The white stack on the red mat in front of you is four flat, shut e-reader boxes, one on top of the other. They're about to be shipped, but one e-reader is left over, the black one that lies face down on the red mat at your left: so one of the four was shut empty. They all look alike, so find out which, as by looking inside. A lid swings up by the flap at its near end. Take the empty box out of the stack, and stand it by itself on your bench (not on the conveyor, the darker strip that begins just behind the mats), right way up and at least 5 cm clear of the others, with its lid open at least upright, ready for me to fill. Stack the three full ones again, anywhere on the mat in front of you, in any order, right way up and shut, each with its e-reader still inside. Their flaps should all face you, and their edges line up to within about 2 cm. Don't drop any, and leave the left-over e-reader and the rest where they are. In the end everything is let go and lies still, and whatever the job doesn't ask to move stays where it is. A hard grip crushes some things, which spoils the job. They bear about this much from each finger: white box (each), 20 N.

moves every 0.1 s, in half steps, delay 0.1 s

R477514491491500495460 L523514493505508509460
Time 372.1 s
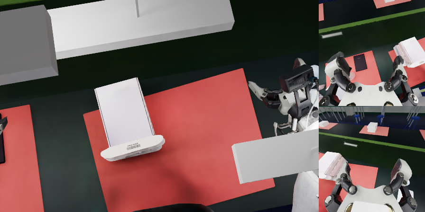C576 R561739331454527585588503546121e576767213 L393734304502558582600504495120e390744186

R454528481483498489460 L546526487509516518460
R418542465474494484460 L581548476514526526460
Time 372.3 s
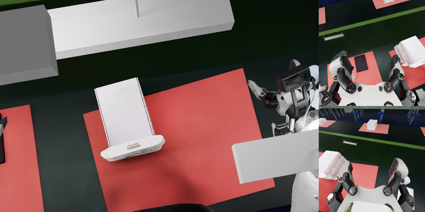C576 R559741330456532584589503546099e576767213 L395736303502556583599509492098e391744184

R401558457465496481460 L600560468519534535460e539508403
R385558454465494481460 L615572461520538539460e540496395
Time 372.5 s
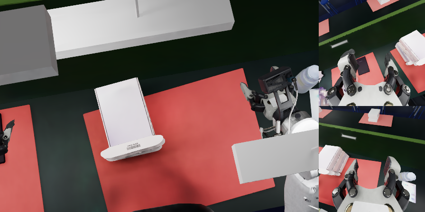C576 R551747327458544579589502546070e575767214 L403739301503550587596522484069e395746176

R384556454465492481465e520494543 L617574459520540539468
R385554454465492481480e525488560 L622576458518542539484
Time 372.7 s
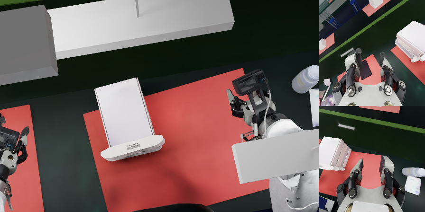C576 R543753323460555574589502546048e574767215 L410744299506544590590536477046e398746168

R395554456465492477492 L620576457518540541494
R418540469474492484500 L622576458518540539500
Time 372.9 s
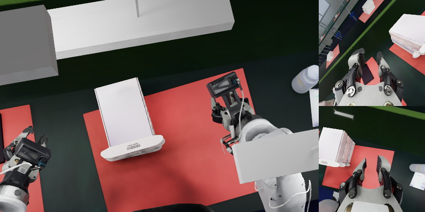C576 R532759318464567565588503547030e577766221 L422750296512537592579552468031e401744160

R454532481485492482500 L622574458520542539500
R477514492493496491500e554446561 L618576457518542541500
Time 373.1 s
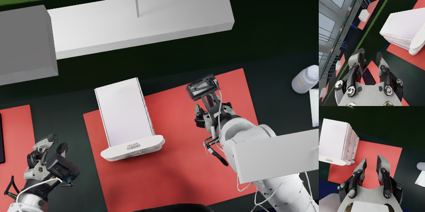C576 R521764314466576555587504549028e590758234 L436758291521531593560570463030e400740155

R496504499499498494500e539462534 L618576457518542541500
R505498505 L611570462519538537500
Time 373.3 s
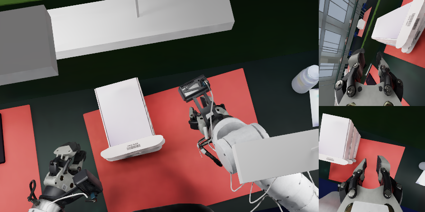C576 R519765313467578553587503550028e594754239 L445763288527529592547579461030e398738155

R502500502 L606566465519536535500
Re526474514 L581548474512526526500
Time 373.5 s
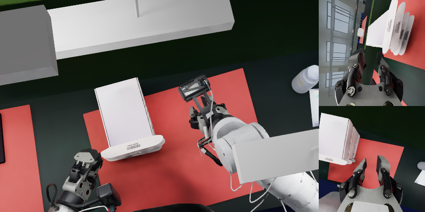C576 R519765314468578553587502550028e597752241 L458772284537526589525590464030e397739157

Re534466517 L560534481508518515500
R506498503 L529514492505510507500
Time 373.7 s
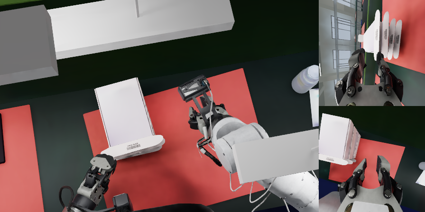C576 R519765313468578553587502550028e598750241 L466776281543526587514593466030e397740159

L511506496
hold
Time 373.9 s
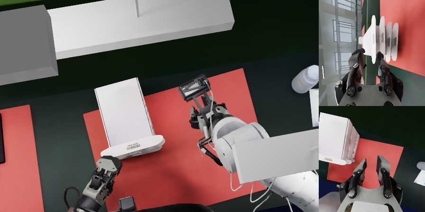C576 R520765314468578553587501550028e600749242 L468778280544525586511594466030e397741160

hold
hold
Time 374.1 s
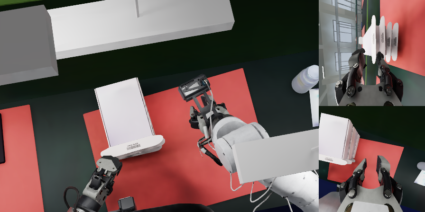C576 R519765314468578553587502550028e600748242 L468778280544526586511594466030e397741160

hold
hold
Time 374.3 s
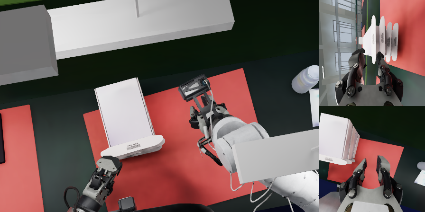C576 R520765314468578553587502550028e600748243 L468778280545525586511594466030e397741160

hold
hold
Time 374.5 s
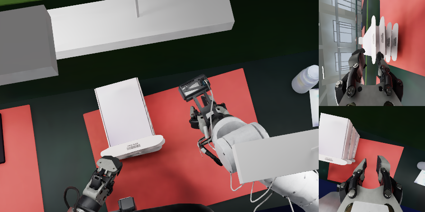C576 R520765314468578553587502550028e600748243 L468778280545525586511594466030e397741160

hold
L510512526
L521524550
Re521476511 L522526558
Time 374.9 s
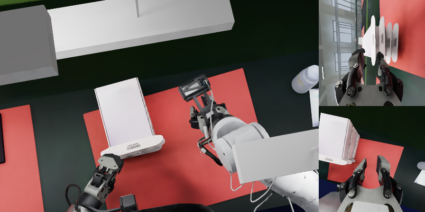C576 R520765314468578553587502550028e601747243 L470779283545526586511593466030e399743163

Re526468514 L520522556
R504500503 L513512532500502500475
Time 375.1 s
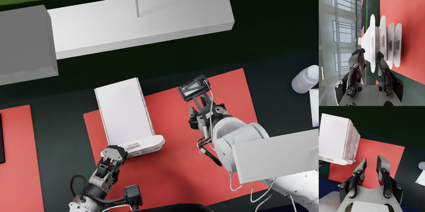C576 R519765314468578553587502550028e602746244 L472782289545526586511593466030e401748167

L506504511500502500475
L502502502500500500486
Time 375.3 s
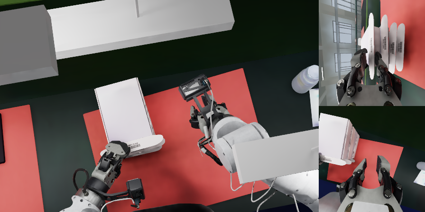C576 R520765314468578553587501550028e603744245 L473782292546525585511594467012e403750169

L500506498
L500506498
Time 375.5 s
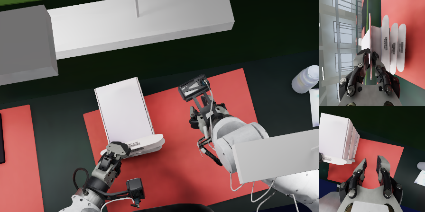C576 R519765314468578553587502550028e603745244 L473782292546525585511594467004e403750170

L500506498
L500506498498500500507
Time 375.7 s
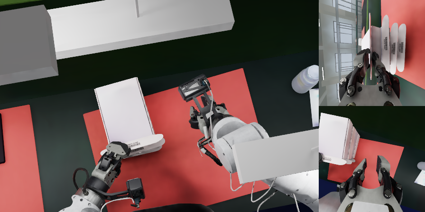C576 R519765314468578553587502550028e603744245 L473782292546525585511594467004e403750170

L500506498
L500474502492500499500
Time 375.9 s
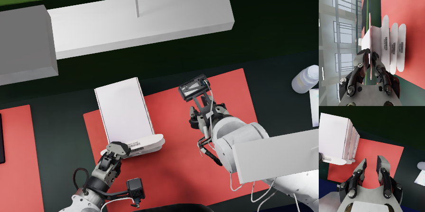C576 R519765314468578553587502550028e603744245 L473782292546525585511594467004e403750170

L497442506486500498500
Re515478508 L493402521484500496500
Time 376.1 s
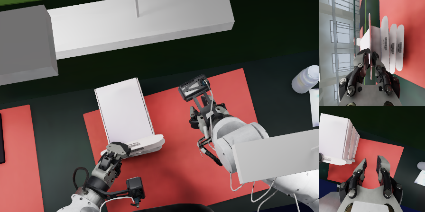C576 R519765314468578553587502550028e604743245 L473781291546530584512591461004e402750170

Re519472511 L488378537485498494500
R481494493510502501500 L483370556487498494500
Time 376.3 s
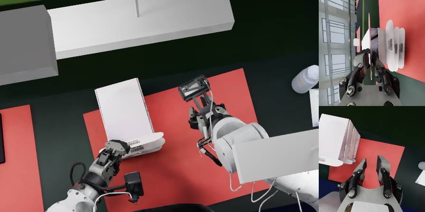C576 R519765313467578553587503550028e604742245 L473776292547535581512588455004e402750172

R454490481515506508500 L480376568487498494500
R415488459522506513500 L473386583487496494500e521522631
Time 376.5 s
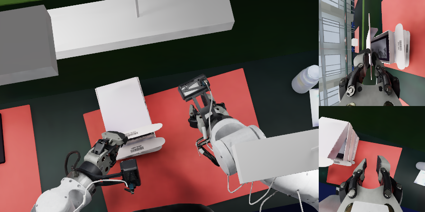C576 R518764314469575558588500547028e604742246 L472762297549542577515583446003e405754181

R394484452530508517500 L470396593487496494500e502498650
R386500453528508516500 L471424583490498499500
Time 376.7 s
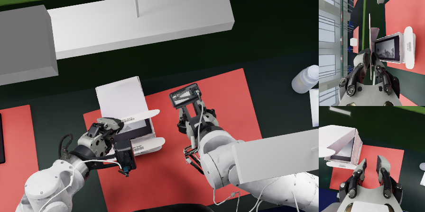C576 R510762311469567567590500543028e599746247 L471753304550546574518578440003e407756193

R392518464524508516500e407574472 L473444571492496499500
R417556489513510510500e414574443 L484470538e466466552
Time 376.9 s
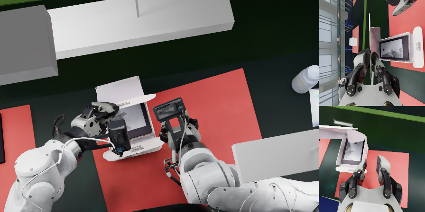C576 R499761308468557576592500539028e591752246 L468746312550548572519575436003e406754205

R437594505501512508500 L489484517e459468520
R461584514499508504500 L496496501
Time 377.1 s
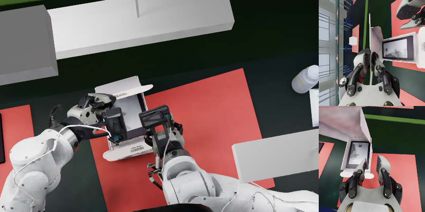C576 R491766308469552580594502535028e583759241 L467744315550549572520574436003e403751210

R476562511498506502500e461530450 L498496502
R489530506e473520462 L498496502e475482502
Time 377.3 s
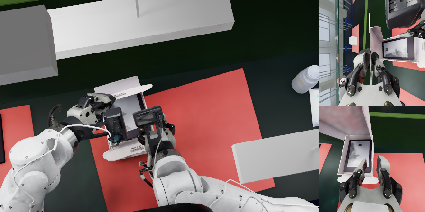C576 R488773310470552580594503533028e579761238 L467744315549550572519574436003e401750210

R496516497 L498496500e475482502
hold
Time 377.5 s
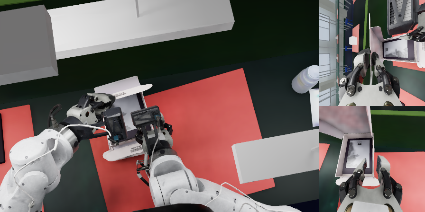C576 R487776310472552580595504531028e575764233 L467744315549549572520574436003e399748210

hold
hold
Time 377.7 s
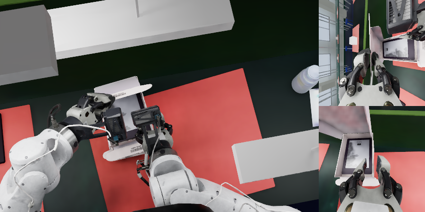C576 R487776310472552580595504531028e575764233 L467744315549549572519574436003e398748210

hold
hold
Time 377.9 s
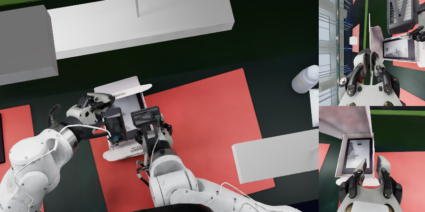C576 R487776310471552580595504531028e575764233 L467744315549549572519574436003e398748210

hold
hold
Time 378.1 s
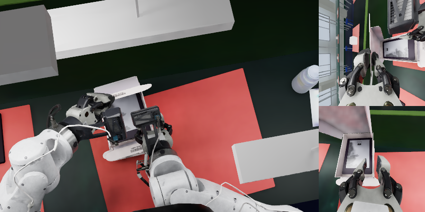C576 R487776310471552580595504531028e575764233 L466744315549549572519574436003e398748210

hold
hold
R496516516499496504500 L502498500500500500517
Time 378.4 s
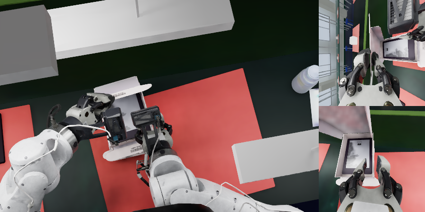C576 R487776310471552580595504531028e575764233 L466744315549549572519574436003e398747210

R491534531497494508500 L502498500500500500517
R499542536497498506500e478516460 L485486482500500502511e455466487
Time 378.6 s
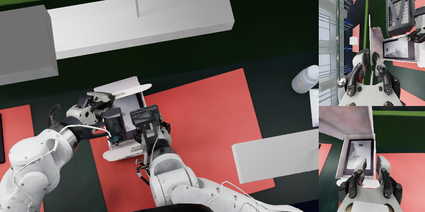C576 R485778312468551579594506534028e575764233 L467743315549549572519574436013e397747210

R497540532497498506500e470518455 L469474461e431448472
R498528512495500505477 L456492443507500505511
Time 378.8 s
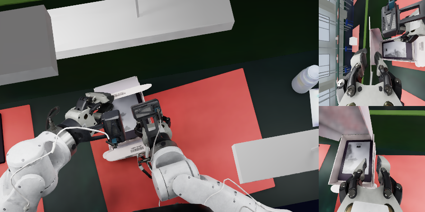C576 R485782316466551579593508536028e574765230 L466741312550549571520574435019e393744208

R503512505498502500477 L456516431513500506510
R498500500500500500487 L463552422513500506506e447448369
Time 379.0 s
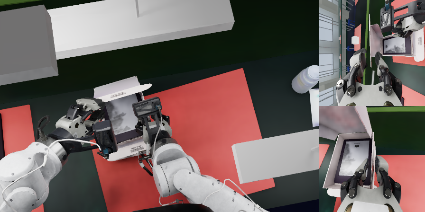C576 R485784317465552578593509535012e572766227 L461740307549546574518577439026e387739201

Re483506479 L469568423518500505500e453432370
R502480498e485506480 L481586424515500506500
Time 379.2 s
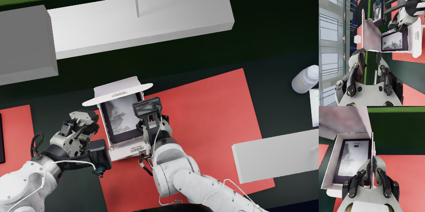C576 R485784317466551579593509535005e572766227 L458742302548543577518581444029e383736191

R512460498 L489592426511500506500
R550462505502504500500 L503588440508500503500
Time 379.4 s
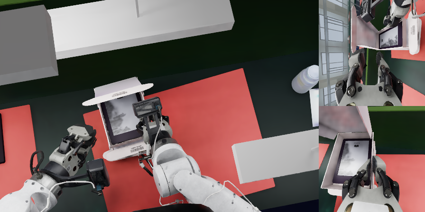C576 R485783317465553578593509535005e571767225 L455751293547536581515587452029e379729177

R585476511504506501500 L511584451506500503500
R620494512502508498500e564490449 L521582465506498501500
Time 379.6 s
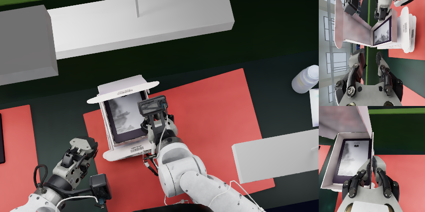C576 R488779317466552578593510535005e573766225 L455757289546534582514588456029e379726172

R634496510502508498500e570484440 L529580470504498501500
R642496509500512498500 L536576477504498501500
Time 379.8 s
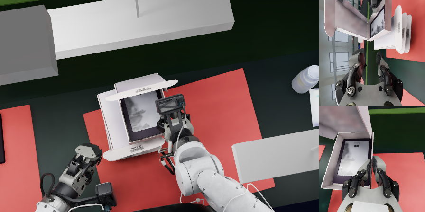C576 R503779318468552579594510532004e582765220 L458766285545531584513591460029e382729169

R644496510503512496500 L537574481504498501500
R622518508505508497500 L537574481504498501500
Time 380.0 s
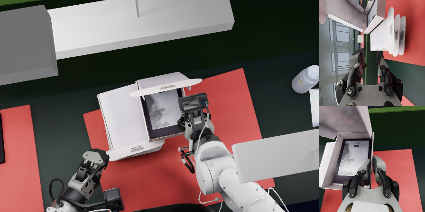C576 R517779319471553580596510528004e589762214 L462773283545529585512592462029e386733168

R602546507503506496500 L537572483506498501500
R577592501 L535564485
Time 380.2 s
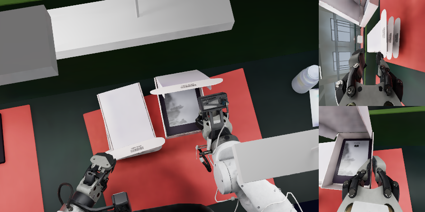C576 R528781320473551582596509526004e595759210 L465780282544527586512593465029e389737167

R566618502 L528556488502500500500
R553616498 L515530494
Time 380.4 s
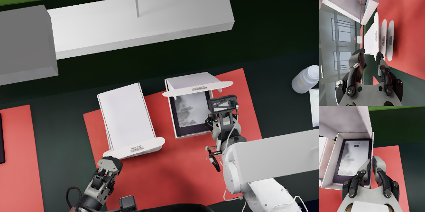C576 R533787321474550582596509525004e597758206 L468785281543526586512593466029e392740166

R543596498 L505514497
R524566500e480510487
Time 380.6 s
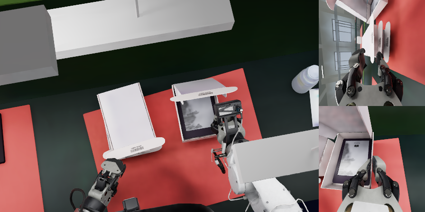C576 R539802321475552582597508525004e597757203 L470788280543526586512593466029e394742166

R512550498e479510491
R502522500
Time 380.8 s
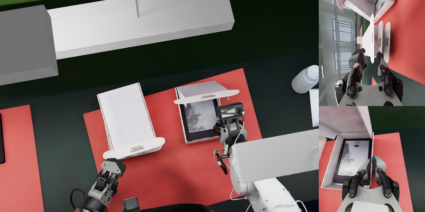C576 R542809321475552582597508525004e595758202 L470788280543525586512593467029e394742166

R500506500
hold
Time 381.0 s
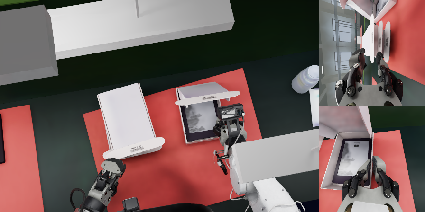C576 R542810321475552582597508524004e594759202 L470788280543526586512593466029e394742166

hold
R498500500500498500523 L509508524
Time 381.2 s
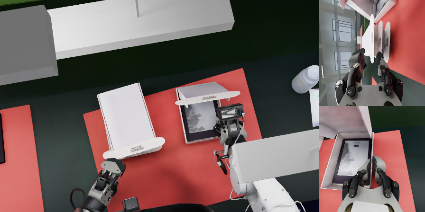C576 R542810321475552582597508524004e594759202 L470788280543526586512593466029e395742167

R498500500500498500523 L517516545
R502484484500496498515 L518516553
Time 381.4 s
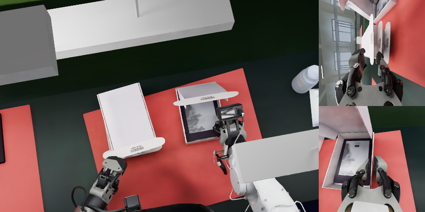C576 R542810321475552582597508525017e594758202 L471790283544526586512593466029e396744168

R507466469501492496500 L519514551
R508442461501492494500 L510508530500500500476
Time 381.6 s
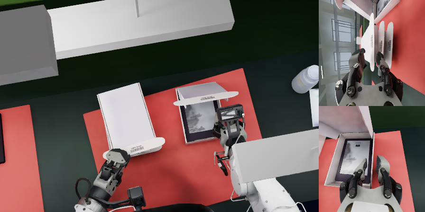C576 R542809320474552582596508526026e595758201 L472791287544526586512593466029e398747171

R508430459501496492500 L502502510500500500476
R504410470503506492500 L500502500500500500487
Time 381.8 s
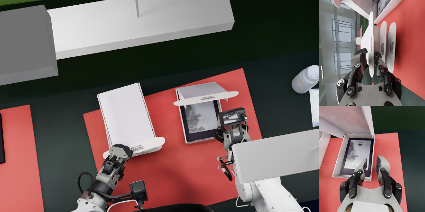C576 R543802315473552581596505528026e599754198 L474792291544525586512594467012e400750174

R503402480501514494500 L500504498
R496416489502512498500 L498474500492500499500
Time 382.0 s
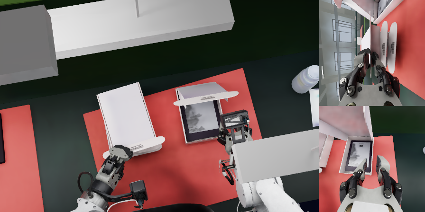C576 R544793312479553582597502524026e602752196 L474791291544525587512594467003e400749174

R495440495502506498500 L497442504486500498500
R498472498 L493402521484500496500
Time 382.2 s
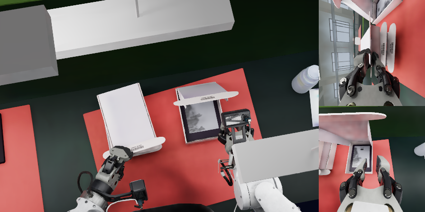C576 R544787312482552583598502521026e602752196 L474791290544528585512592464003e400749174

R496488499e495504495 L489384535483498493500
Re493504493 L482374554485498494500
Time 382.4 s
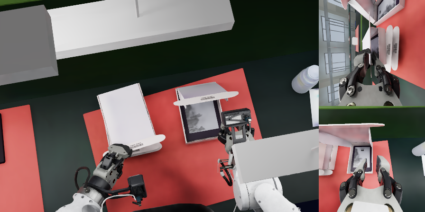C576 R543783312483552583598501520026e602752197 L474781291545536582514588454003e398748176

L478380565485498494500
L474390581487498494500
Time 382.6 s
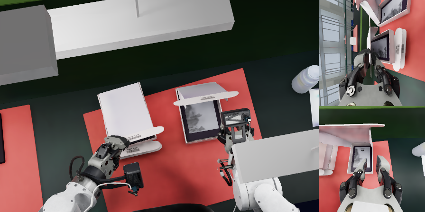C576 R543783312483552584598501520026e601753196 L472771296546542578516583446003e398750181

L470398591487498494500
L469424582488496496500e496492609
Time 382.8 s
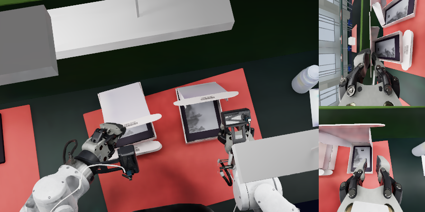C576 R543783312483552583598501520026e601753196 L471764301548545576517579442002e400752187

L473444571492496497500e476474591
L482472538
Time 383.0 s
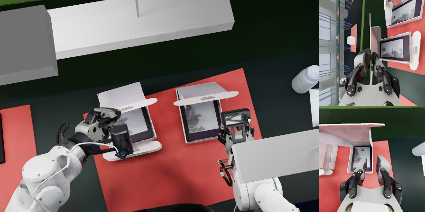C576 R543783311483552583598501520026e601753196 L469755310549548573520575437002e401752200

L490488515
L496498501
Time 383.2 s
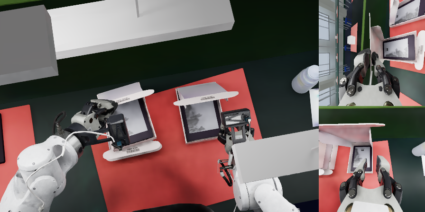C576 R543783311483552583598501520026e601753196 L467753313548549572520574436002e399750204

L498498502
hold
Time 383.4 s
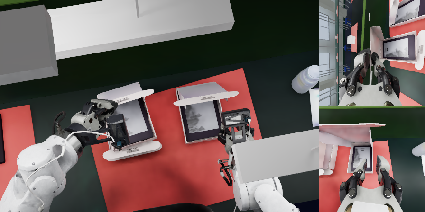C576 R543783311483552583598501520026e601753196 L467753313548549572520574436002e399750204

L498498502
hold
R496470499494480497479
R492442499489458494479
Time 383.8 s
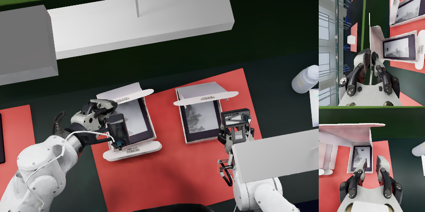C576 R543783311483552583598501520026e601753196 L467753314548549573520574436002e399750204

R497406508489442490488
R497396508488434488500
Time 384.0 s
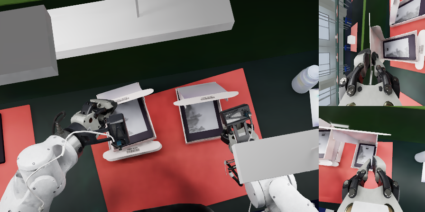C576 R541777310466559573591502541003e609747201 L467753314548549573520574436002e399750204

R491402545494446489500
R482426578495462491500
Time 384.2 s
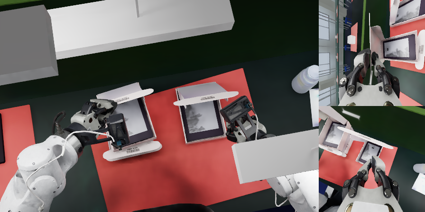C576 R539770309454563562582503558001e614743206 L467753314548549573520574436002e399750204

R471460601499480496500
R465480612
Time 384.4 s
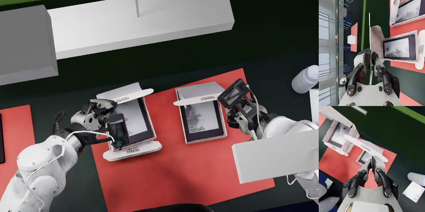C576 R537762318447567552571502570001e616740223 L467753314548549573520574436002e399750204

R469514570e456530564
R477534533500500502505e468526522
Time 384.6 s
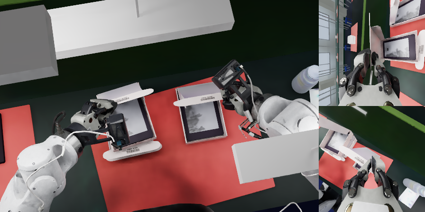C576 R534761327447566553571501571001e612741232 L467753314548549573520574436002e399750204

R494552473
R508558434
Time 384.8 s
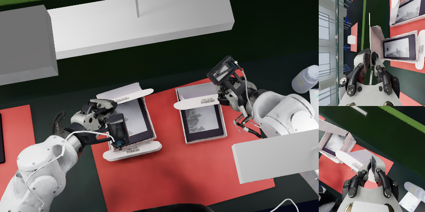C576 R532765329446566553571501571001e610743233 L467753314548549573520574436002e399750204

R515580413
R515600413
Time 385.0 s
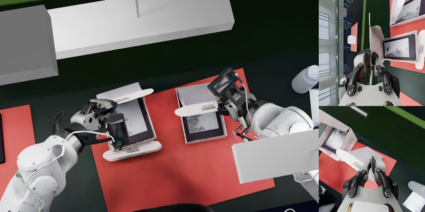C576 R532768324445565553571501571001e612743228 L467753314548549573520574436002e399750204

R513612427
R511618441
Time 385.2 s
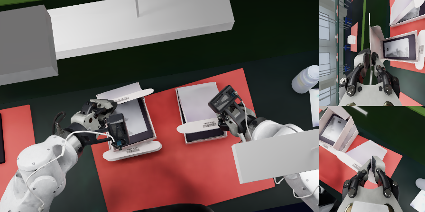C576 R534780315446565553570501571001e615742218 L467753314548549573520574436002e399750204

R508606459e486518457
R504592472e480522471
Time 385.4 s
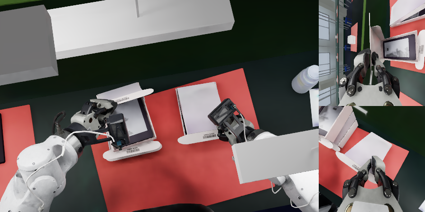C576 R535791310446565553570501571001e615742213 L467753314548549573520574436002e399750204

R502568486
R502558488
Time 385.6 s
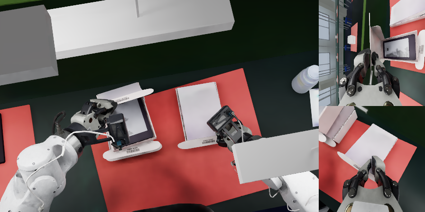C576 R535797308446566553570501571001e613744210 L467753314548549573520574436002e399750204

R493512491
R488470488500502500500
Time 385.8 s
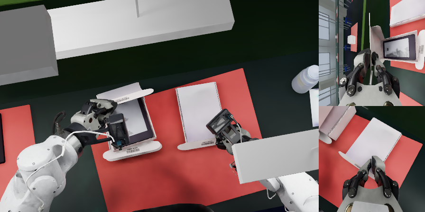C576 R535803307446566552571501571001e612745209 L467753314548549573520574436002e399750204

R454444499508514503527
R426444505509524505527
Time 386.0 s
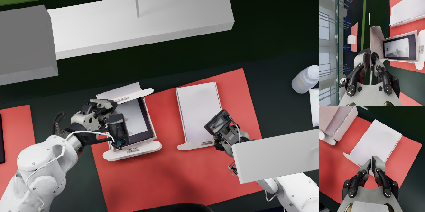C576 R533799306448566555573500569006e611746209 L467753314548549573520574436002e399750204

R394440502510526512517
R388434507514530512500
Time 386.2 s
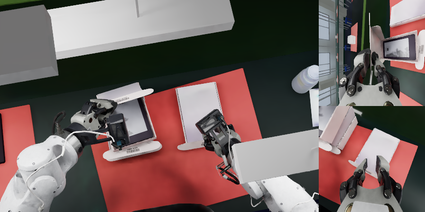C576 R526794307453563562579499561026e606751208 L467753314548549573520574436002e399750204

R380442506512528512500
R372452505510526514500
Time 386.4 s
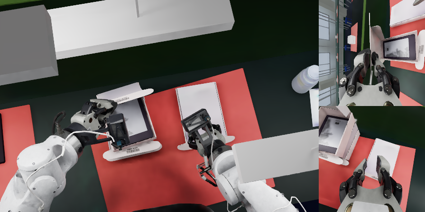C576 R515788308460558570586499551027e597758209 L467753314548549573520574436002e399750204

R375476508506522513500e370552515
R378500504502516510500e375538512
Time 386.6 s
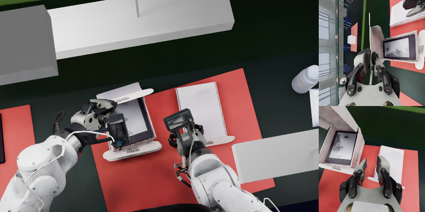C576 R504784309464554576591501542027e585764211 L467753314548549573520574436002e399750204

R411512503501510506500
R435510500499506504500
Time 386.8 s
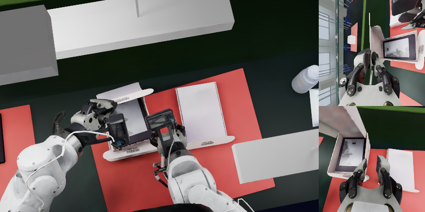C576 R493784310467552579593503537027e573767212 L467753314548549573520574436002e399750204

R471506502
R488502500
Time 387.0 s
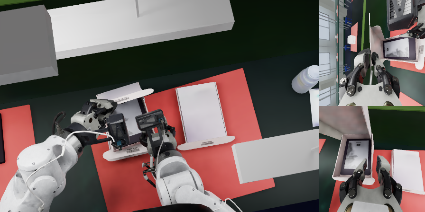C576 R489785310468552579594504535027e569768212 L467753314548549573520574436002e399750204

hold
hold
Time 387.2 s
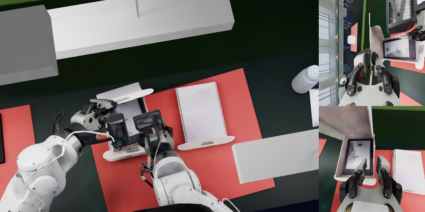C576 R487785310468552579594504535027e567768213 L467753314548549573520574436002e399750204

hold
R496516514500498502500 L500500500500500500517
R494534525499498506500 L500500500500500500517
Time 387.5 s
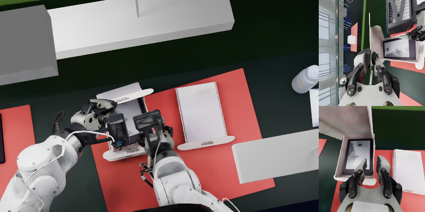C576 R487785310468552579594504535027e567768213 L467753314548549573520574436002e399750204

R498540530497498506500 L485486480500498500511e457470490
R498536526497498506500 L471474461e435454474
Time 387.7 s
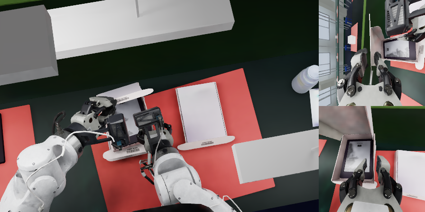C576 R486789313465552578593507536027e567768213 L467752313548549573521574436018e397749204

R500518516499500504478 L465492440505500505511
R501506506500500500478 L462512430511500506511
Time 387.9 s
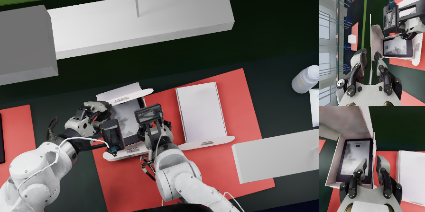C576 R486792315464552578593509537023e567768214 L463749309547548574521575438021e391744200

R498498502500500500487 L469546421513502506507e450444387
L473566423515502506500e456434390
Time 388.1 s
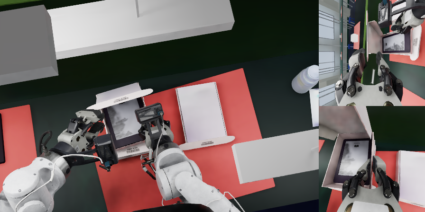C576 R486793315464552578593509536005e567768214 L459750302546544577520580443029e386739190

R504478501 L483584423511504506500
R510458501 L489588428512504504500
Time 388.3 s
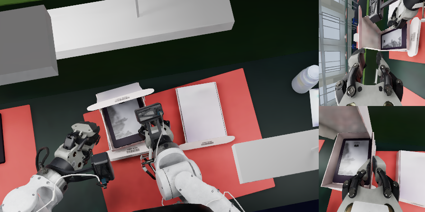C576 R486793315464552577593509537005e567768214 L457756296545539580517584449029e382733180

R549462507502504500506 L499588441510502503500
R585476513504508501500 L505592450506502503500
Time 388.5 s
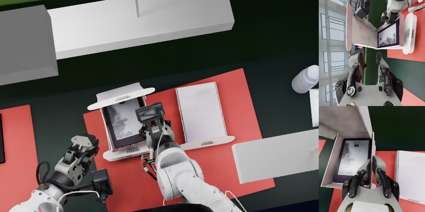C576 R488789315464553577593510536005e568768214 L455763290545535582515588454029e381729173

R620496512502510498500 L516584462506504501500
R632496512502510498500 L521582471506504501500
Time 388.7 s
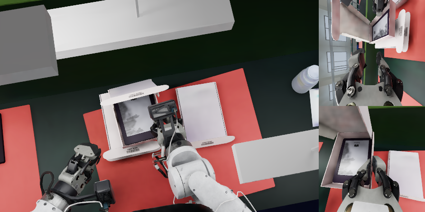C576 R495788316466552578594509534005e572768213 L456769287545533583514589457029e381729170

R642496513502510498500 L525580480506504501500
R640496511502510498500e562474453 L529580482504506501500
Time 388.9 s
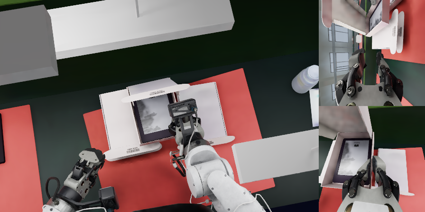C576 R511788318469552580595509530005e581765209 L458778284546530584512591461029e384732169

R634504510501510496500e550474453 L528576486504506501500
R626512509500510498500 L528574488506504501500
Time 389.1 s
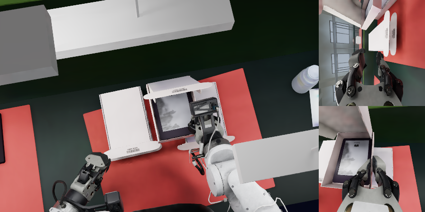C576 R524788319472552581596509528005e587762204 L461785283548528583511592463029e388736168

R594540508502506498500 L526566490504504501500
R566564506 L524558489502504500500
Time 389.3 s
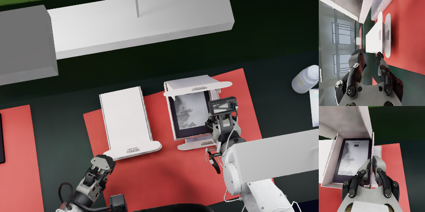C576 R535790320474551582596509525004e591760201 L463792282548526584510593465029e391740169

R533568497 L513532494
R518550499 L507514495
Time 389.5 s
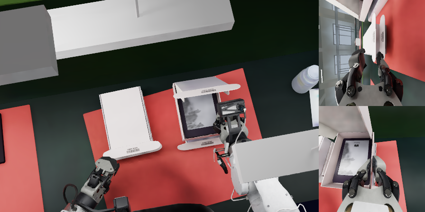C576 R541797320475551582597508525004e592759199 L465797281549525583509594466029e393742169

R504522501
R498506500
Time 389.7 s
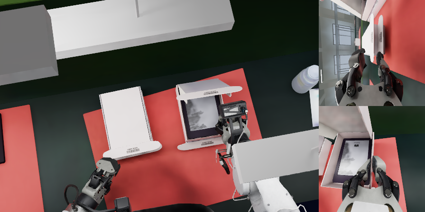C576 R542801320475552582597508524004e592759198 L465797281549525583509594466029e393742169

hold
hold
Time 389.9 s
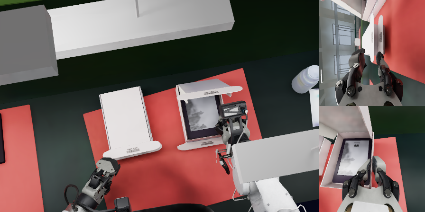C576 R542801320475552582597508524004e592759198 L465797281549525583509594466029e393742169

hold
hold
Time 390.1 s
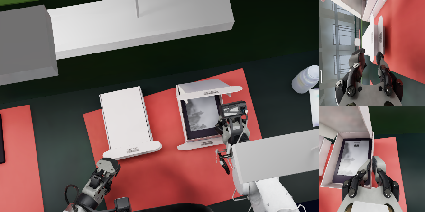C576 R542801320475552582597508524004e592759198 L466797281549525583509594466029e393742169

hold
R498502500500500500523 L511508522
R498500500500500500523 L521516546
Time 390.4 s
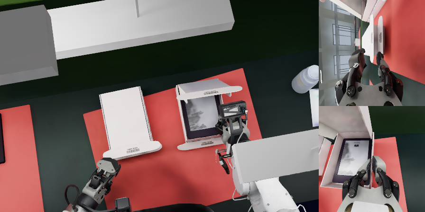C576 R542801320475552582597508524008e592759198 L466798281550526583509593466029e394743170

R505478481501496496515 L524514554
R508454463501490494500 L523512550502502500500
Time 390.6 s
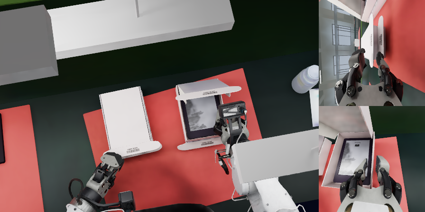C576 R541801320475552582597508525025e593759198 L468800286550526583509593465029e397747173

R508422463499480492479 L514508528500502500476
R505402468495472491479 L504502511500500500476
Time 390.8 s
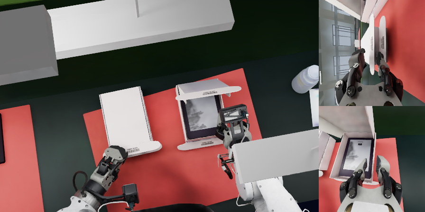C576 R542795315472553580595506530022e597756196 L471801290550525583509594466024e399749176

R502374484494464489488 L500500502500500500486
R499364492492458487500 L498504498
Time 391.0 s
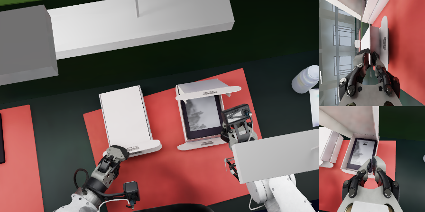C576 R541785312464556574591505540003e603751197 L471800291550525583509594466004e399750177

R500352502496458487500 L498474500492500501500
R501350506496458487500e543468593 L497444504486500498500
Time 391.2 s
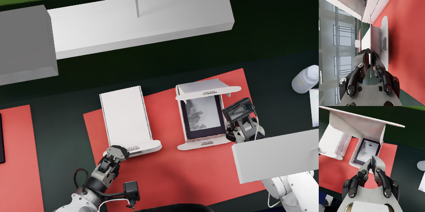C576 R541772310455561565584505554001e610747203 L471800291551526582509593465003e399749177

R490382537498468490500e527470617 L493402521484500496500
R481410570503480492500 L489386535481498495500
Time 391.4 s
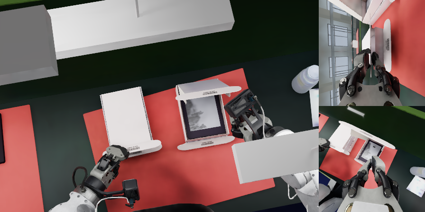C576 R540759310448565555575504566001e613744213 L471794291551532580510590458003e397748177

R470458593501492496500 L486378554484498496500
R464482608 L484382566484500496500
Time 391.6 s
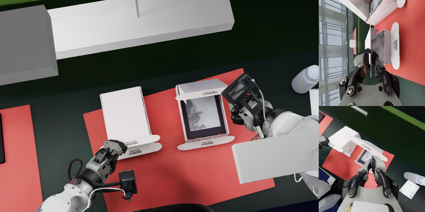C576 R537753318446566552571503570001e614741226 L470784294552538576512585449003e394747179

R471512574 L480392582484498498500
R479528535 L478398594484498498500
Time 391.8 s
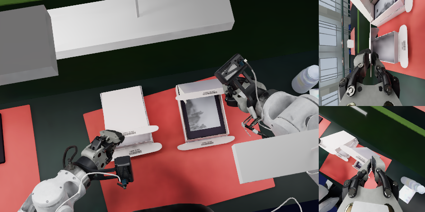C576 R534752327446566552571502570001e611741235 L469775300553544573513581442003e394747186

R495550477 L479424584488498496500
R508558434 L479444572494496497500e490480581
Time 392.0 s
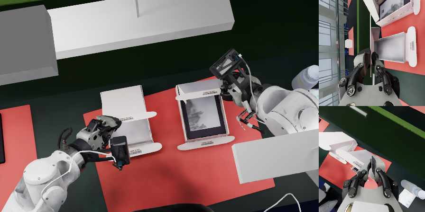C576 R532756329446566553571502570001e610742236 L468767308554548569514576437003e396749195

R515580413 L488474539e472470548
R517596414 L491488517
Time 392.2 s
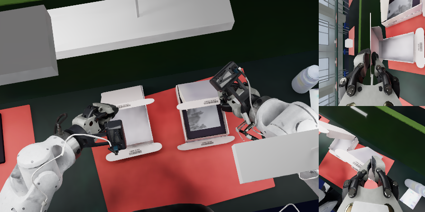C576 R533761323446565553571502570001e613742229 L467762314554548569516574435003e396748202

R515612425 L498500502
R511618439
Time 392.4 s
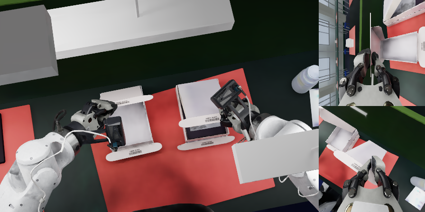C576 R534771315446565554571501570001e615741219 L466761315554549569515575435003e394746204

R508606459 L496500501e476476509
R504592470 L496500501e472472510
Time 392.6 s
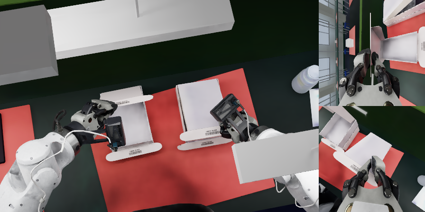C576 R535781310446565553571501571001e615742213 L467761315554548569516575435003e393745204

R504570484 L496500501
R502560488
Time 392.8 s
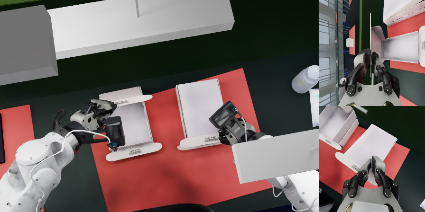C576 R535789308446566553571501571001e615743211 L466761315553549569515575435003e391743205

R494512487
R486472486 Le481480507
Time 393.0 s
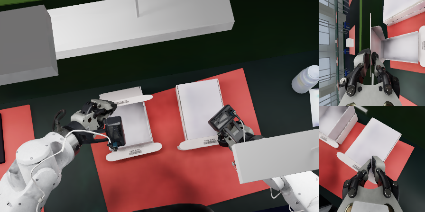C576 R535794307446566552571502570001e614743210 L466761315553549569515575435003e391743205

R453464489506512501527e473528488 Le478476509
R427482491510522503527e444556485
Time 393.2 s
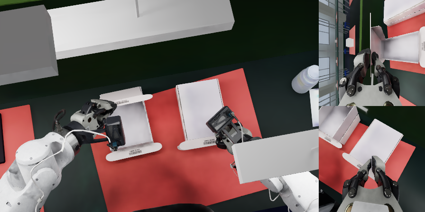C576 R534792306446566552571503570001e614743209 L466761315553548569516575435003e390742205

R384494480509526509517
R371496483511532510500
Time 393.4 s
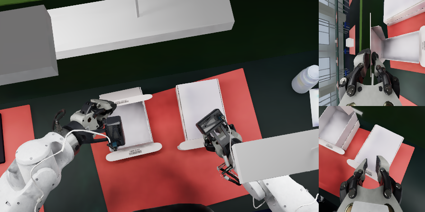C576 R525790306454564561579499561025e606751207 L466761315553549569515575435003e389741205

R356496478510532512500
R358500479510532512500
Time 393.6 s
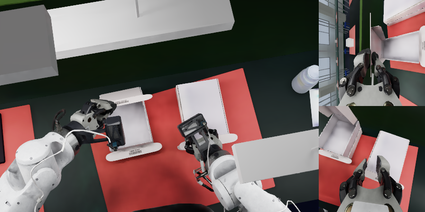C576 R516790305459561568585498553027e598757207 L466761315553549569515575435003e389741205

R373510497508530511500 Le489486506
R388518516504528511500 Le489486506
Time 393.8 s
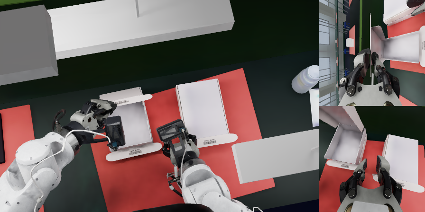C576 R503790304466556576591499541027e585764206 L466761315553549569515575435003e389740205

R425520529503520509500
R449518531501512506500e419508502
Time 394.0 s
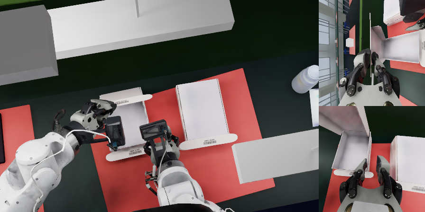C576 R490792306473553580595503530027e569768207 L466761315553549569515575435003e387739206

R483512522500508502500e456502495
R497504508
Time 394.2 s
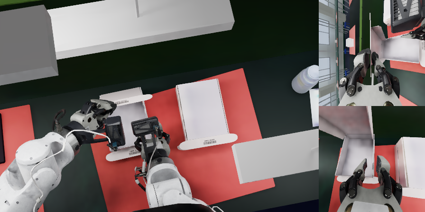C576 R486794308475552581596504527027e562768207 L466761315553549569515575435003e387739206

R506502503
R506502503
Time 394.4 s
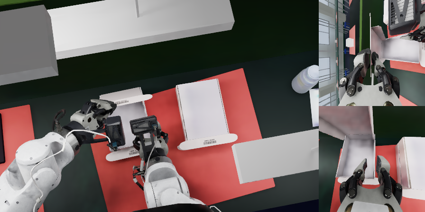C576 R485794309475552581596505527027e561768207 L466761315553549569515575435003e387739206

R506502503
hold
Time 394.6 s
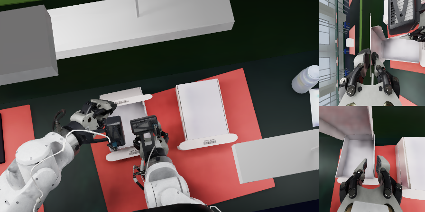C576 R485794309475552582596505527027e561768207 L466761315553549569515575435003e387739206

hold
hold
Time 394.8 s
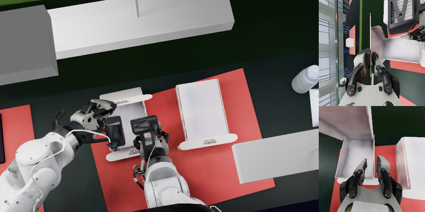C576 R486794309475552582596504526027e561768207 L466761315553549569515575435003e387739206

R499516510
R497534520500502498500
R497538522500504498500
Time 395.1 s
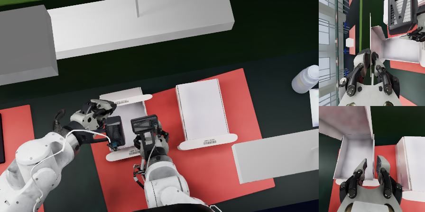C576 R486795310475552582596505526027e561768207 L466761315553549569515575435003e387739206

R495532519
R496518512500502500478e479500495
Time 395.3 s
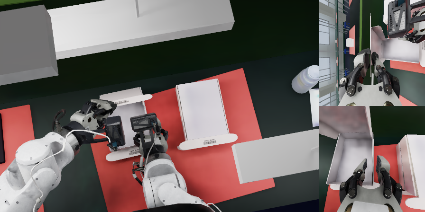C576 R485800312477552582597504525027e559769208 L466761315553549569515575435003e387739206

R499504506500502500478e483498491
R498500500500500500488
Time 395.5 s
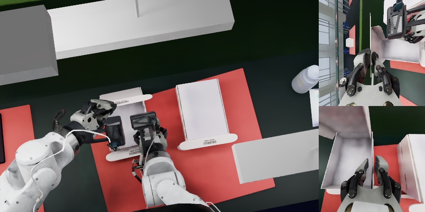C576 R485801314478552583597503524011e557769208 L466761315553549569515575435003e387739206

hold
L494492523496500499500
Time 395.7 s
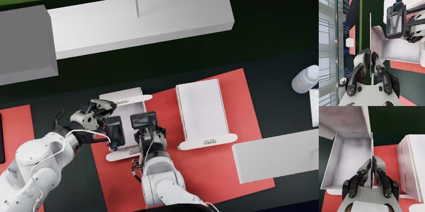C576 R485801314478552583597503524004e556768208 L466761315553549569515575435003e387739206

L491482547494500499500e505486547
L482478578492500499500e512480571
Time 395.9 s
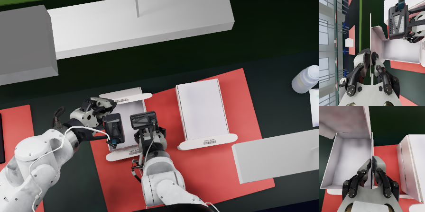C576 R485801314478552583597503524004e556768208 L466761316554550568515574434003e387739207

L478482594490500500500
L479492602490498499500
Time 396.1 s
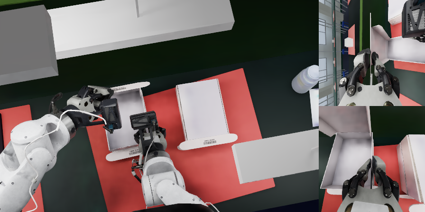C576 R485801314478552583597503524004e556768208 L464758325554552566515571431003e389736216

Re491498491 L481500602490498497500
Re491498491 L484506579492500497500e516460567
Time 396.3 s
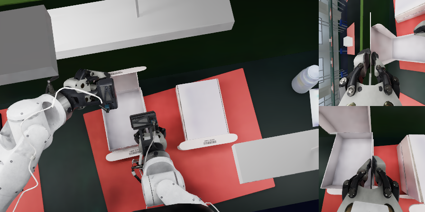C576 R485801314478552583597503524004e556768208 L462758335554554565516569429003e392734224

L489508557494500499500e505458549
R500500498498500502515 L494504529498500502517
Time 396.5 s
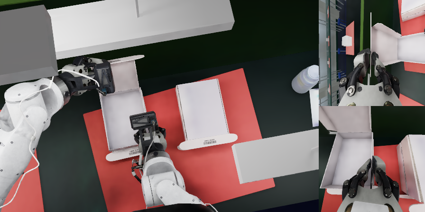C576 R485801314478552583597503524004e556768207 L460759342554555563517566427003e394731230

R500500498500500500515 L498498512500500500517
R497496522502500502510 L488484484500502498511
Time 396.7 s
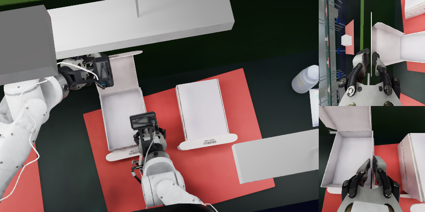C576 R485802313478553582597504524012e555768207 L459759345554556563517566427013e394729233

R492498541499500506500 L473470466e457472473
R493496547499500506500 L464478442506500501511e440472444
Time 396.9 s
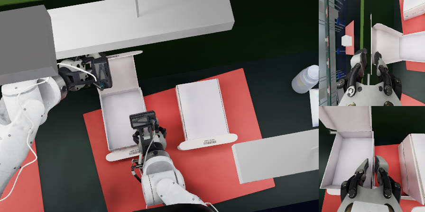C576 R484802315477553582597505525018e555768208 L458757343555556562517566427019e392728231

R493494544501500506500 L467494424509500505511
R496496526501500504487 L484524407510502503506
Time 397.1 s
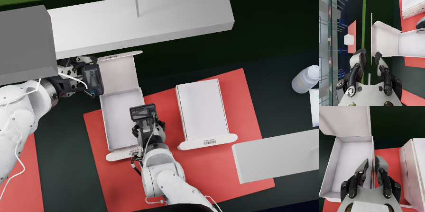C576 R484802318476553582597506525018e554768210 L455754339554554564517568429023e387725227

R499496510500500500487 L492538408514500502500
R498498502500500500493 L498546403514502502500
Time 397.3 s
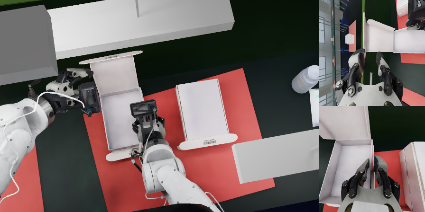C576 R484802321475552582597508525008e553768212 L452756329553551568516572433029e381724216

R498496502 L500546403514502504500
R510468501 L500546403514502504500
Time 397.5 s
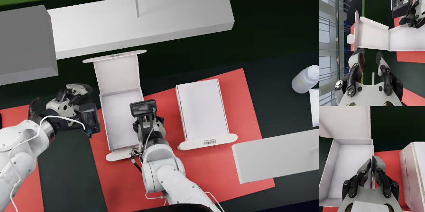C576 R484802321475552582597507525003e553768212 L452759322552548570516575436029e378724209

R520440499 L503550401512504502500
R543418498 L503550401512504502500
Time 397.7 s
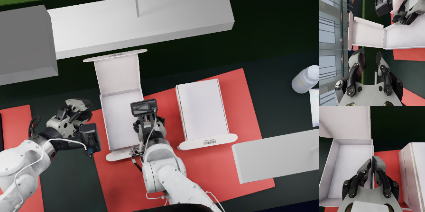C576 R485799321475553581597508525003e554768212 L451764312551544574514581443029e374721199

R555416494 L500550403512502502500
R592446492 L507558410510502501500
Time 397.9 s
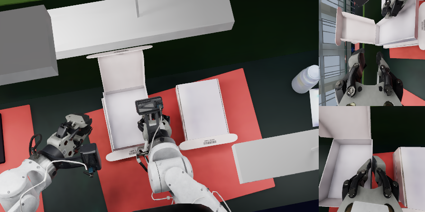C576 R489791320475553581597508525003e557769212 L450768303551539576513584448029e372717193

R621476490502502498500 L514564417510502503500
R644498485501502494500 L522566433508502501500
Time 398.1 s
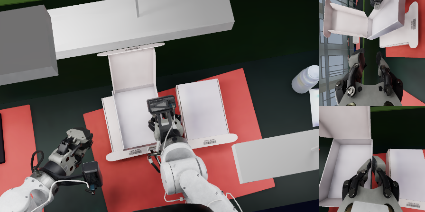C576 R498786320474552582596508525003e564768209 L451773295551536578512587452029e372716188

R644496483 L524568447506500501500
R648498482503502496500e585468434 L526570463506498501500
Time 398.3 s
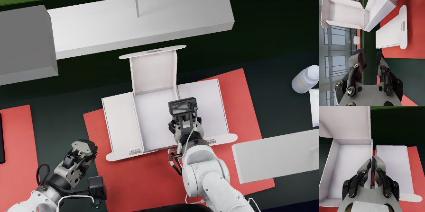C576 R509786318475552581597507525003e572767206 L453777290551534579511589455029e372716187

R648498482503504496500e575460432 L531572470506498501500
R646500482501504496500 L534572477504498501500
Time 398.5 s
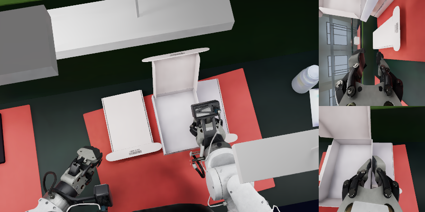C576 R526786316475552582597507525003e583763198 L456785286550531581510591459029e375722186

R648498482501502494500 L535572481504498501500
R648498482501502494500 L535570483506498501500
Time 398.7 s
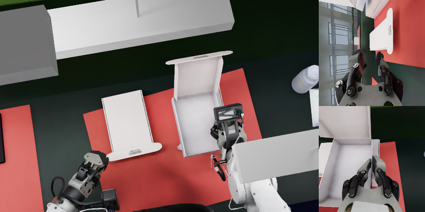C576 R537786315476552582597507524003e588760193 L458790284550530581510591461029e377726186

R648500482501504494500 L535570481506500501500
R648500482501504494500 L529562482504500503500
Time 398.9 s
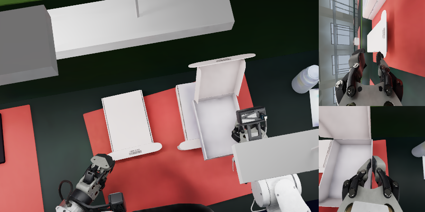C576 R555786313477552582597506524003e596753186 L463798283549526583510593464029e381733186

R650502482501502494500 L524554485502498502500e536542489
R648506482501502494500 L513532492e524526489
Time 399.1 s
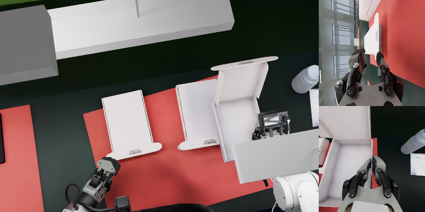C576 R565786311477552583597505524003e598749183 L465802282549526583509593466029e384737186

R644510481499504494500e512472473 L503512496
R617550485e501492490
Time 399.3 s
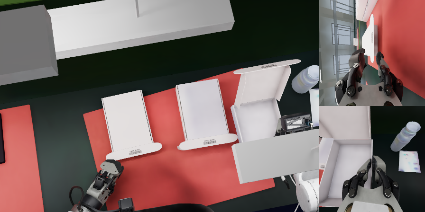C576 R582787309478552583597503524003e601744179 L467806281548526584509593466029e386740185

R595586490
R569602488
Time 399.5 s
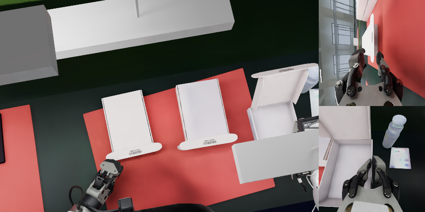C576 R591789308479552583597502523003e602743178 L466806281548526584509593466029e386740185

R552592492
R529568498
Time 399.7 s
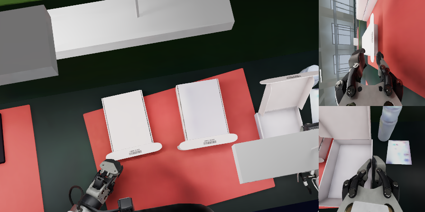C576 R600802307480552583597502522003e602744180 L466806281548526584509593466029e386740185

R512550502
R499522504
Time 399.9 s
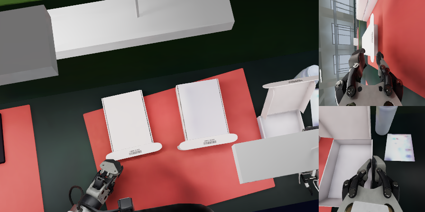C576 R603808306480553583598502522003e602745181 L466806281548526584509593466029e386740185

R500506502
hold
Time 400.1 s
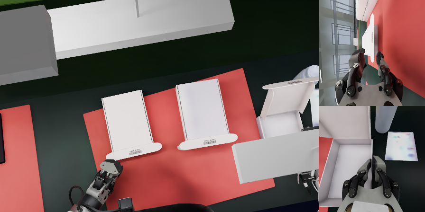C576 R603811306480552583598502522003e601746182 L467806281548526584509593466029e386740185

hold
R500498502500498500524 L513508522
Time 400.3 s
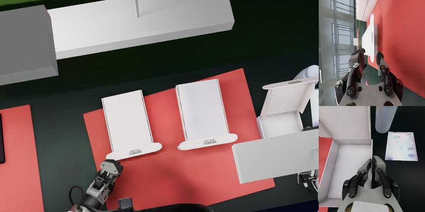C576 R603811306480552583598502522003e601746183 L467806281549526584509593466029e387740185

R500498502500498500524 L523516546
R503476482500492502516 L526514556502502498500
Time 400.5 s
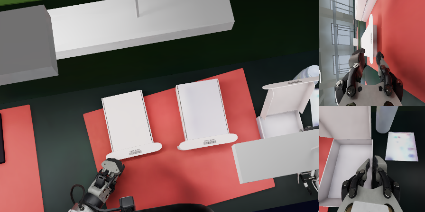C576 R603811306480552583597502523010e602746183 L467807282549526583509593465029e387741185

R503452464499486504500 L522512554
R477444462500488500500 L511508532500500500476
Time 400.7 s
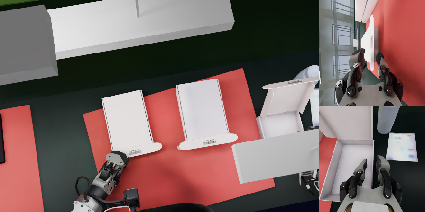C576 R602808304476552582596504526026e603744181 L471809288550525583510593466029e391745189

R446446470500490500500 L504500513500500500476
R402448479500494502500 L499500504500500502487
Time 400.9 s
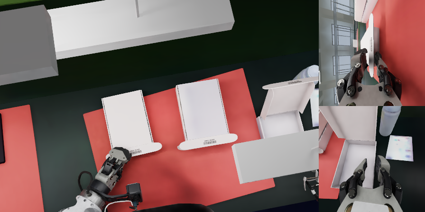C576 R599802301472552581595504530026e603741177 L472809291550525583510593466012e393746191

R382450488 L498504502
R359454493 L498474502492500499500
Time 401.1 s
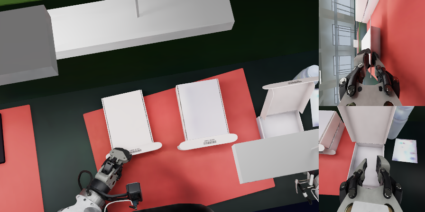C576 R593798300472552581595503530026e602740174 L472809291550525583510594466003e393746191

R357462495 L497442506486500498500
R353476498500496502500e456534497 L494404523484500496500
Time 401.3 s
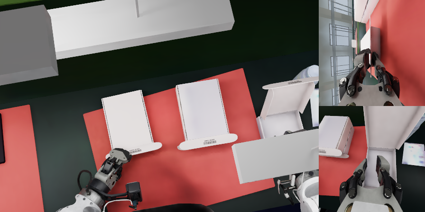C576 R577793299472553580595503531026e598741172 L472807291550529581510592461003e391744191

R350486504e454544511 L492384537482498495500
R351490508502496502500 L488378555482498495500
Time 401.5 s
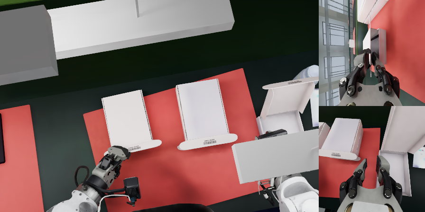C576 R566792299472553580595503531026e595743171 L472801291551533579511589456002e388741191

R349492506 L488384565482500495500
R349492506502496502500 L482396580484500498500
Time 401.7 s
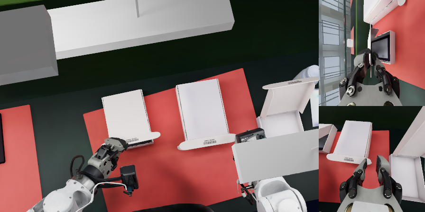C576 R549792300472553580595502532026e590749174 L471788297551541576513583446002e384737194

R349492506500496502500 L478402592482500497500
R351494506500496502500 L480426582486498498500
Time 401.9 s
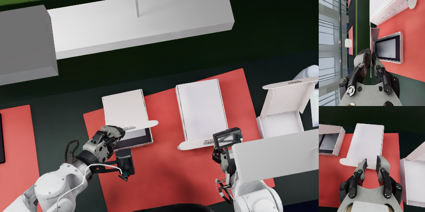C576 R535791300472553580595501532026e584754178 L470779304553546571514578439002e383735200

R349496506500496502500 L481444572492496499500
R349498506 L492474537
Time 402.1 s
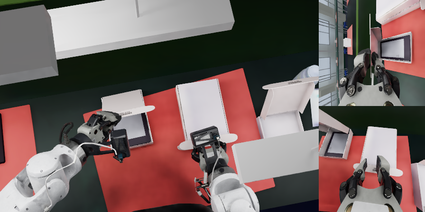C576 R520791301472554579594501533026e577759182 L468772311553549569515575435002e384735205

R351498508500496502500 L495486518
R373526521501502504500
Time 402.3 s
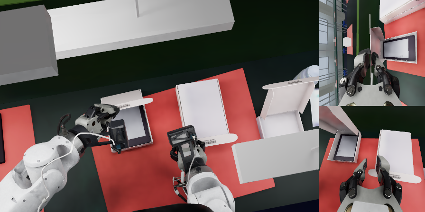C576 R510791301472554579594501533026e571762186 L467770314552550569516574435002e384735208

R393554537501508506500
R432562534499510504500
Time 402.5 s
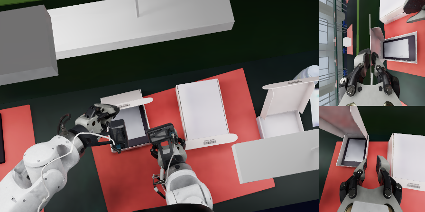C576 R494795304472553580595502532026e560765191 L467770314552550569516574435002e384735208

R457548530499508504500
R483528516
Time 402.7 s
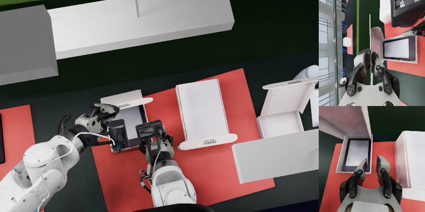C576 R488800308474552581596503529026e554766194 L467770315552550569516574435002e384735208

R497510506
hold
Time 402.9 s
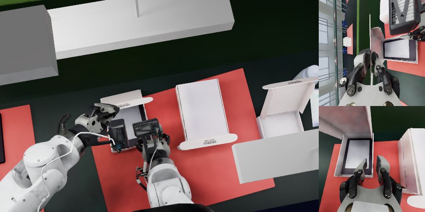C576 R487803309474552581596504528026e551766196 L467770315552550569516574435002e384735208

hold
hold
R496518514499500504500 L500500500500500500518
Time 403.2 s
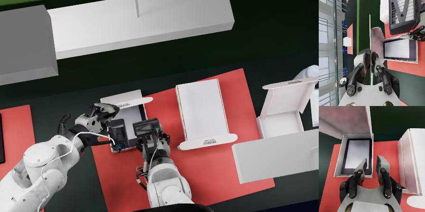C576 R487803309474552581596504528026e551766196 L467770315552550569516574435002e384735208

R492534527499498508500 L500500500500500500518
R493540531497496506500 L488490484500500500511
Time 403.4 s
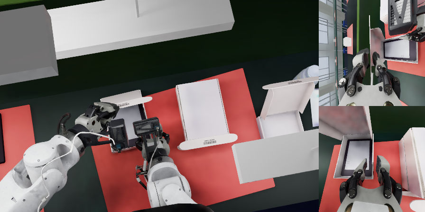C576 R486805310473552581596506528026e551766197 L467770315552550569516574435013e384735208

R494536529497498506500 L475478466
R495518518499498504479 L448476454502500500520
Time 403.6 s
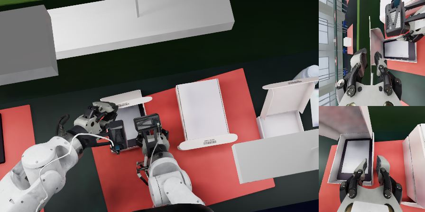C576 R485809314471552580595509529026e550767200 L466768313552549569516574435019e383733206

R499506506500500500479 L431482447504500501520
R500500500500500500488 L409500448506500503513
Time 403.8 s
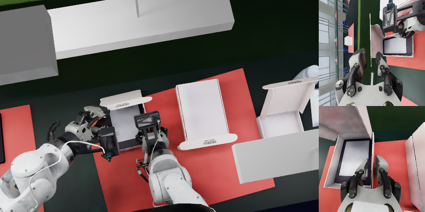C576 R485810315470552580595510529012e549767201 L460765308552548570516575436032e378728200

L396516450508502503500
R508476499 L392526453506500503500
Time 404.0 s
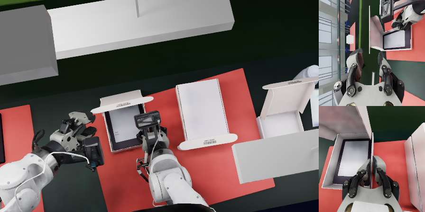C576 R485810315470552580595509529005e550767201 L451765304553546572516577439039e374720193

R520450501 L393528456503500505500
R536418505 L420522468503500505500
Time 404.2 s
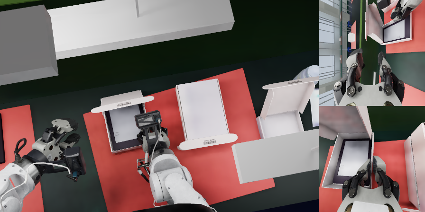C576 R486808315470553579595510529005e550767201 L440766299553544573515579441039e370711187

R542404506 L445518478
R551404508 L476510486
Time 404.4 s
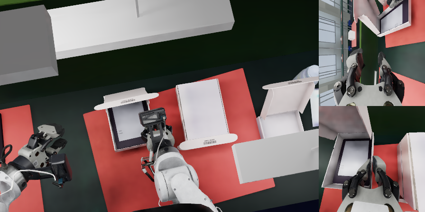C576 R489803315470553579595510529005e552767200 L434768297552544574514580442039e369705185

R557410509 L491508493
R589444511504504499500 L501504496
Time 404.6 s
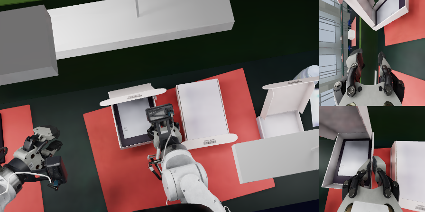C576 R495792315470553579595510529005e555767199 L431769296551544574514580442039e369703184

R613474513504506499500 L501502496
R634496510501506496500 L501502496
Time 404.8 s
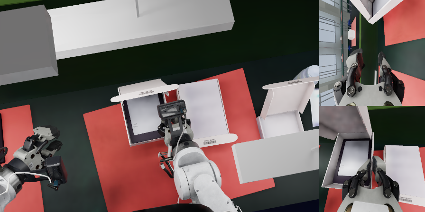C576 R504787317471552580595510528005e560767198 L431769296551544574514580442039e369703184

R636496510501506496500 L501502496
R634494512503508496500 L501502496
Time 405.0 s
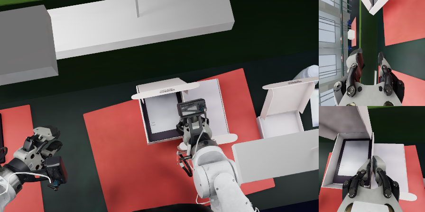C576 R517787318472553580596510527005e566766196 L431769296551544574514580442039e369703184

R628494511503506496500
R598502509
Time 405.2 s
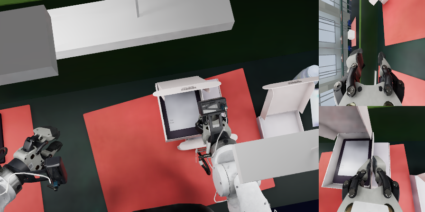C576 R529787319474553581596509525005e572765194 L431769296551544573514580442039e369703184

R574508507502504498500
R536522501
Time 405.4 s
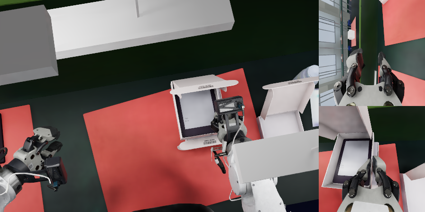C576 R538787320475552582597508524005e575764193 L431769296552544573514580442039e369703184

R518534501
R502524498
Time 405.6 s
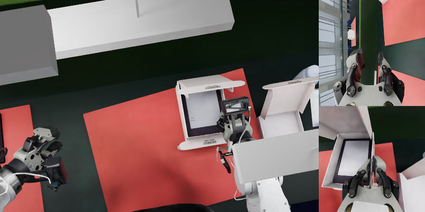C576 R542790320476552582597508523005e576763192 L431769296552544573514580442039e369703184

R500506498
hold
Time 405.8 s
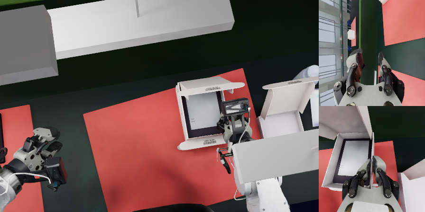C576 R542792320476552582597508523005e576763192 L431769296552544573514580442039e369703184

hold
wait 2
R498498500502500500522
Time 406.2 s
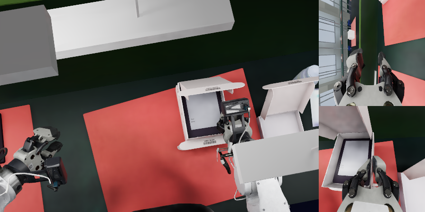C576 R542792320476552582597508523005e576763192 L431769296552544573514580442039e369703184

R498498502502500500522
R501482478501494496515
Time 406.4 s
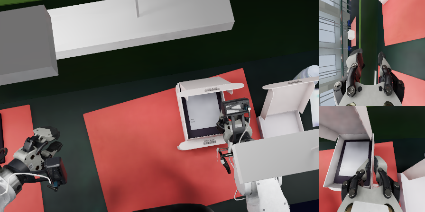C576 R542792320476551582597508523011e576763191 L431769296552544573514580442039e369703184

R504462458499490494500
R506428458497480491479
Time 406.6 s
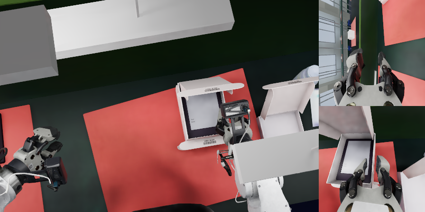C576 R542789317475552582596507526026e578762190 L431769296552544573514580442039e369703184

R503406466495472491479
R503376482496464489488
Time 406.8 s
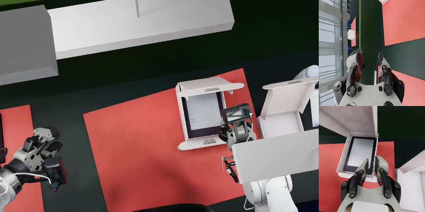C576 R541782312469555578594506534010e583760189 L431769296552544573514580442039e369703184

R499364494494460487500
R501350506496458487500
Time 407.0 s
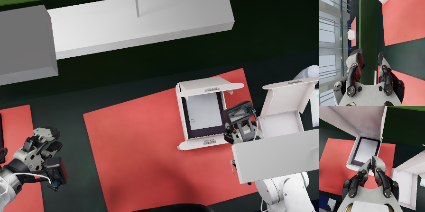C576 R540771309460560569588505547001e589759195 L431769296552544573514580442039e369703184

R501350508496458489505
R494380542500470490505
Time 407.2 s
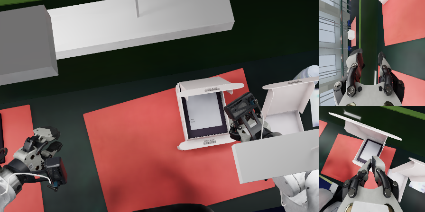C576 R539757308451564559579504561000e595758209 L431769296552544573514580442039e369703184

R485412573501480492500e567428648
R470458593501490496500e550426623
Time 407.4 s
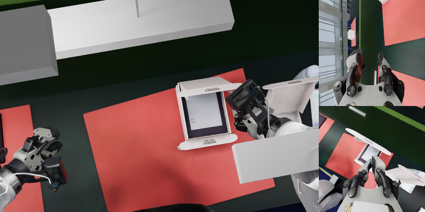C576 R538746312447566553572503569001e601754224 L431769296552544573514580442039e369703184

R471486611
R471518572
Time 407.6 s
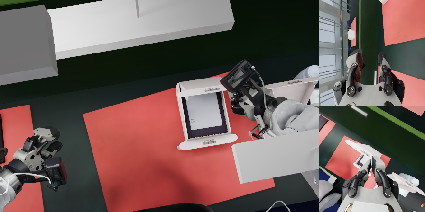C576 R535743322447566553571501571001e605748235 L431769296552544573514580442039e369703184

R478530537e512480516
R493550477e540482460
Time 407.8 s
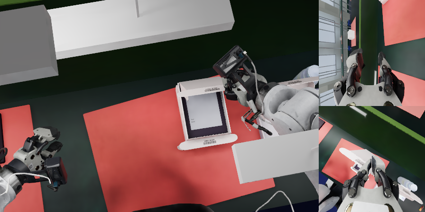C576 R533744328447566553571500571001e603746241 L431769296552544573514580442039e369703184

R514562435
R515582415
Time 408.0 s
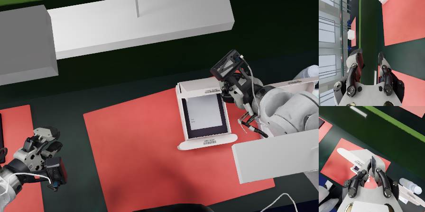C576 R532749325446565553571500571001e608744236 L431769296552544573514580442039e369703184

R514596417
R513612429
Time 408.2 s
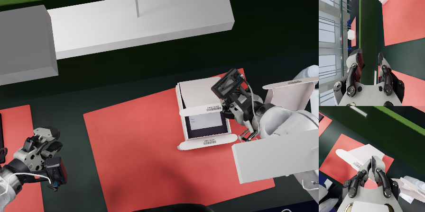C576 R533757317446565554571500571001e611745225 L431769296552544573514580442039e369703184

R511620441
R508606459
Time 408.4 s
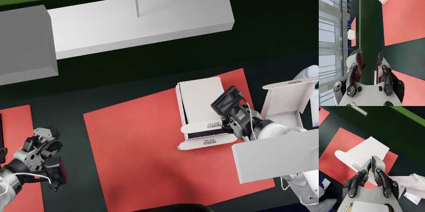C576 R534767311447565554570499571001e612745215 L431769296552544573514580442039e369703184

R506592473
R504572484
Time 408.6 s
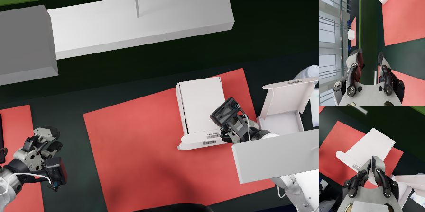C576 R535777308447566553571500571001e612746209 L431769296552544573514580442039e369703184

R502562488
R501508492498500502540
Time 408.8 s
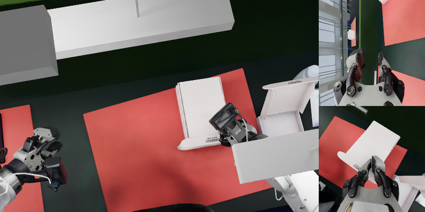C576 R535782306447566553571500571001e611746207 L431769296552544573514580442039e369703184

R500462490498500502540
R532426505502500500536
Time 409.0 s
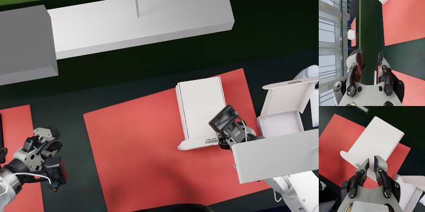C576 R535783305446566552570502571022e612746206 L431769296552544573514580442039e369703184

R562418515502502500518
R567434522502504498507e515482496
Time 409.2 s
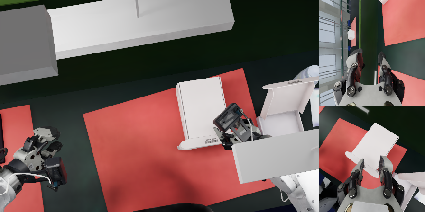C576 R536778304445566551570503572042e613744206 L431769296552544573514580442039e369703184

R552450518
R527476510
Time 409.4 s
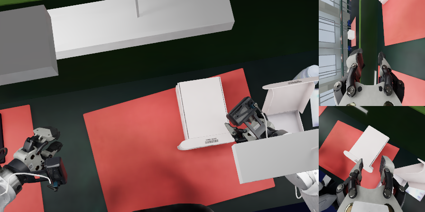C576 R543770307446566552571502571049e615742205 L431769296552544573514580442039e369703184

R513492506
R504502501
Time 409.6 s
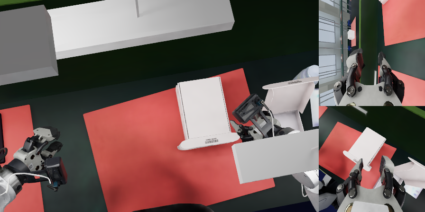C576 R546767308446566553571502571049e615741205 L431769296552544573514580442039e369703184

hold
hold
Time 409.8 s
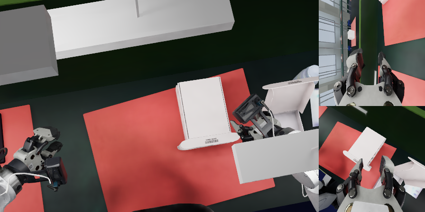C576 R546767308446566553571502571049e615741205 L431769296552544573514580442039e369703184

hold
hold
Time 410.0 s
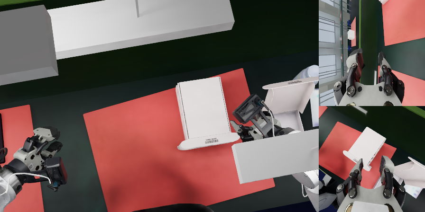C576 R546767308446566553571502571049e615741205 L431769296552544573514580442039e369703184

hold
hold
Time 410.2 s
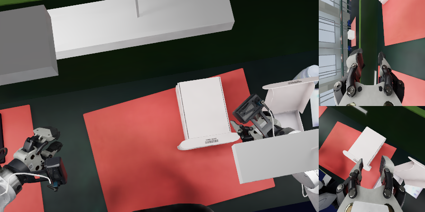C576 R546767308446566553571502570049e615741205 L431769296552544573514580442039e369703184

hold
hold
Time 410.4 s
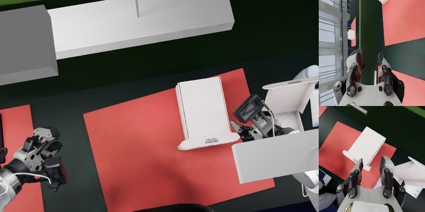C576 R546767308446566553571502570049e615741205 L431769296552544573514580442039e369703184

hold
hold
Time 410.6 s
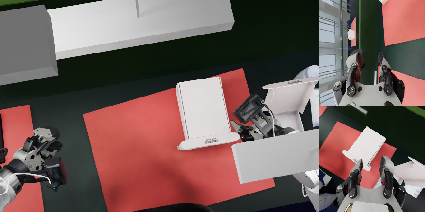C576 R546767308446566553571502570049e615741205 L431769296552544573514580442039e369703184

hold
hold
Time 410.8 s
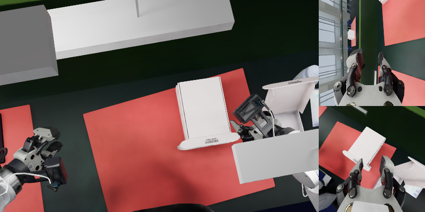C576 R546767308446566553571502570049e615741205 L431769296552544573514580442039e369703184

done
